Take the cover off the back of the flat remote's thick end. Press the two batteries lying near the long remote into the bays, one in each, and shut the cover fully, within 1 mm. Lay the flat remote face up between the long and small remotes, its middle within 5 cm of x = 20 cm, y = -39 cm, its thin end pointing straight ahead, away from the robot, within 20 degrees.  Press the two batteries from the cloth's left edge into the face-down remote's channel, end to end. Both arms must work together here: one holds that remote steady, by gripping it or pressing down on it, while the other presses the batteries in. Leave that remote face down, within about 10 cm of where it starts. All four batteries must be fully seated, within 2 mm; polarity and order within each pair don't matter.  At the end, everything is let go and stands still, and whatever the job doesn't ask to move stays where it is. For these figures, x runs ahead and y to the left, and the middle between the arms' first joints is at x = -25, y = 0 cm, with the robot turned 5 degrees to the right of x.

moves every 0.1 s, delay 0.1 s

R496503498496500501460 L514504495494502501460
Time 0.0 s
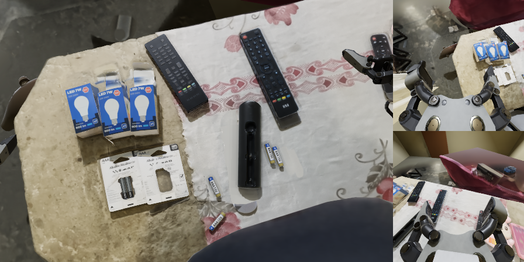C575 R578674341451526583586500551121e617695220 L414676294502562579600498499121e419681181

R492506497493499501460 L528509491488505503460
R486508495490498502460 L543510489484508505460e469469509
R484510494487499502460 L549512486481509505460e461457515
R482511493486499503460 L543511486482509506460
R480511493485498503460 L536509489485508505460
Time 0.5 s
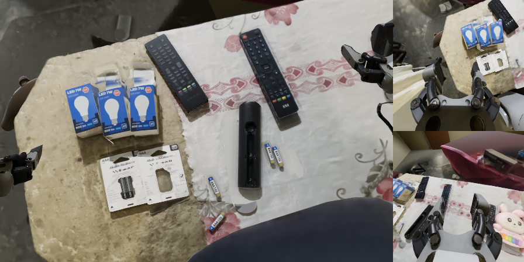C575 R573680338450540577586512550056e617695224 L431682289506580559599500490056e408669186

R480512493484498503460 L529507491488506505473e476455521
R481512494484498503466 L525507492489505504486e482458522
R481513494484498503482e512489520 L523505493490505504500
R481513494484498503500e517486520 L521505494491505504500
R483514493484498501500 L522505494491505503500
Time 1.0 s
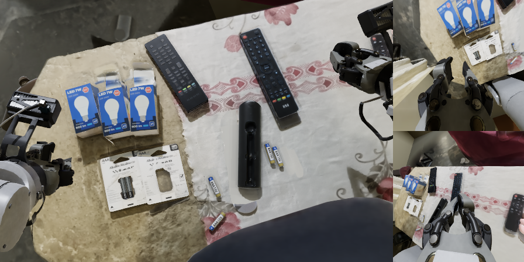C575 R563687334444557560583533546000e619692234 L447686284506592540598502479021e399650198

R482514493484498502500 L521505494491504503500
R481513493484498503500e510486521 L524506493491504503500
R481513493484499503500e514483521 L528507492490506504500
R485515494484499501500 L537511489489508504500
R483515493484498502500 L545513487488509504500
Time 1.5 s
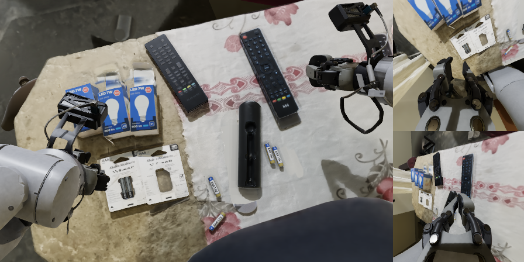C575 R553694329440570539580549535000e623686244 L461691279505598521595501470021e400638213

R480515493484498503500e501490520 L550516484490511504500
R478515493483499504500e502488520 L550517483492512504500
R482518493484499502500 L551519480494512503500e531494542
R480519492484498502500 L551520481496512503500
R477520491485498503500 L551520480497513503500
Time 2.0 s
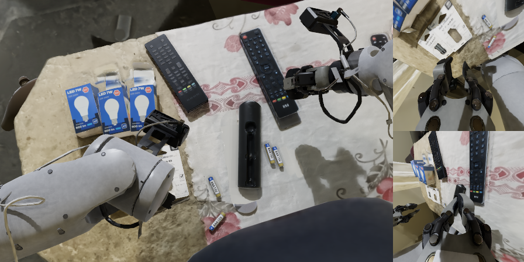C575 R544703324436576515577561521000e621683253 L486699270502600505588501453021e413633236

R476520492486499503500e494495514 L552520480498513502500
R478520492488499502500e499493512 L550524480498512501500e544501531
R484521494491499500500 L548527481497512501500e546500528
R486516495493500501500 L528531489499507502500
R487513494494500501500 L512535495500503501500
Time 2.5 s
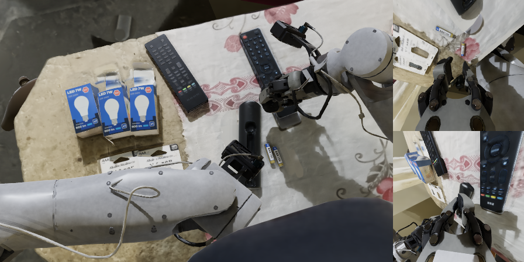C575 R533713320434575498574566508000e617682258 L511711262500600502576501435021e432635252

R493507497497500501500e504494505 L502523497
R497502499e507492504 L501507497e503498502
R503502501 L501500500e502494502
R501501501
hold
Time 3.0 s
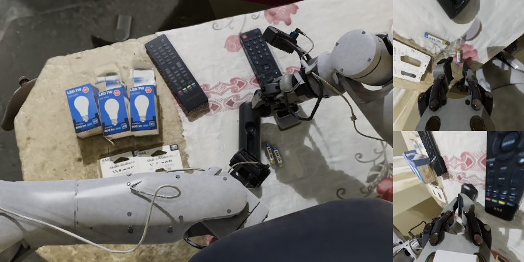C575 R531715319433574495574567506000e617682259 L513718261500600501575501434021e436638253

hold
hold
hold
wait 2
R501508499 L501511500
R502516498 L502521499
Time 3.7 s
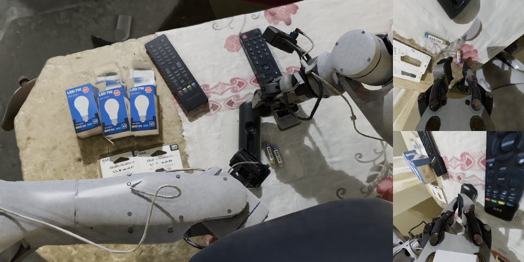C575 R531715319433574495574568506000e617681260 L513719261500600502575501434021e436638254

R502516496 L500521497
R500511497e507494501 L500516497
R499508499e508492503 L500508499e503495502
R503508500 L500503499e503491503
R502505501
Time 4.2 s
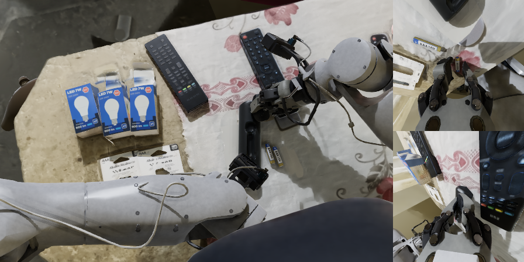C575 R531720318432573494573568506000e619681259 L513726260500600501576501434021e437640254

R502505501
R502505500
R502505500
R502505500
R502505500
R502505500
R502505500
R502505500
R502505500
R502505500
R502505500
R502505500
R502505500 L500500500500499500480
R502505500 L500500500500499500480
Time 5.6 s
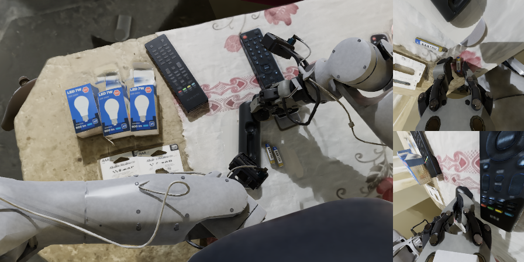C575 R531720318432573494573568506000e619680259 L513726260500600501575501434015e438639254

R502505500 L500500500500500500491
R502505500 L500500499500500500492
R502505500 L500500499500500500492
R502505500 L500500500500500500492
R502505500 L501484501500503500492
R502505500 L502467502500505500492
R502505500 L506471512501518499492
R502505500 L508485519500529499492
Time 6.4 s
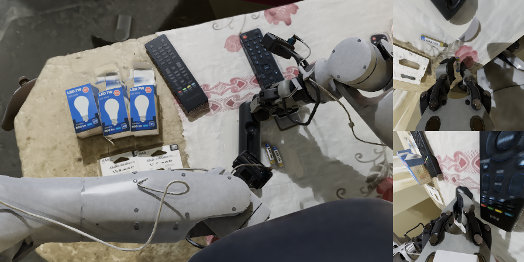C575 R531720318432573494573568506000e619680259 L514719261500600500569500428009e438634255

R502505500e506493503 L508495521501531501492e516477507
R502505500e506492503 L507498521501531501492e518478507
R504505500 L506499521501532501492
R503504500 L507500523501531500492
R503504500 L508500521501531500492
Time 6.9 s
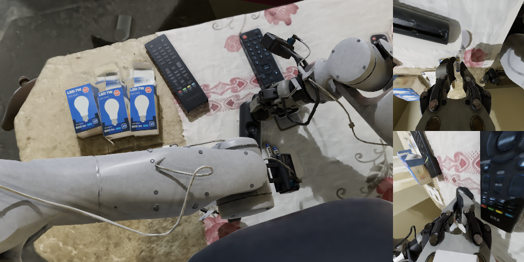C575 R530721319432573495573568506000e620679260 L518716270501600500516500401009e445626258

R503504500 L508500521501531501492
R503504500 L508500520501532501492
R503504500 L509500520501532500492
R503504500e505493502 L508501520500531500492
R503504500e506493503 L508501520500530500492
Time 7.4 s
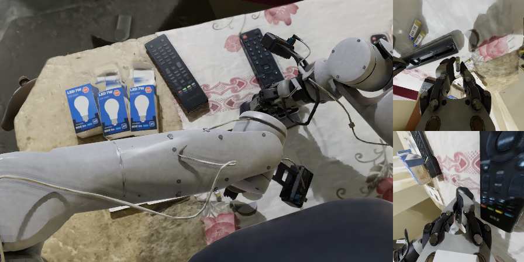C575 R530721319432573495573568506000e620679260 L521717280501600500455500410009e452624260

R503504500 L507501515500523500492
R503504500 L507501510500516499492
R502504499 L506501507500513499492
R502504499 L502500508501511501492
R502504500 L498499512502512502492
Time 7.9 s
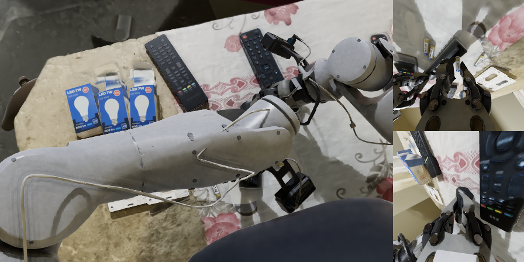C575 R531721319432573495573568506000e621677261 L525717286503600498426501433009e459622260

R502504500 L499500512502513502492e525471496
R502504499 L499500514502515502492
R502504499 L501500513501517501492
R502504500 L502500513501518501492e516494498
R502504499e504495502 L504501513501519501492
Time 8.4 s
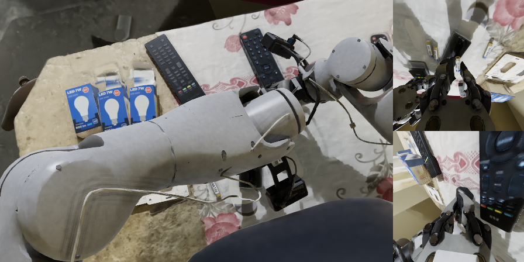C575 R531721319432573495573568507000e621677261 L526718291501600499410501456009e469612259

R501502499e504494503 L505501515501522501492
R500500499 L505501516500524500492
L504501515501523500492e522495495
L503501516501521501492e518499496
L501500510501512502492
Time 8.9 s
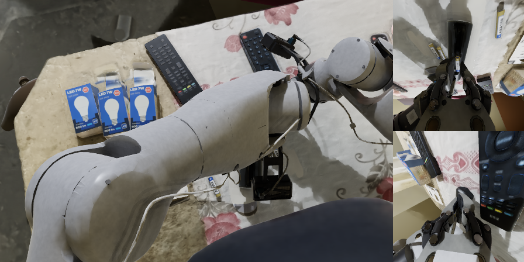C575 R531721319433574495573568506000e622676261 L530719298502600499400502497009e478610258

L500500505
hold
hold
hold
L501502500
L503505499500501500492
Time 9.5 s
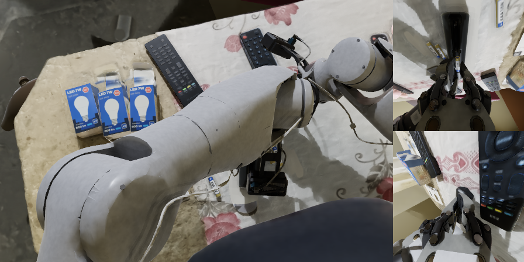C575 R531721319433574495574568506000e622676262 L530719300500600499400500503009e480611258

L502507499
L501507500e495510503
L500504501e494508503
L502501499
hold
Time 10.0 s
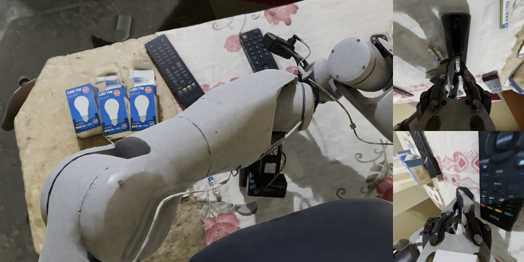C575 R531721318433574495574568506000e622676262 L530721300500600499400500504009e480614258

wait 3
L500500500500500500514
L500500500500500500508
L500500500500500500505
hold
hold
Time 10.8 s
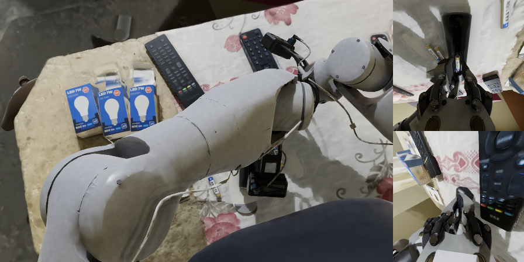C575 R531721318433574495574568506000e622676262 L530721300500600499400500504017e480614258

hold
L500495500
L500489500
L500491500
L500497500
hold
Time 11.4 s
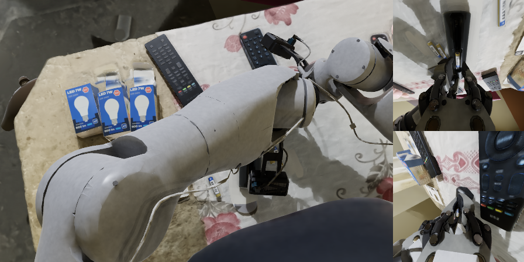C575 R531721318433574495574568506000e622676262 L530718300500600500400500504017e479612258

hold
R500501500 L500500499500501500484
R499503500 L500500499500501500484
R499503500 L500504499500500500493
R500502500 L500508499
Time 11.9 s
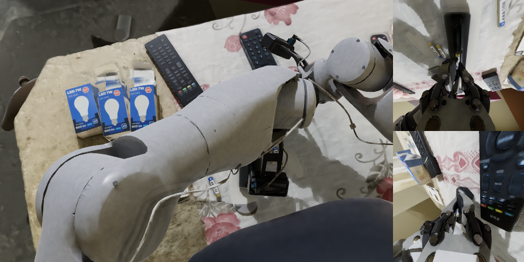C575 R530721318433574495573568506000e622676262 L531719300501600499400501504000e479612258

R501502500 L500509499
R501502500 L500507500e496510503
R500502500 L501506500e495510503
R500502500 L502506499
R501502500 L502503500
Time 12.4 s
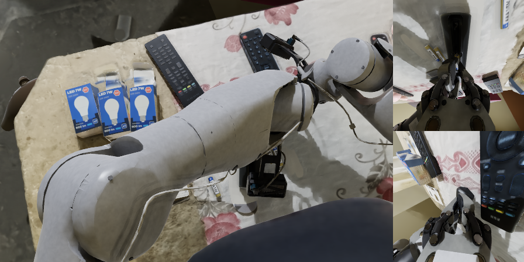C575 R530721318433574495573568506000e622676262 L530722300500600499400500504000e478615259

R501502500 L501502500
R500501500 L500494499
R501500500 L500486499
L501488501
L501495501
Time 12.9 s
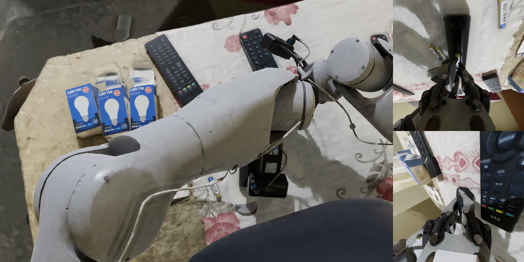C575 R530721318433574495573568506000e622676262 L530719300500600499400500504000e477614259

hold
hold
L492496491500495500520
L483491482500489500520
L476494475500485499515
L475499471500483499500
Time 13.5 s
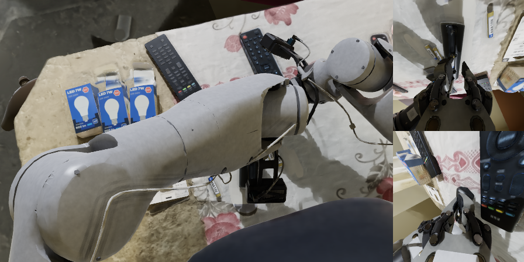C575 R530721318433574495573568506000e622676262 L525717295500600501400500492018e470612259

L476503468498484499500e468494498
L478503470498485499500e476489496
L474502475500485501500
L474503475500485501500
L485502484500492500500
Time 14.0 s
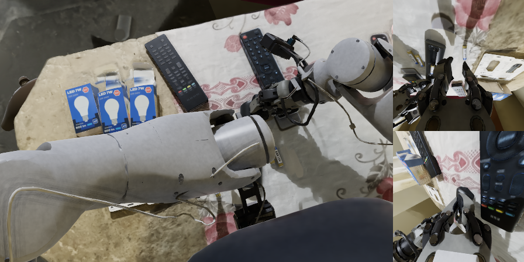C575 R530721318433574495573568506000e622676262 L513718281501600500407501462020e455609258

L494500495e501490497
Le505492499
hold
hold
hold
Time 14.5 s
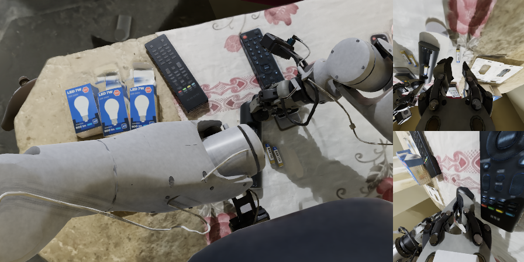C575 R530721318433574495573568506000e622676262 L511718278501600500409501458020e453607257

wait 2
L501512499
L501523499
L500522499
L500516500e518495501
L500508501e517490499
L496501503
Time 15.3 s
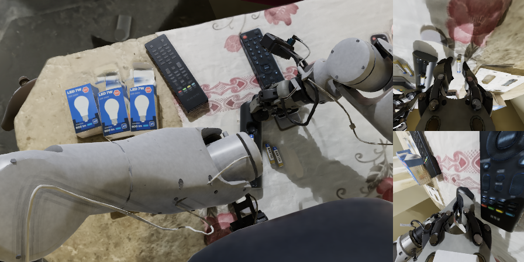C575 R530721318433574495573568506000e622676262 L512726277502600499409501459020e457609258

L499499503
L501499502
L501499502
hold
hold
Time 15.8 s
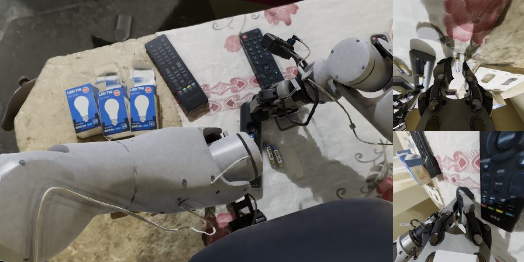C575 R530721318433574495573568506000e622676262 L511726278501600500409501459020e458608258

hold
L500500500500501500480
L500500500500501500480
L500500501500500500491
L500500500500500500492
L500500500500500500492
hold
L501488500500501500492
L502475501500502500492
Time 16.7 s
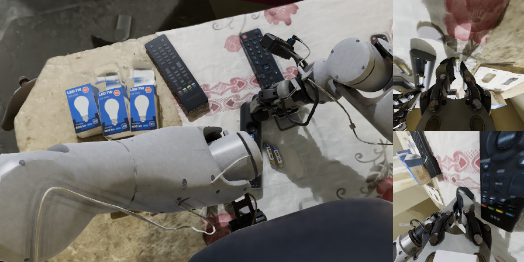C575 R530721318433574495573568506000e622676262 L511725278501600500409500459009e459607258

L516475507500511499492
L527483512500519499492e531484495
L534494515500521500492e543490497
L530500518502523502492
L528504515501520500492
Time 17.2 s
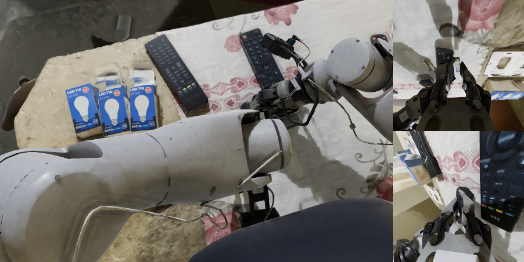C575 R530721318433574495573568506000e622676262 L522718283501600499401501486009e469602256

L524506511500516500492
L512508507501508500492
L504509503
L499506500
L500503500e496506503
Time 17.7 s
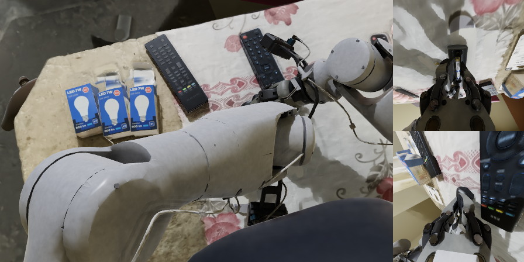C575 R530721318433574495573568506000e622676262 L530721287501600500400501505009e478605256

Le496505502
hold
hold
hold
L500500501500500500514
L500500500500500500508
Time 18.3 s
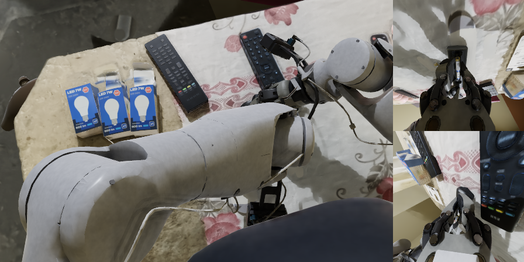C575 R530721318433574495573568506000e622676262 L530721287501600500400501505010e477606257

L500500500500500500505
hold
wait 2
L500495501
L500489501
L500491502
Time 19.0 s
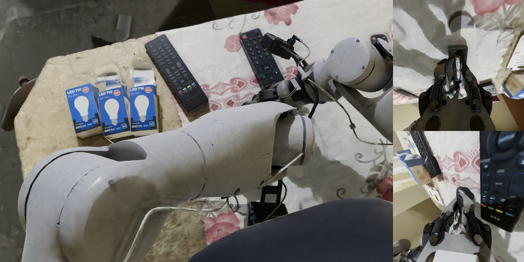C575 R530721318433574495573568506000e622676262 L530720287501600499400501505017e477606257

L500497501
hold
hold
R500501500 L500500500500500500484
R500502500 L500500500500500500484
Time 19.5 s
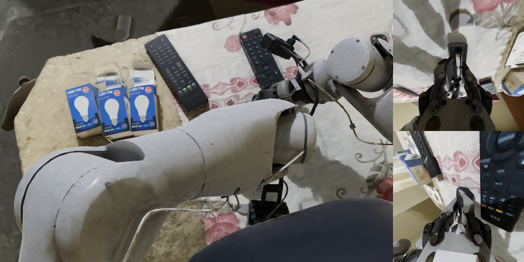C575 R530721318433574495573568506000e622676262 L530719287501600500400501505012e477605257

R500502500 L500504500500500500494
R500502500 L500508500
R500502500 L500508500
R500502500 L500507500
R500502500 L500506501e497509503
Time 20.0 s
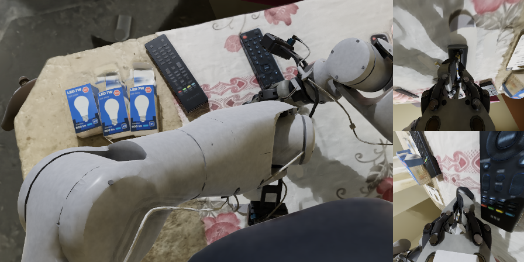C575 R530721318433574495573568506000e622676261 L530721287501600500400501504000e477606257

R500502500 L500507500e497510503
R500502500 L501504499
R500502500 L501502500
R500493500 L501494500
R500484500 L501486500
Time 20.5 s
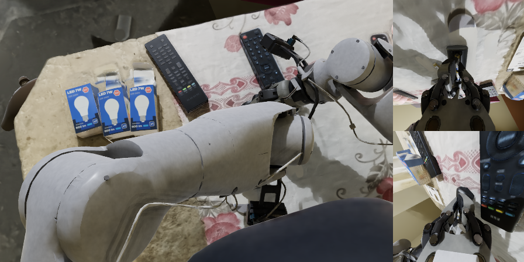C575 R531721318433574494574567506000e622675262 L530722287501600500400501504000e476608258

R499476502 L501488500
R497470504 L500495500
R498479504
R498489504
R498494503
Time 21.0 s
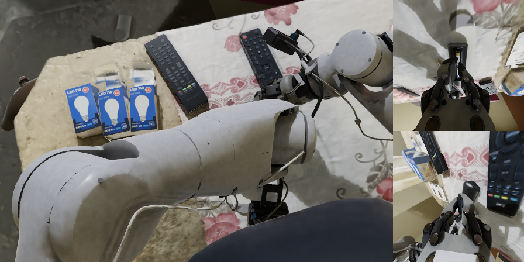C575 R531714317433574494574567505000e623674263 L530719287501600500400501505000e476606257

R498494503
R498494503
R498495503
R498496502
R499497502
R499498501
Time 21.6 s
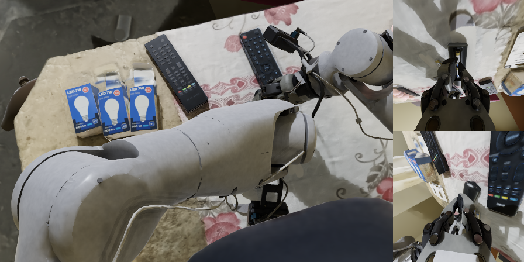C575 R531713318433574495574567506000e623673263 L530718287501600500400501505000e475606257

hold
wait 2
R496499502501496494540 L494486499500500499540
R492497504503492488540 L489471498499499498540
R475497511505488482540 L478463502499495489540
R463499516505485478539 L469463504499492480539
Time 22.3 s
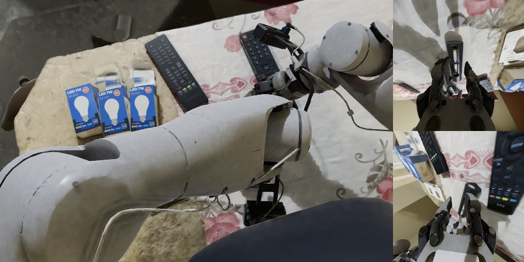C575 R528713319443582492581557513035e617670269 L527711286505600499400505503036e468601255

R454498518506484478526e435461552 L462470507498489475526
R453498520506484478513e427455544 L463478507497488472513
R460499518506486478500 L461483507496487472500
R463499516506488481500 L460484506496487472500
R468500512504490485500 L461484506496488472500
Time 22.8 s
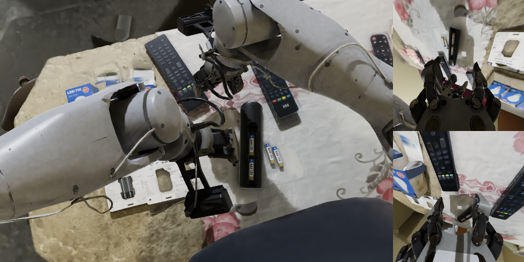C575 R509714327481598491589521540068e585654288 L510697290551586502415551485068e429600243

R473501510503491486500e436470498 L461485506496488472500
R480504508503493489500 L461485507496487472500
R484507509504495491500 L460485509496487472500
R492506504502498495500 L460485509496487473500
R496502500 L460485509496487473500
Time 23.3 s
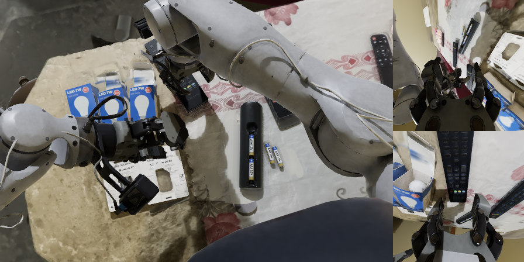C575 R498716331501600495585502552068e557644286 L493686293587548513458585468068e406613225

L460485509496487472500e482533474
R502500501e499491501 L460486509497487472500e487533478
R502500501e499490501 L466488508497489476500
R506499505 L471492506497492481500
R502500502 L485496503499496490500
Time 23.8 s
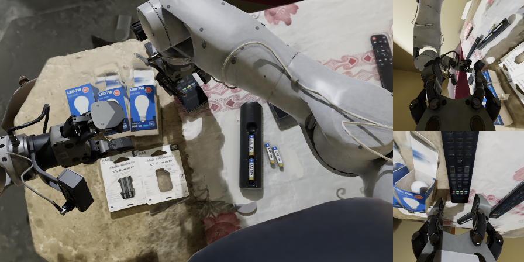C575 R497716331502600495585501553068e555642285 L475677297595504531509591461068e399626214

L494503501
hold
hold
hold
hold
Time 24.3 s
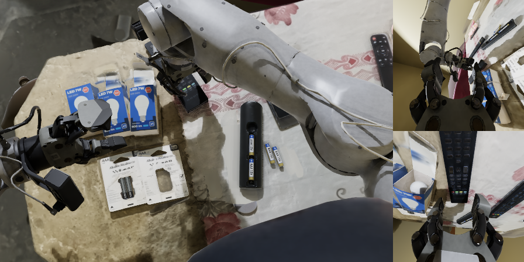C575 R497716331502600495585501552068e555642285 L472676297594499533515591460068e398628213

hold
hold
hold
R500510500
R501520500
R500522497
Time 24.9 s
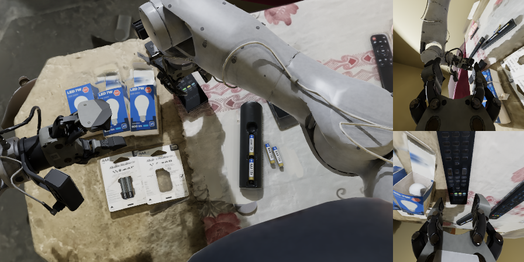C575 R497718332502600496585501552068e555642285 L472676297594499533515591460068e398628213

R499517497
R499508498
R499503498
hold
hold
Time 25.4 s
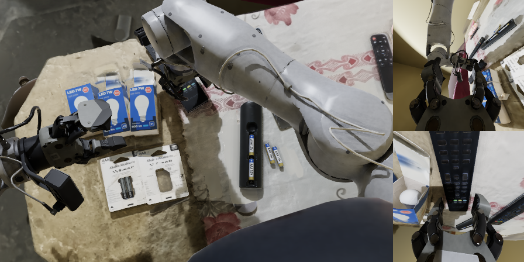C575 R497723332502600495585501552068e553645284 L472676297594499533515591460068e398628213

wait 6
R500500500500500500460
R500500500500500500460
R500500500500500500460
R500500500500500500460
R500500500500500500460
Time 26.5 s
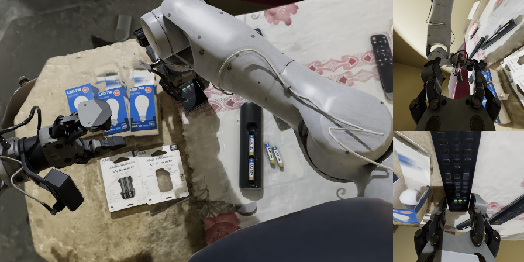C575 R497723331502600495585501552053e553645284 L472676297594499533515591460068e398628213

R500500500500500500460
R500490500
R500479500
R505471499
R510469497
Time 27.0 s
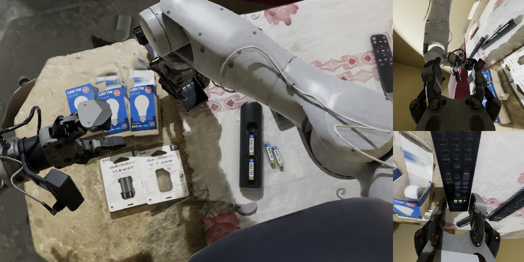C575 R498719331503600495585500552053e556643285 L472676297594499533515591460068e398628213

R514461489496503506490
R515453482492505512490e556474515
R512453478488508519490e562480510
R510457478486510522490
R507463477484511524490
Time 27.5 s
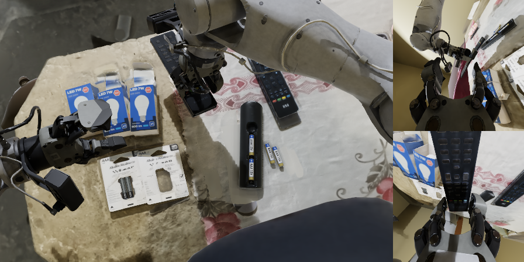C575 R502699321482596480587525543053e578635291 L472676297594499533515591460068e398628213

R505466476484511524490
R506471478483511524490
R506475480483511524490e547521485
R507480482483511524490e544523482
R509482484483510523490
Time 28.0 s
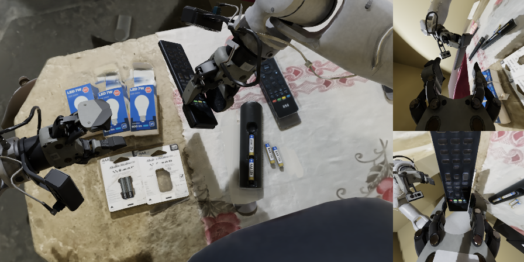C575 R503682308438568461570570512053e604645287 L472676297594499533515591460068e399628214

R509485485483511523490 L513500504
R508487486483511523490 L526500508
R508487485482511523490 L542498511
R508488485482511523490 L549499514
R507490486485509520490 L545498512
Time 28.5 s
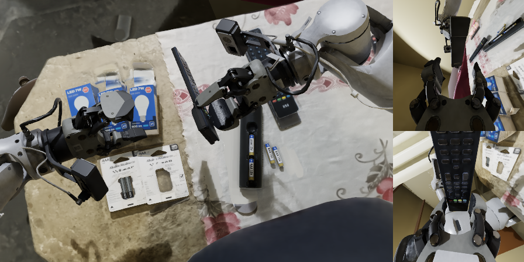C575 R505673301410522461533591475053e620659275 L483677302594500534515591461068e401629219

R506493488487507516490e513522474 L537499509e510509516
R504496493493503508490e506515485 L519499505e504508506
R502500497498501502490 L507499500
R501498499
hold
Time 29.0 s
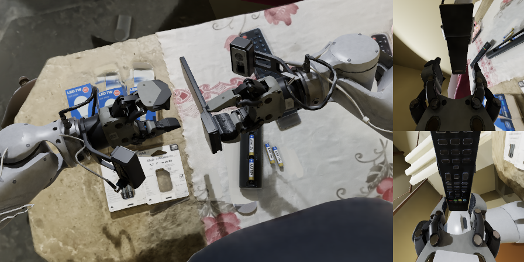C575 R507671297406500467514590460053e625667267 L495676305594499533515591461068e404632226

hold
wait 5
L506500502
L513500504
L519499504
L519499505
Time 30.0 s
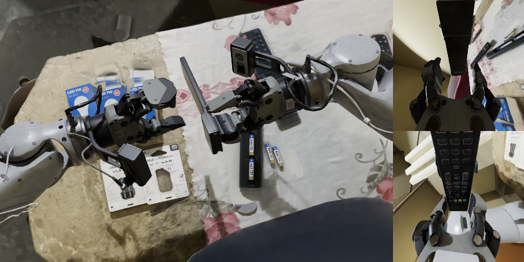C575 R507670297406500467514590460053e625667267 L498677307594500534515591460068e405632227

L519499504499501500500
L518499505
L510499504
L503499502
hold
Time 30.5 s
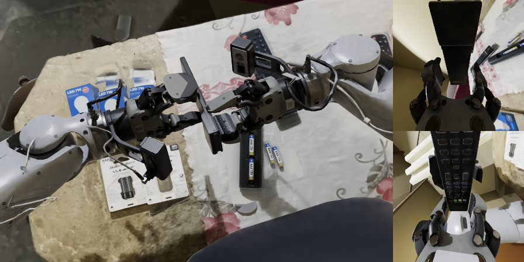C575 R507670297406500467514590460053e625667267 L506676308594500533514590459068e408632231

hold
hold
hold
hold
L500500500500500500460
L500500500500500500460
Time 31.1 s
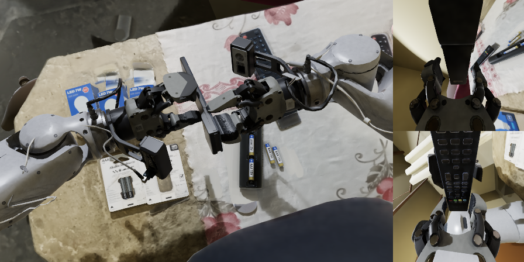C575 R507670297406500467514590460053e625667267 L506676309594500533514590459062e408632231

L500500500500500500460
L500500500500500500460
L500500500500500500460
L500500500500500500460
hold
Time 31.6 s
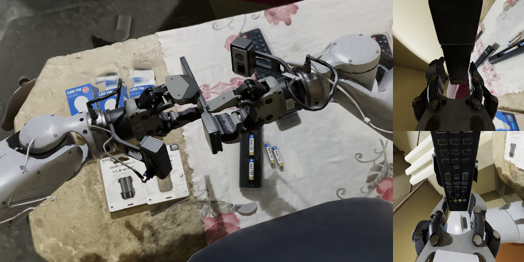C575 R507670297406500467514590460053e625667267 L506676309594500533514590459052e408632231

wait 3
R500500500500500500516
R500500500500500500516
R500500500500500500514
hold
hold
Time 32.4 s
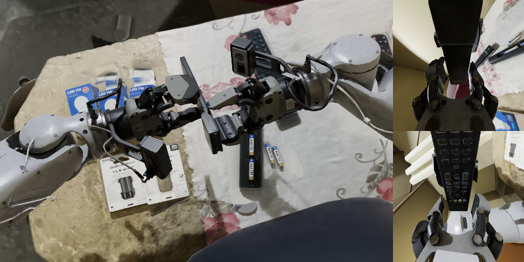C575 R507670297406500467514590460067e626666267 L506676309594500533514590459052e408632231

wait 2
R515501505501499500500
R531501510
R538508510510493496500 L491502494496497504490
R537514503519485494500 L481504489493494507490
R529513501523482494500 L484506485486490512490
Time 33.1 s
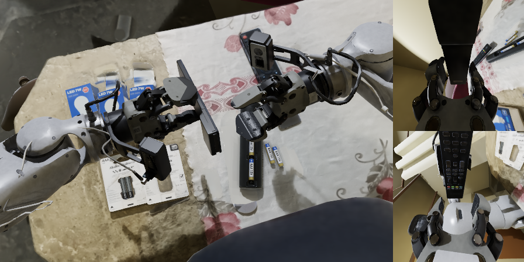C575 R519673298410506458520594471068e628663267 L503678307593505536512589456052e407630229

R522514498523481494500 L494509484480486517490
R516510497519483495500 L500505481480486517490
R512508498516487496500 L500505481480487517490
R511508497515488496500 L500507482480487517490
R514509497514488495500 L501506482481487517490e503488503
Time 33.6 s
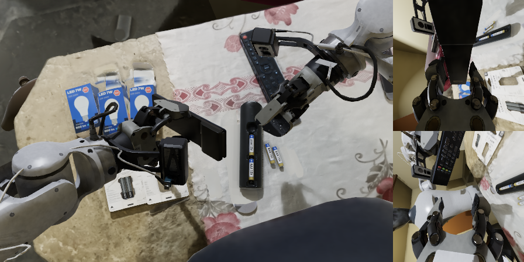C575 R529679296427532439529595514068e624655274 L499685300573548548504568427052e402619220

R517510498517486494500 L502509478480487517490e507490510
R519512497519484493500 L502512474480487517490
R521512496522482493500 L502519466480488518490
R522513495524480493500 L501523462480488518490
R522513493524479493500 L500529454480488517490
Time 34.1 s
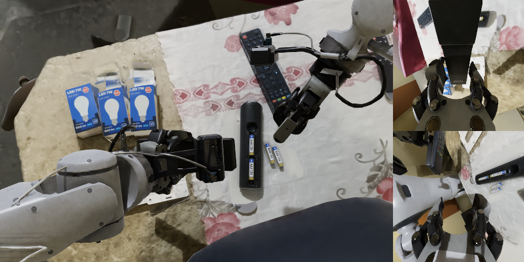C575 R539686295450559437527580554068e625635279 L497694286539584537510536407052e407612227

R522513493524479493500 L500531451480488517490e525505531
R521513493524479494500 L499534447480489517490e527514533
R521513493524479494500e510481491 L501535448480489515490
R521513492524479494500e511480489 L500537459484491512490
R523512493524479493500 L500538469489493509490
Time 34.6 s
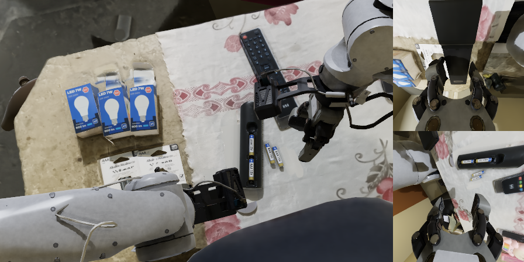C575 R550694292480588458506544590068e628627276 L496710261507599509527507404052e420615243

R522512492523479493500 L499536482494497505490
R521513491523479494500 L500533493497500502490
R518512491520482495500 L499523499e501520503
R515510491516485496500e512495486 L500514498e499516500
R508506494508492498500e506493492 L501506498
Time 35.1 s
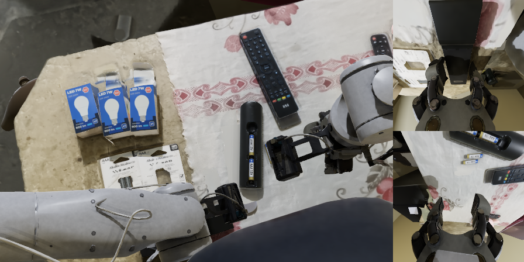C575 R561700290499600495474504597068e635625270 L495725255500600501530501405052e426624249

R503501496
hold
hold
hold
L500500500500500499514
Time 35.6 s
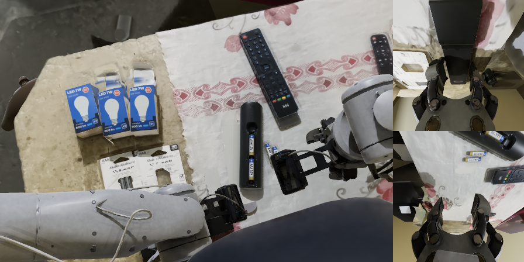C575 R562701289500600499470500595068e636623268 L496726255500600501530501405052e426626249

L500500500500500500513
L500500500500500500511
hold
hold
hold
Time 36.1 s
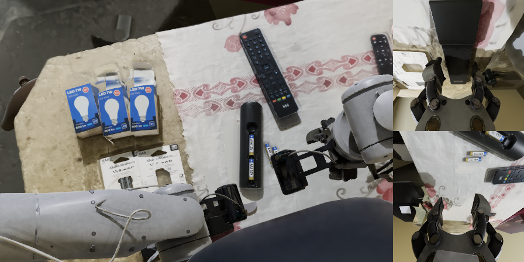C575 R562701289500600499470501595068e636623268 L496726255500600501531501405064e425626248

hold
L498487499499495498500
L497474498498491496500
R488503494 L494478500496482491500
R477506488e480486519 L491489499494474487500
R463509480e466483529 L488495497493471487500
R457510478 L489496495492472487500e464519457
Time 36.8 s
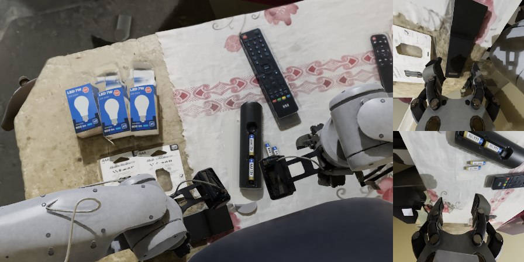C575 R555702286499600499472500596068e630621273 L493718254516599496557488419064e413626237

R453512474500497499500 L490496496492472486500e467520453
R452513473 L490496496492471486500
R451513473 L489496496492471487500
R451512473 L489496496492471487500
R451514473 L489496496493471487500
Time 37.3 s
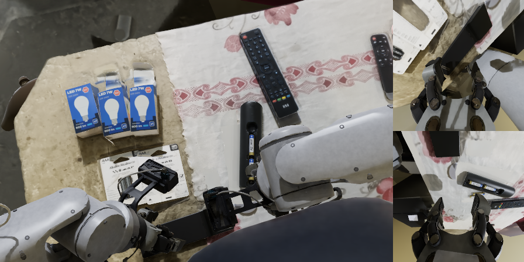C575 R532708273500600500472500596068e605619287 L489716253542591498583461460064e399632214

R451516473 L489496496493471486500
R461519477 L488496495492471486500
R471520482e459508503 L488496495491471487500
R485513490e476501500 L490496496493476489500
R496504496 L492497496495480490500
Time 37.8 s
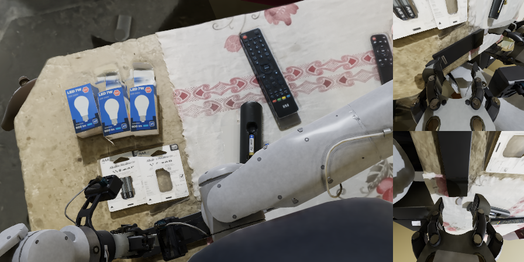C575 R514716263499600500470500595068e581623291 L484713252560578515578438511064e394632191

L496499496497489495500
L499501496498498499500
hold
hold
hold
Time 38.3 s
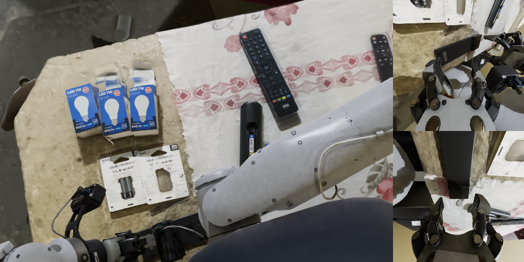C575 R513717262500600500470500595068e579623291 L483712251563575521571434523064e395631184

hold
R499508501 L500510500500499500460
R499516501 L500520499500499500460
R500517499 L499526497499499500460
R500513498 L500525498499500500467
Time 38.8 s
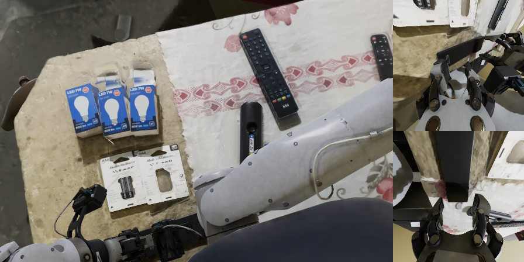C575 R513720263500600500470500595068e578624291 L483717252563574522571433523027e395632186

R500507499 L500518498499500500479
R500503499 L500511498499500500495
L500508498
L500508498
L500506498
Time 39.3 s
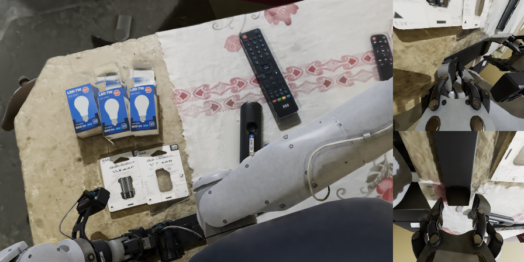C575 R513723262500600500470500595068e577626291 L483723252563574521571433523000e395635189

L499504499
L498504498
L498504498
L498504498
L498504498
L498504498
L498504498
L498504498
L498504498
L498504498
L498504498
L498504498
R500500500500499500460 L498504498
R500500500500499500460 L498504498
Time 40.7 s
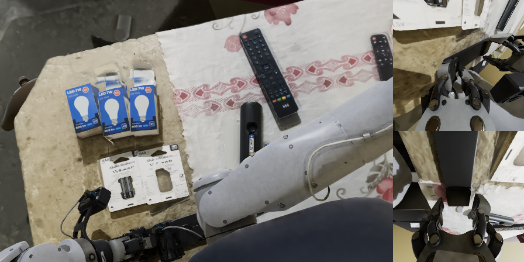C575 R513723262500600500470500595062e577626291 L483724252564574522570433523000e395635189

R501500500500500500460 L498504498
R501500500500500500460 L498504498
R500500500500500500460 L498504498
R500500500500500500460 L498504498
R501497500 L498504498
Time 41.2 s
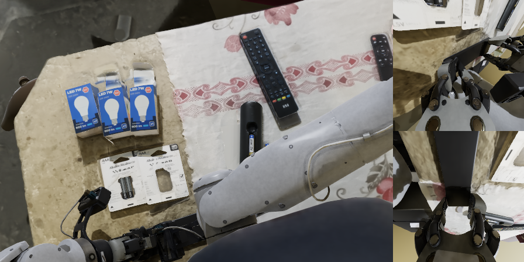C575 R513723262500600500469500595051e577626291 L483724252564574522570433523000e395635189

R500495500 L498504498
R500489502 L498504498
R500484503 L498504498
R501488522 L497504498
R501494540500500502490 L498504498
R502497554 L498504498
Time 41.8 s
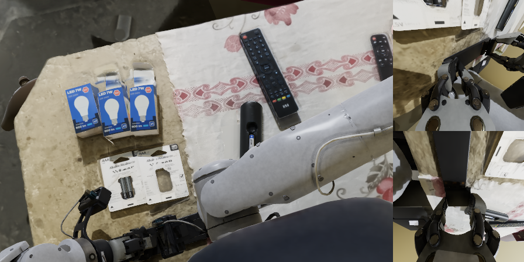C575 R513718267500600499468501595051e580623291 L483724252564574522570433523000e395635189

R503499557500502502490 L498503498
R502500558 L498503498
R503501557500503501490 L498504498
R502511538e505515501 L498502499
R502521520e502521502 L499500500
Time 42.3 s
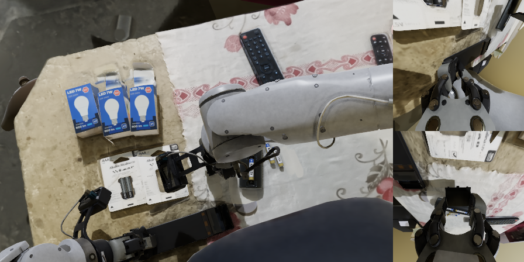C575 R513719294497600499469500595051e587624291 L483724252564574522570433523000e395635190

R501520503
R500512501
R499506500
R499502500
hold
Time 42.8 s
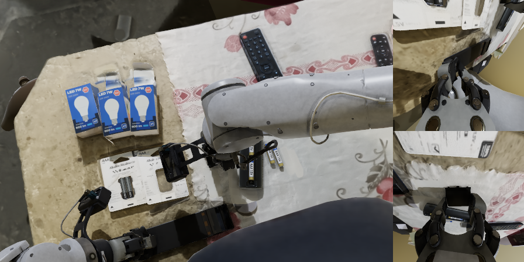C575 R514725297497600498470501596051e587629292 L483724252563574521571433523000e395635190

hold
hold
R500500500500500501514
R500500500500500501514
R501500499500500500511
hold
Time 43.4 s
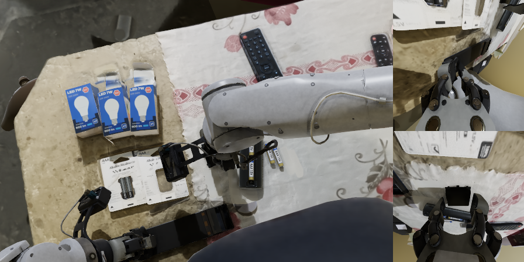C575 R514725297496600499470500596062e587629292 L483724252563574521571433523000e395635190

hold
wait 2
R501484500500498500500
R502467500500496500500
R510471502501484501500
R519483502502472500500
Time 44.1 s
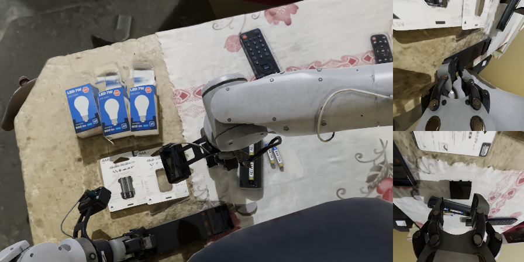C575 R515718296497600498463501593063e590626291 L483724252563574521571433523000e395635190

R525495500501469499500
R524499500501469500500e525506496
R523501499500472500500e525510495
R521502497499474500500
R517502498500479500500
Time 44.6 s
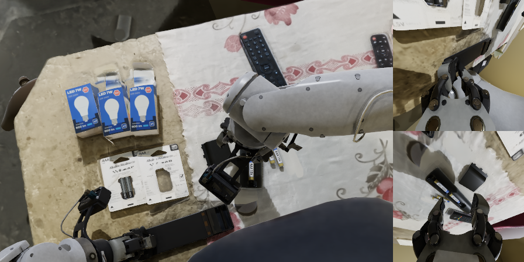C575 R525715296498600498419500558063e600624290 L483724252563574521571433523000e395635190

R513501498500484500500
R511500498500486500500
R514499503502485498500
R515500502502483498500e493468494
R516500501501481498500e497474494
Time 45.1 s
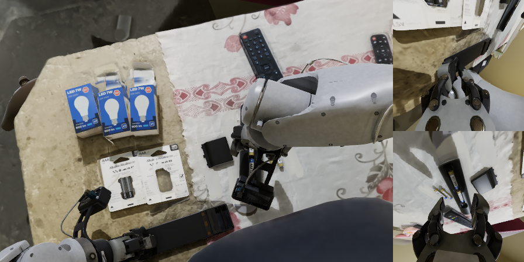C575 R531716295498600498405499530063e602616288 L483724252563574521571433523000e395635190

R517499501501480499500
R517500500501480499500
R518501498500479499500e502482493
R518501498500478499500e495472491
R520499501502478498500
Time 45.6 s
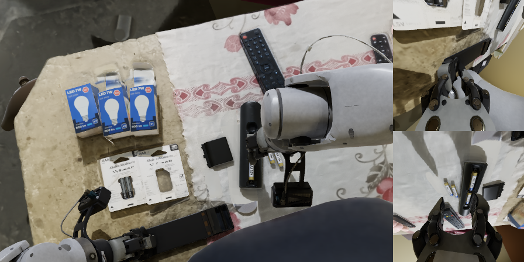C575 R539717295499600498400499491063e604608285 L483724252563574521571433523000e395635190

R519499501502479499500
R511500500501488499500
R505500500e494491498
Re494494499
R501499501
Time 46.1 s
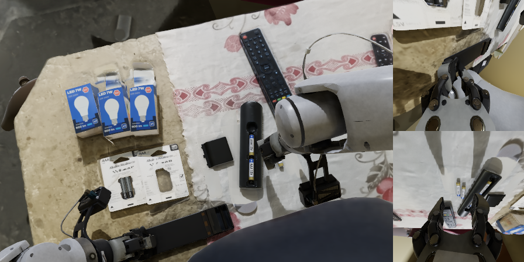C575 R544717295500600500405500468063e602601282 L483724252563574521571433523000e395635190

hold
hold
R501504500500500500460
R501508499500500500460
R502510498499500500462
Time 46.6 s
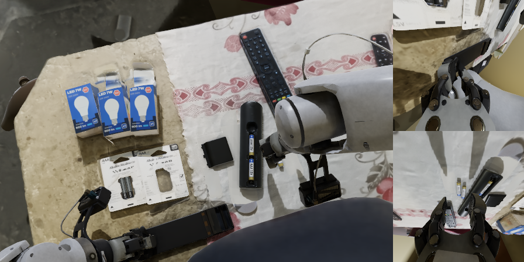C575 R544718295500600500405500468042e601600282 L483724252563574521571433523000e395635190

R501510498499499500481e491499502
R501510500500500500492e489498502
R502510501
R501511501
R501512499
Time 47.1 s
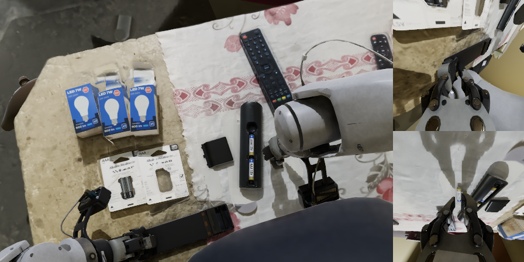C575 R544722294500600500405500468013e599601283 L483724252563574521571433523000e395635190

R501508500
R501503500
hold
hold
R500501501500500500487
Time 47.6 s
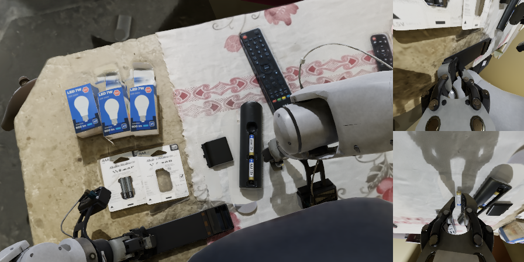C575 R545725294500600500405500468013e598603284 L483724252563574521571433523000e395635190

R500501501500500500487
R500500501500500500492
R500500501500500500492
R500500500500500500492
R497485498
R495469495
R477471480
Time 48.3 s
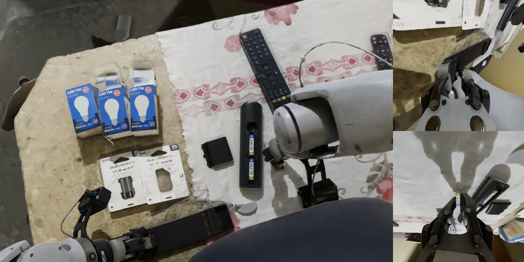C575 R545721293501600499405501468009e597602284 L483724252563574521571433523000e395635190

R462483466
R455494455e461496505
R454498454499499500492e451496504
R456500455
R455500454
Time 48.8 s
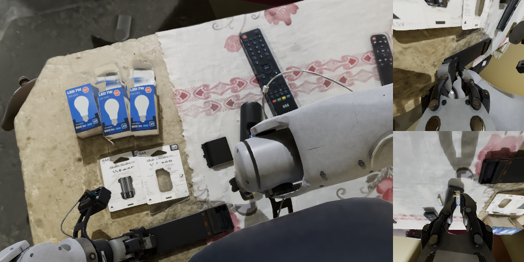C575 R526715276500600500404500471009e584598283 L483724252563574521571433523000e395635190

R465506463
R474512473e455498491
R487509485e470494491
R498503498
hold
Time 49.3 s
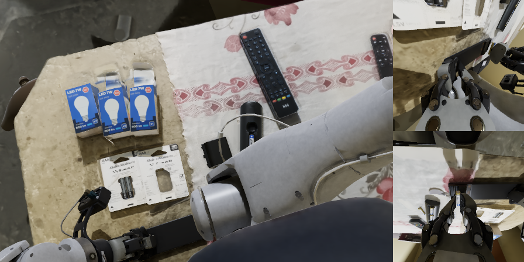C575 R513718262500600499405500469009e566599282 L483724252563574521571433523000e395635190

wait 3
R502501500
R503504500
R503507499e490494494
R502508498e487493493
R503504501
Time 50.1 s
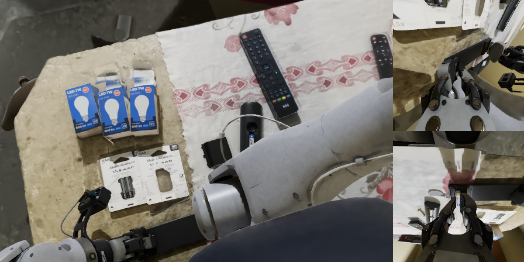C575 R514720262500600499405500469009e564598281 L483724252563575521571433523000e395635190

hold
hold
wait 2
R500500500500500500514
R500500500500500500507
hold
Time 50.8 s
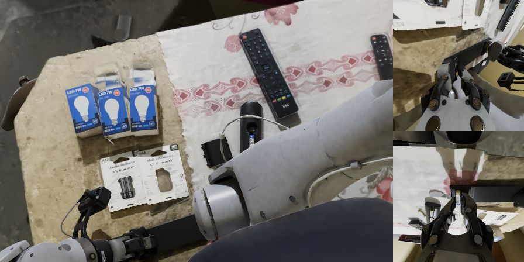C575 R514721262501600500405500469014e563598280 L483724252563575521571433523000e395635190

hold
hold
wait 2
R500495500
R500489500
R500491499
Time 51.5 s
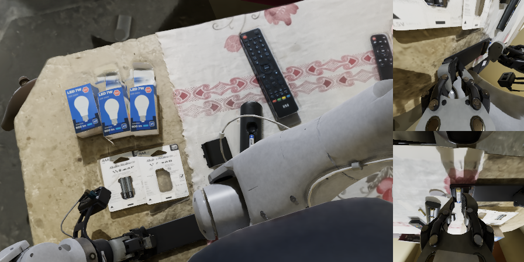C575 R514720262501600500405501469016e563597280 L483724252563575521571433523000e395635190

R500497499e499494496
Re498496497
R502500500
hold
hold
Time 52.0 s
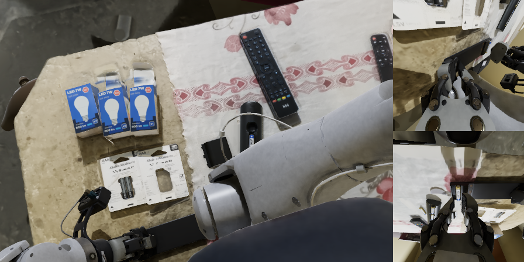C575 R514718262500600500405500469016e563595278 L483724252563575521571433523000e395635190

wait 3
R500500500500500500484
R500500500500500500484
R500500500500500500494
hold
hold
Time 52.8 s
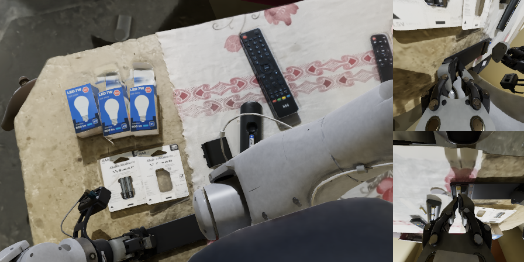C575 R514718262501600500405500469000e563595278 L483724252563575521571433523000e395635190

hold
R500504500
R500509499
R500509499
R499507500
R499506501e491499496
R499506500e491499496
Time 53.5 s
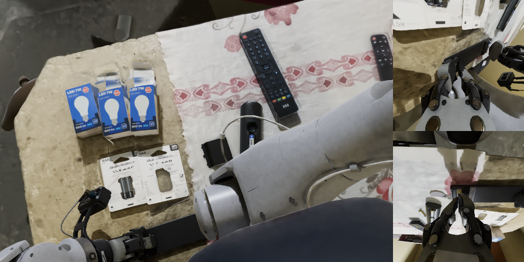C575 R514721262501600499405500469000e562597279 L483724252563575521571433523000e395635190

R500503501
hold
R499493501
R499484501
R498487500
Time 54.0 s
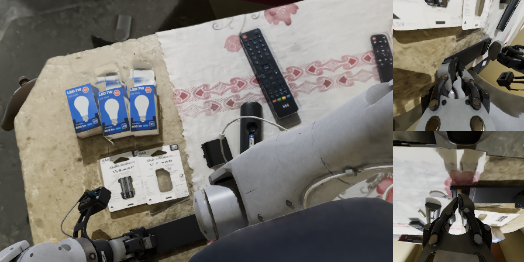C575 R515721262501600499405501469000e561595278 L483724252563575521571433523000e395635190

R498495500
hold
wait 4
R506494507500500502514
R511487513499500503513
R522491526499502506510
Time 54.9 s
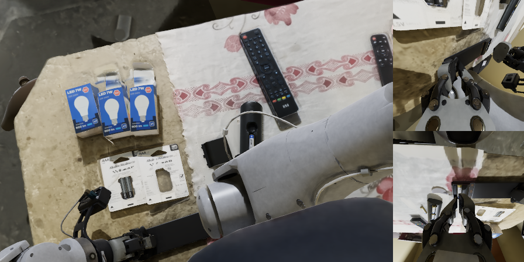C575 R516717263499600499405499468007e566592277 L483724252563575521571433523000e395635190

R530497536498502509500
R537501539497503508500
R536501540497503508500
R536501539497503509500e554507499
R536501541498504509500e552510497
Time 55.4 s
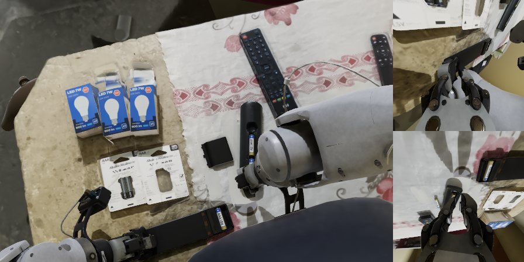C575 R530715281484599494407483469012e588591279 L483724252563575521571433523000e395635190

R530502535498504508500
R524501529498503506500
R513501516499502503500
R505500507
hold
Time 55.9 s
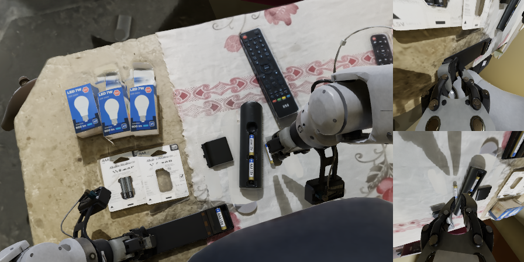C575 R541716294474596492408473473012e604594278 L483724252563575521571433523000e395635190

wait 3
R501511501
R500521501500501500500
R501521499
R501515498
R501510500501500497500
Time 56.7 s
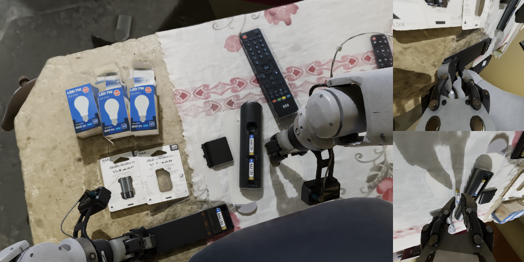C575 R541722294474596492407473474012e602598281 L483724252563575521571433523000e395635190

R502508500501500494500
R501504500502500489500
R504504500504500485500
R505504500504499485500
R501501500503498486500
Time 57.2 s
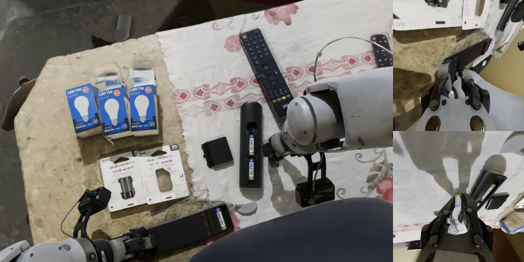C575 R543725295491600497404490475013e594597282 L483724252563575521571433523000e395635190

R499501501502498492500
R497501500
hold
hold
hold
R500500500501500499487
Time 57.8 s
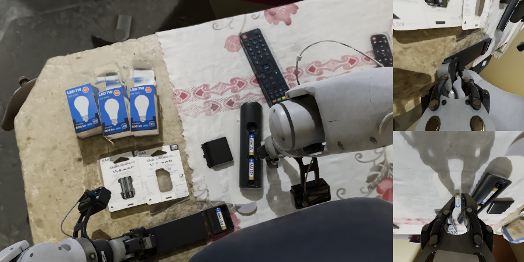C575 R543725295500600499404500473013e587597283 L483724252563575521571433523000e395635190

R500500500500500500487
R500500499500500500491
R501500500500501500492
R500500499500500500492
R499486497
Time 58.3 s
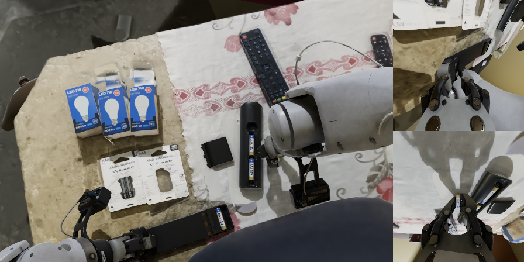C575 R543725295500600500404500473009e587596282 L483724252563575521571433523000e395635190

R497472496
R483473484
R472481469
R466491458500497500492
R465496457500496500492
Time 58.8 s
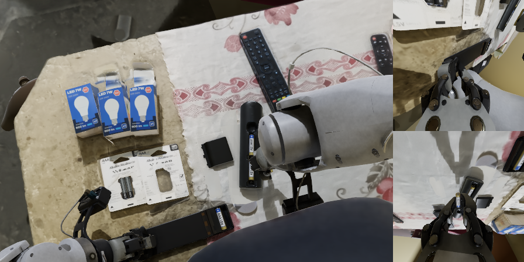C575 R536716286500600500403500474009e585591279 L483724252563575521571433523000e395635190

R465500455500496500492
R465501455500497500492
R470502460499497500492
R476504467499497499492
R487509481e473501495
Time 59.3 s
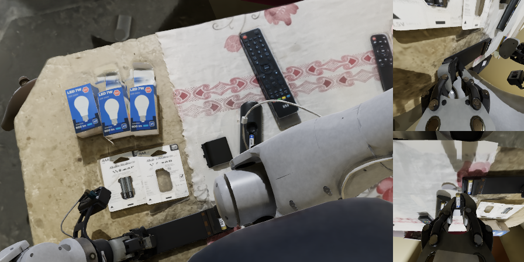C575 R520715265500600500404500471009e571593279 L483724252563575521571433523000e395635190

R494512493e480502496
R500512501
R500511501
R500507500
R500503501
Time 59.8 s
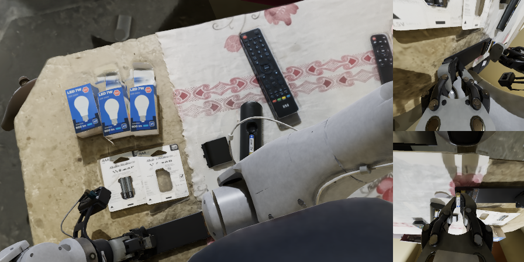C575 R518720261501600499405501469009e564595279 L483724252563575521571433523000e395635190

hold
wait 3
R500500500501500500514
R500500500500500500507
R500500499500499500505
hold
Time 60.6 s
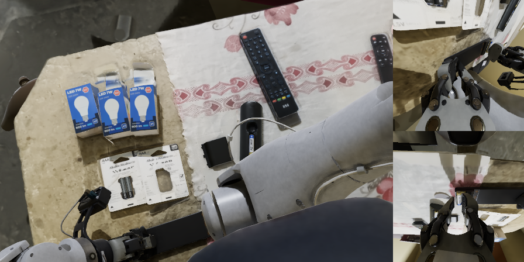C575 R517721261501600500405501469017e563595279 L483724252563575521571433523000e395635190

hold
hold
R500494502
R499489506
R498492506
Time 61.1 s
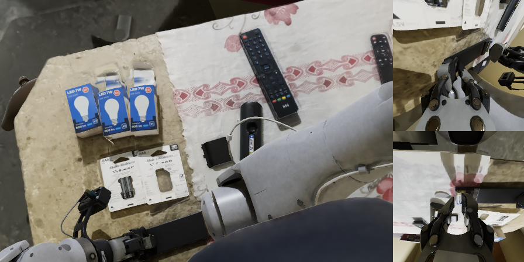C575 R518720262501600500405501469016e563595278 L483724252563575521571433523000e395635190

R498497504
hold
hold
hold
hold
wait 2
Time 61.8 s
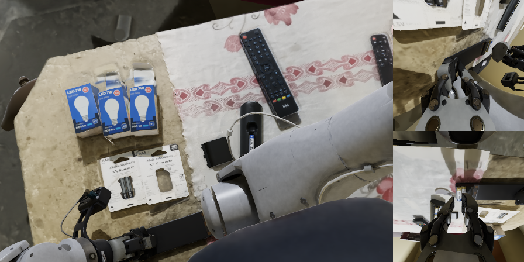C575 R517718263501600500405501469016e565594278 L483724252563575521571433523000e395635190

hold
hold
R500500500500500500484
R500500500500500500484
R500500500500500500493
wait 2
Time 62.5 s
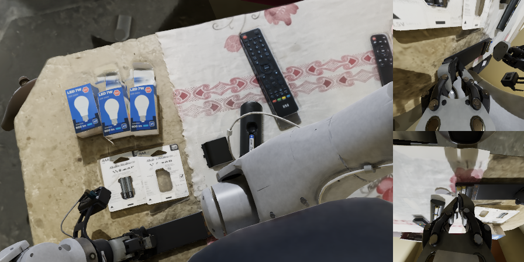C575 R517718263501600500405501469000e564594278 L483724252563575521571433523000e395635190

hold
R500504500
R499508499
R500510499
R501508499
R501507499
R501507499
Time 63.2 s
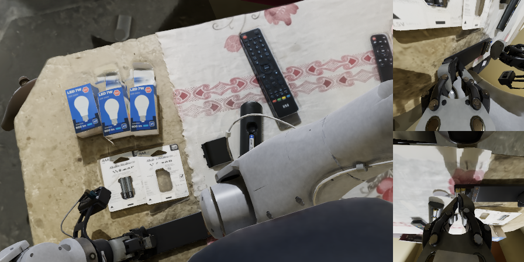C575 R517721263501600500405501469000e563595279 L483724252563575521571433523000e395635190

R501505499
R501502500e496498497
R501493500e500491495
R501484500
R501488499
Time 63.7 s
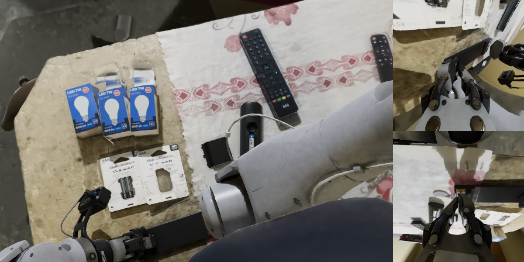C575 R517720263501600500405501469000e563595278 L483724252563575521571433523000e395635190

R500496500
hold
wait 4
R501494504500507500540
R500487508499513500540
R498491517500520501540
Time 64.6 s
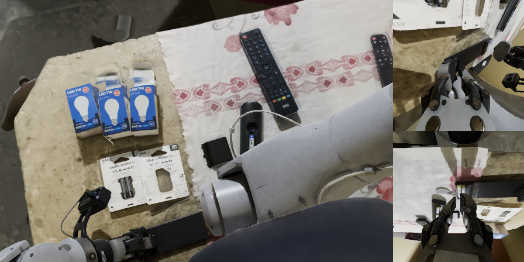C575 R517717264501600499403501475019e565592277 L483724252563575521571433523000e395635190

R496497524500527501539
R498501526500530501526
R497502525500530501513
R498503525500529500500
R498503525500530500500
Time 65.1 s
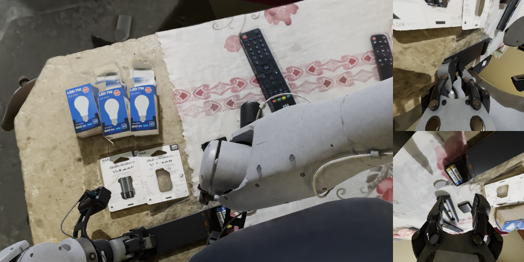C575 R516715274499600498403500525068e567592278 L483724252563575521571433523000e395635190

R498503525500530500500
R499503525500529500500e506510508
R499503525500529500500e507511509
R497503523499530501500
R498503524500529501500
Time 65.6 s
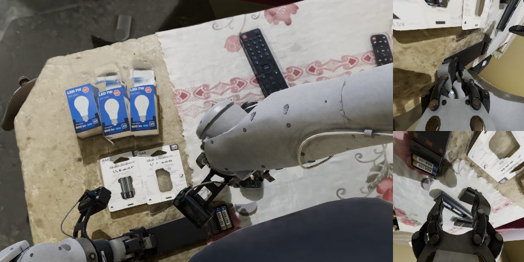C575 R515716287498600497431500572068e569595280 L483724252563575521571433523000e395635190

R499503525500529500500
R500503521499525500500
R499503518500520500500e507512508
R500502510500511500500e507509506
R499501502499503501500
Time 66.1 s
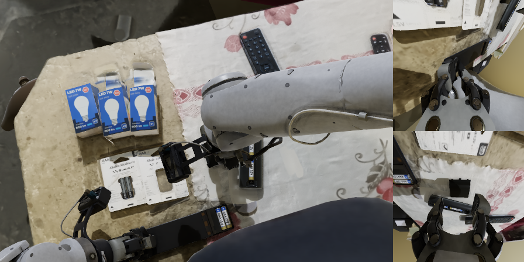C575 R514717297497600498468500595068e570598282 L483724252563575521571433523000e395635190

hold
hold
hold
R499511500
R499521500
R501521499
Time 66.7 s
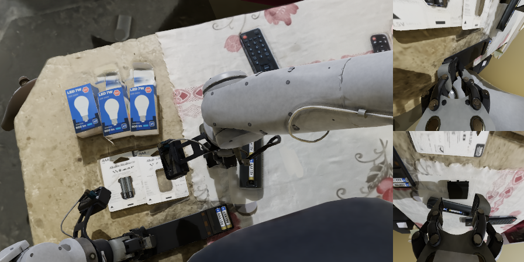C575 R513720297495600498470500595068e570600283 L483724252563575521571433523000e395635190

R501515499
R500508500
R500503500
hold
hold
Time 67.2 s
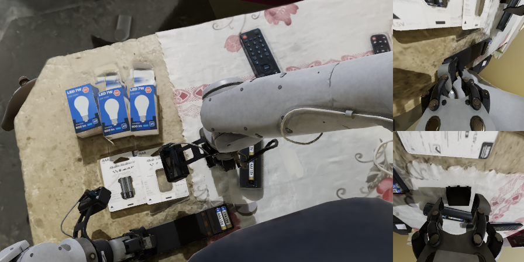C575 R514725297496600498470501595068e568604285 L483724252563575521571433523000e395635190

R500501500500500499460
R500501500500500499460
R500500499500500500460
R501500499500500500460
R501500499500500500460
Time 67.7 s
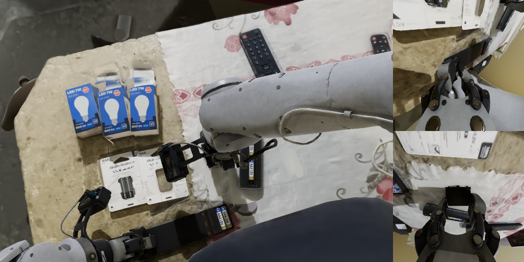C575 R513725297496600498470501595051e568604285 L483724252563575521571433523000e395635190

R501500500500500500460
R501488498
R500475497
R498473481
R498478464501500500490
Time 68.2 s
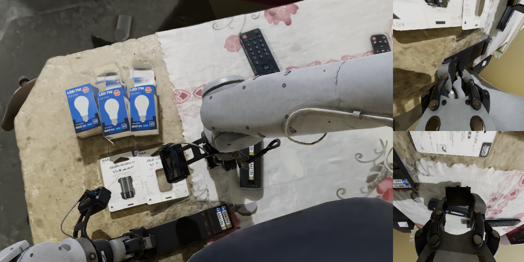C575 R514719295496600498470501595051e569601283 L483724252563575521571433523000e395635190

R499488450500499498490
R498495449e499498499
R499499447500498499490e498504502
R498500445499498499490
R499508459
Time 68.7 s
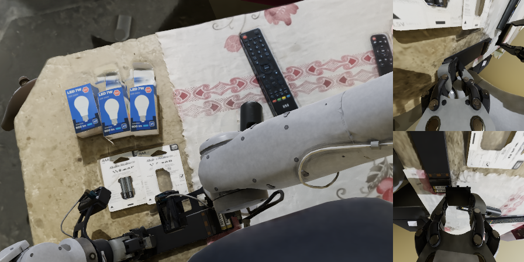C575 R514715271498600499471500596051e569596281 L483724252563575521571433523000e395635190

R500516473
R500511487
R501504495e499506503
Re502504503
hold
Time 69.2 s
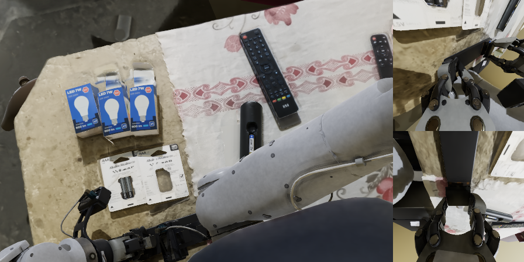C575 R514719262500600499469501595051e564599281 L483724252563575521571433523000e395635190

hold
hold
R498504500
R498508501
R499508500
R500507500
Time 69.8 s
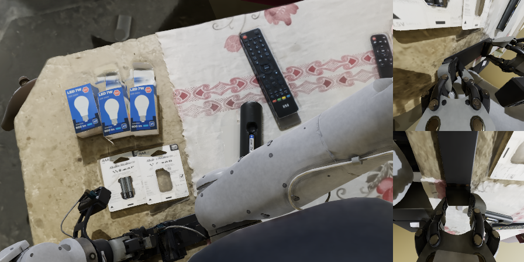C575 R513721262499600499469501595050e564600282 L483724252563575521571433523000e395635190

R501507500
R501508500
R501504499
R501503499
R501502499 L494493498
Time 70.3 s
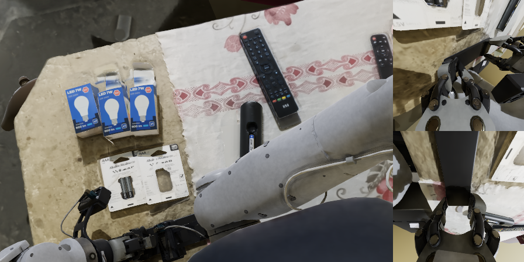C575 R513723262499600499469501595050e563601282 L483724252563575521571433523000e395635189

R501501499 L488485496
L488478498
L490475499
L496483500
L501492502
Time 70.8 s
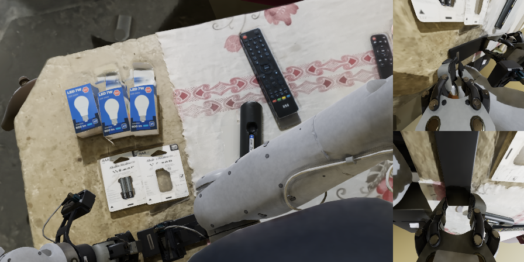C575 R513723262499600499469501595050e563601282 L477717250562576520572435525000e395631182

L504496501
L504496501
L504496501
L504496501
L503497501
L501498500
hold
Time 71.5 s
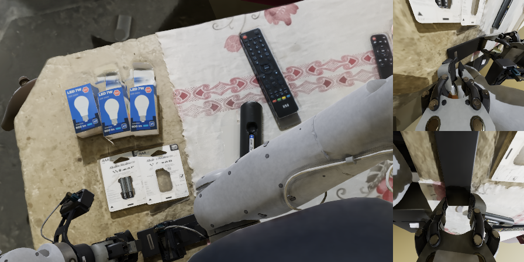C575 R513723262499600499469501595050e563601282 L477716250563575521571434524000e395630181

hold
hold
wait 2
R501501499500500500518 L500500500500500500540
R501501499500500500518 L500500500500500500540
R501501499500500500516 L500500500500500500540
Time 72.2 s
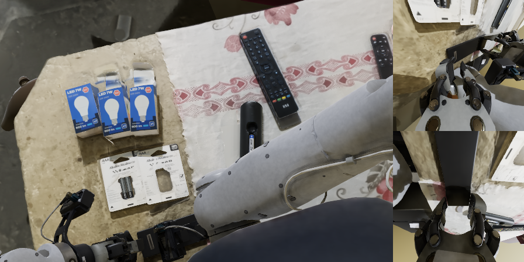C575 R513723262499600499469501595058e563601282 L477716250563575521571433524019e395630181

L500500500500500500539
L500500500500500500526
L500500500500500500513
hold
hold
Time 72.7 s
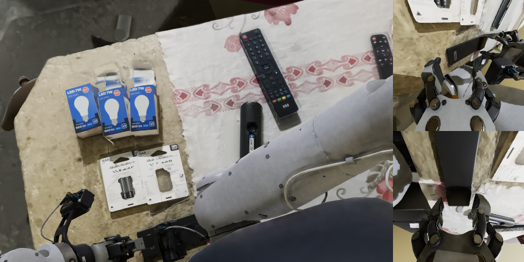C575 R513723262499600499469501595068e564601282 L477716250563575521571433524067e395630181

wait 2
R502483503500501501500
R504467506500502502500
R510457522499508510500 L500498500502508504500
R518455535498512517500e589484495 L500496500504516508500
R525456543497517520500e605496489 L505495503507523511500
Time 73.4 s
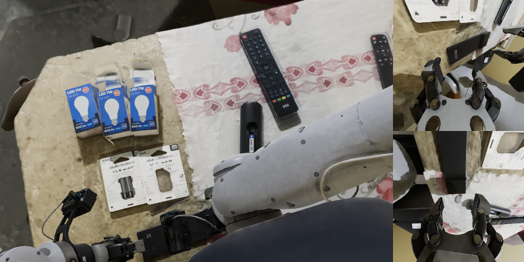C575 R517711267490599497474500597068e578595280 L477716249562577517575436517068e395630183

R525458543495519522500 L509496504508527513500
R524461541489521520500 L514497505508528513500
R523464539483522518500 L517499506507528513500
R518471535479522514500 L518500506507528513500
R514478529475520511500e531527491 L517501507508528513500e513508548
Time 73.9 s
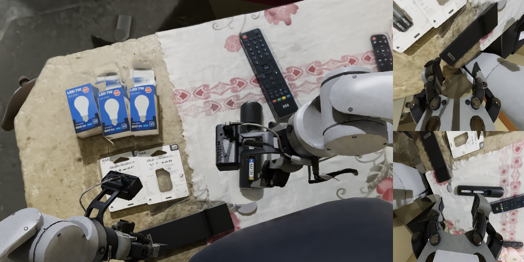C575 R528692285457589485505519598068e620599273 L482715250546589500585457470068e396633201

R511483523473517509500e517525499 L517501506508528513500e517508548
R510486520472517508500 L518501506507528512500
R509488519473516507500 L518501506507528513500
R510489518472515507500 L517502506507528513500
R510490518472515507500 L517502505507528513500
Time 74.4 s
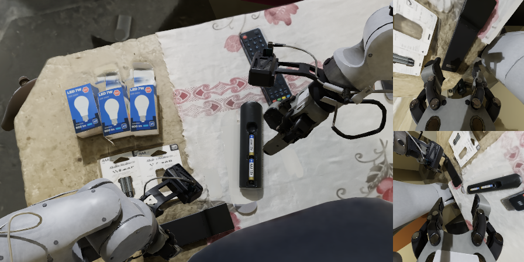C575 R533683294438567459525566571068e627609272 L489716252521598495565483426068e406634226

R511491518472516506500 L516502506507528514500
R511490517472515506500e505524504 L514506504506523511500
R511490517472515507500e506526502 L511511503505517508500
R509489517471516508500 L504509501502508504500
R510490517471515507500 L501503500e509486508
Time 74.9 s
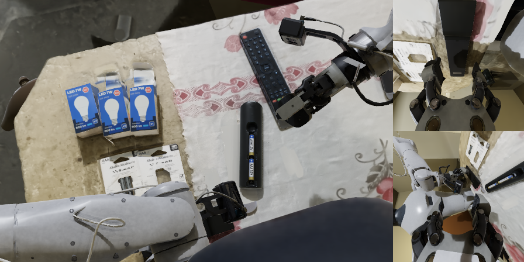C575 R537677301420534451528594519068e628619275 L495719255501600501532501405068e420631244

R511490517472515507500 Le506483505
R511490516472515507500 L498500502
R510491514476512506500
R509493512480510505500e511516491
R506496507489506502500e509512492 Le505492503
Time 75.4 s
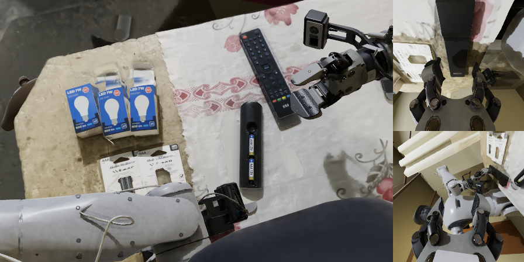C575 R541671308407503463517593466068e631627274 L495719255501600501531501405068e422627246

R504499503497503501500 Le505492503
L499500502
hold
hold
hold
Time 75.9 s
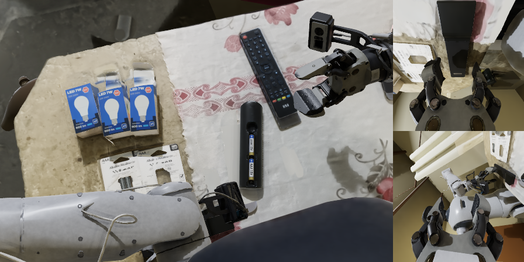C575 R542671309406500466514590459068e633629272 L495719255501600501531501405068e423626246

hold
hold
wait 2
L500510501500501500500
L501519502
L500519499
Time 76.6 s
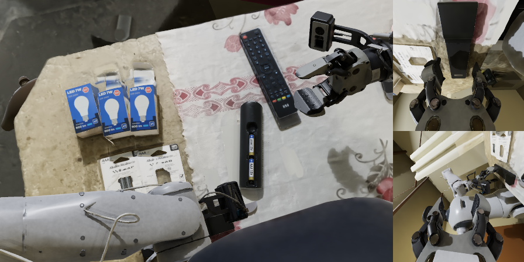C575 R542670309406500467514590460068e633629272 L496721256501600502531501405068e423626247

L500514498
L500507499
L500503499
hold
hold
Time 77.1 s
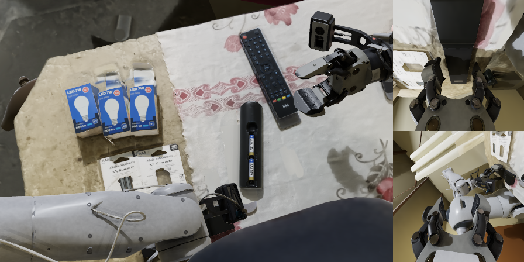C575 R542670309406500467514590460068e633629272 L496726255501600501531501405068e425629248

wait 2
L501500500500501500460
L500500500500501500460
L500500500500500500460
L500500500500500500460
L500500500500500500460
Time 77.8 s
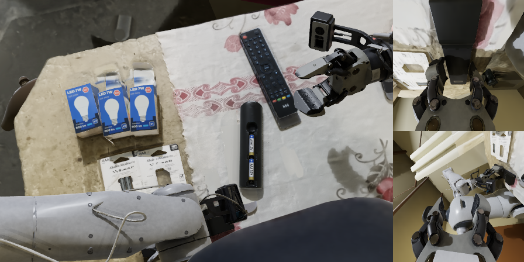C575 R542670309406500467514590460068e633629272 L496726255501600501530501405052e425629248

L500500500500500500460
L498488505
L496476511
L495462528503502498490
L494456538505503496490
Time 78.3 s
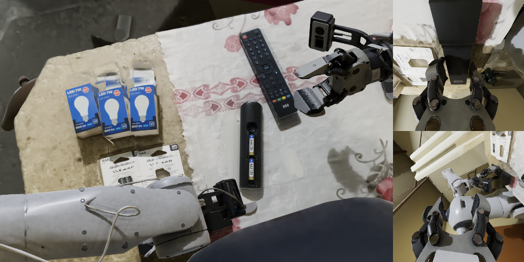C575 R542670309406500467514590460068e633629272 L495720258501600500529500404052e422626246

L501456545514506490490
L508458543520511484490
L512462535522514482490
L512465534523514481490
L511469529522515481490
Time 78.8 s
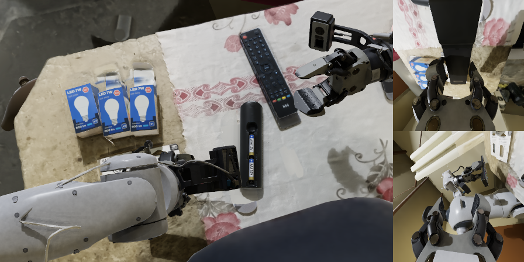C575 R542670309406500467514590460068e633629272 L497700279527592527513524404052e411619234

L508473528521514482490
Re502506498 L506478525520513482490e479522469
Re502506498 L505481523520513482490e483524473
L502485522519512483490
L501488521519512484490
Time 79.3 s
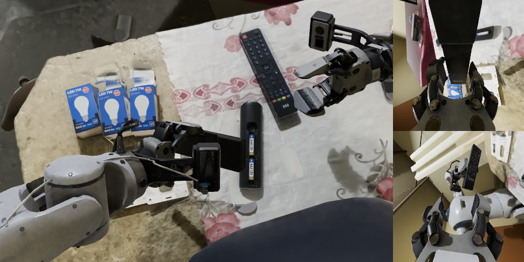C575 R542670309406499467514590459068e633630272 L503687293564561546502559419052e401626220

R485500495 L500489521519512483490
R471500490 L500491520519513483490
R456499483 L500492521520513483490
R448499481 L502492521520513483490
R452498480e490510509 L502493519517512485490
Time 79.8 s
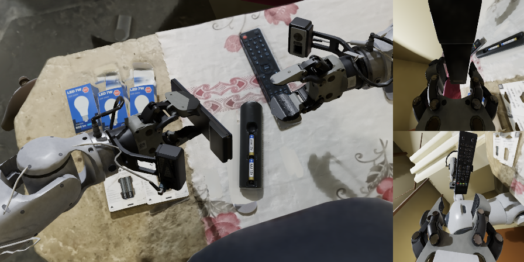C575 R529671306405500468514590460068e632630273 L505679304589518542508584447052e401635219

R461499483e492513507 L501493518515510487490e517526520
R479499491 L501496511508505493490e510518510
R493500495 L500500505
L501498501
L501498501
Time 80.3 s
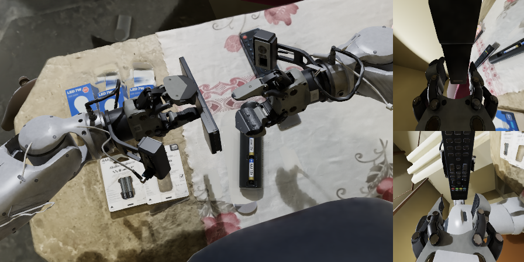C575 R517670300406499467514590459068e628633276 L505677309594499534515590460052e406643226

hold
hold
hold
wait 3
R490500497
R480500494500500501500
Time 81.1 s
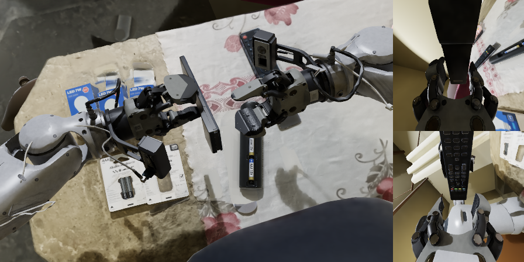C575 R516670300406500467514590460068e628633277 L505676309594499533515590460052e407643226

R474499491
R473499491499500502500
R484499494
R495500496
hold
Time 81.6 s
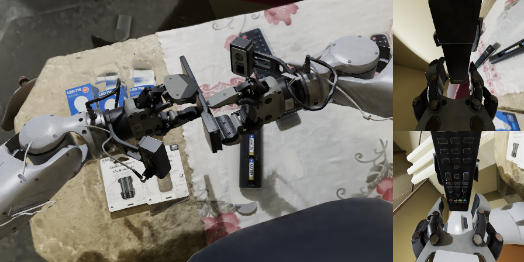C575 R507670297405498467512590459068e624634280 L505676309594499533515590460052e407643226

hold
hold
R499500500500500500460
R499500500500500500460
R500500500500500500460
R500499500500500500460
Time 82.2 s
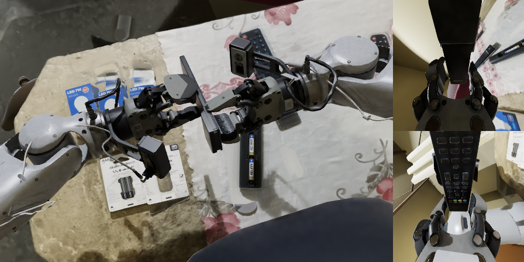C575 R506670297405498467512590459054e624634280 L505676309594499533515590460052e407643226

R500499500500500500460
R500500500500500500460
hold
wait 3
L500500500500500500517
L500500500500500500517
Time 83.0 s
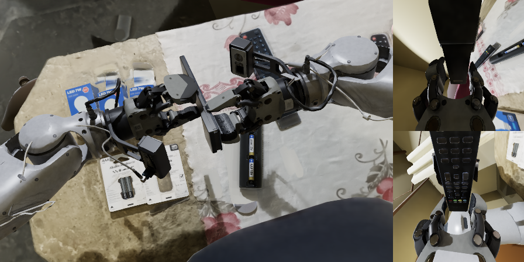C575 R506670297405498467512590459054e624634280 L505676309594499533515590460052e407643226

L500500500500500500515
hold
hold
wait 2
L484500494
L467500489
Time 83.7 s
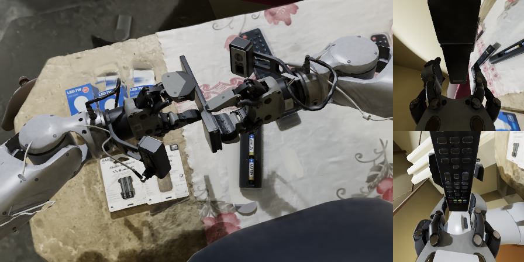C575 R506670297405497467512590459054e624634279 L504676309594498533515591460068e406643225

R514502505502499497490 L449502486
R528503510504498494490 L442502482
R540507519509497484490 L447502484
R544511522514495476490 L454503487
R545507525517494475490 L475503493e495501484
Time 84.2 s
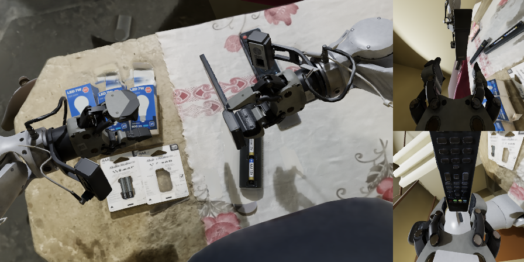C575 R518674300409517462530590468054e627630277 L481676300595498533515591461068e399639213

R545508524516494474490e506484493 L491503499e498504492
R544509524516494474490e503487495
R544509524516494476490
R545515524516493475490
R547521523515493474490
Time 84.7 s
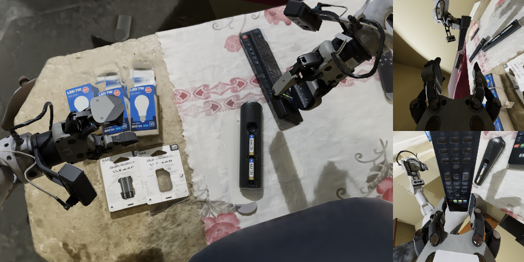C575 R542682312435568464572569501054e629620274 L477677299594499533515591460068e398640209

R547525522514493476490
R546529521513494477490
R545533520512495479490
R543535519511495480490
R543536517510495481490
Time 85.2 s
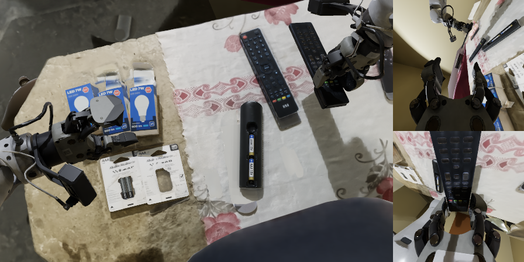C575 R566697324474595481592530524054e626615275 L477677299594499533515590460068e398640209

R542536516510494481490e497506504
R533538511507496485490
R521540506504498490490
R512536502502499495490
R505532499
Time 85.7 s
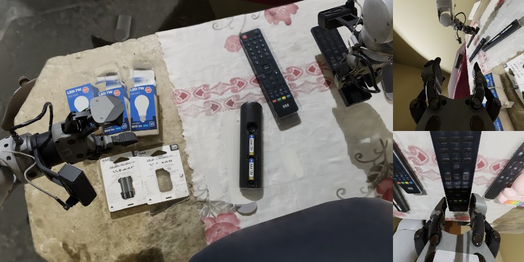C575 R582715331500600495594502533053e624617278 L477677299594499533515590460068e398640209

R502523499
R501515499
R500506500
hold
hold
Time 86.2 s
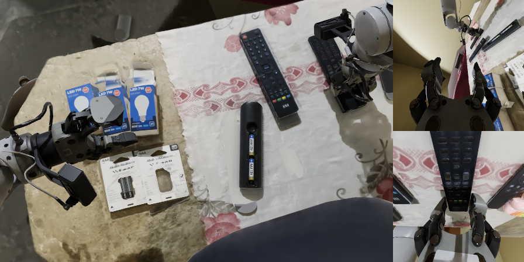C575 R583723331501600495594501534053e622621280 L477677299594499533515590460068e398640209

hold
R500500500500500500519
R500500500500500500519
R500500500500500500517
hold
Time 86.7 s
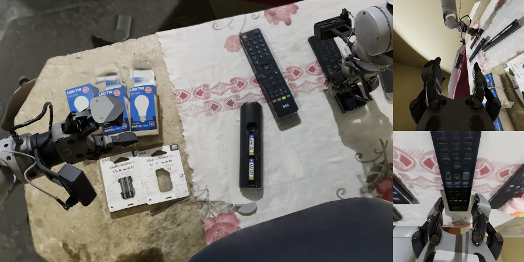C575 R583723331501600495594501533069e622621280 L477677299594499533515590460068e398640209

hold
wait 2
R501488500
R501475500
R502462495505500502500
R504456489510500503500
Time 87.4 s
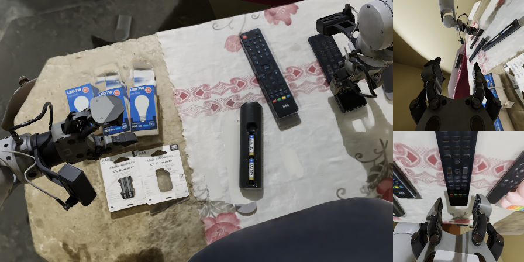C575 R583717331501600496594501534072e625619277 L477677299594499533515590460068e398640209

R506458482514500505500
R506462478517500507500e551516444
R505469477515500507500e544528445
R502473480513501507500
R500484489508501504500
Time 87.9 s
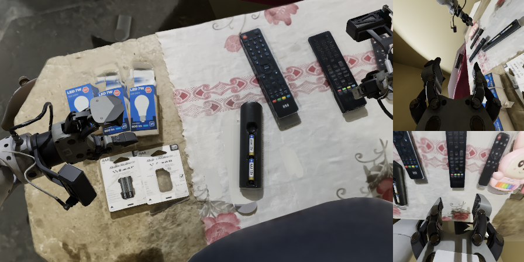C575 R587699322494598520594499534072e644621257 L477677299594499533515590460068e398640209

R498495495502500503500
hold
hold
hold
hold
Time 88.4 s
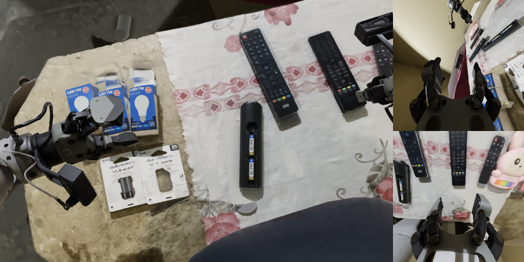C575 R587696320490596525594501534072e648626250 L477677299594499533515590460068e398640209

hold
hold
hold
hold
hold
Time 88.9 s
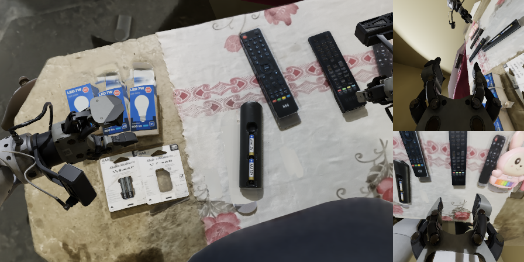C575 R587696320490596524594501534072e648626250 L477677299594499533515590460068e398640209

hold
hold
hold
hold
hold
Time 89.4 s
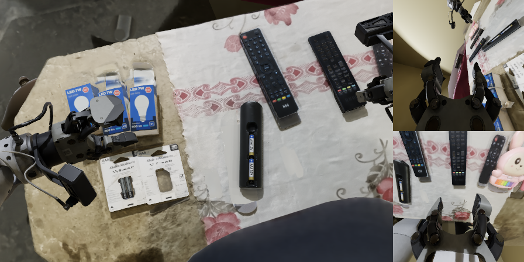C575 R587696320490596524594501534072e648626250 L477677299594499533515590460068e398640209

done
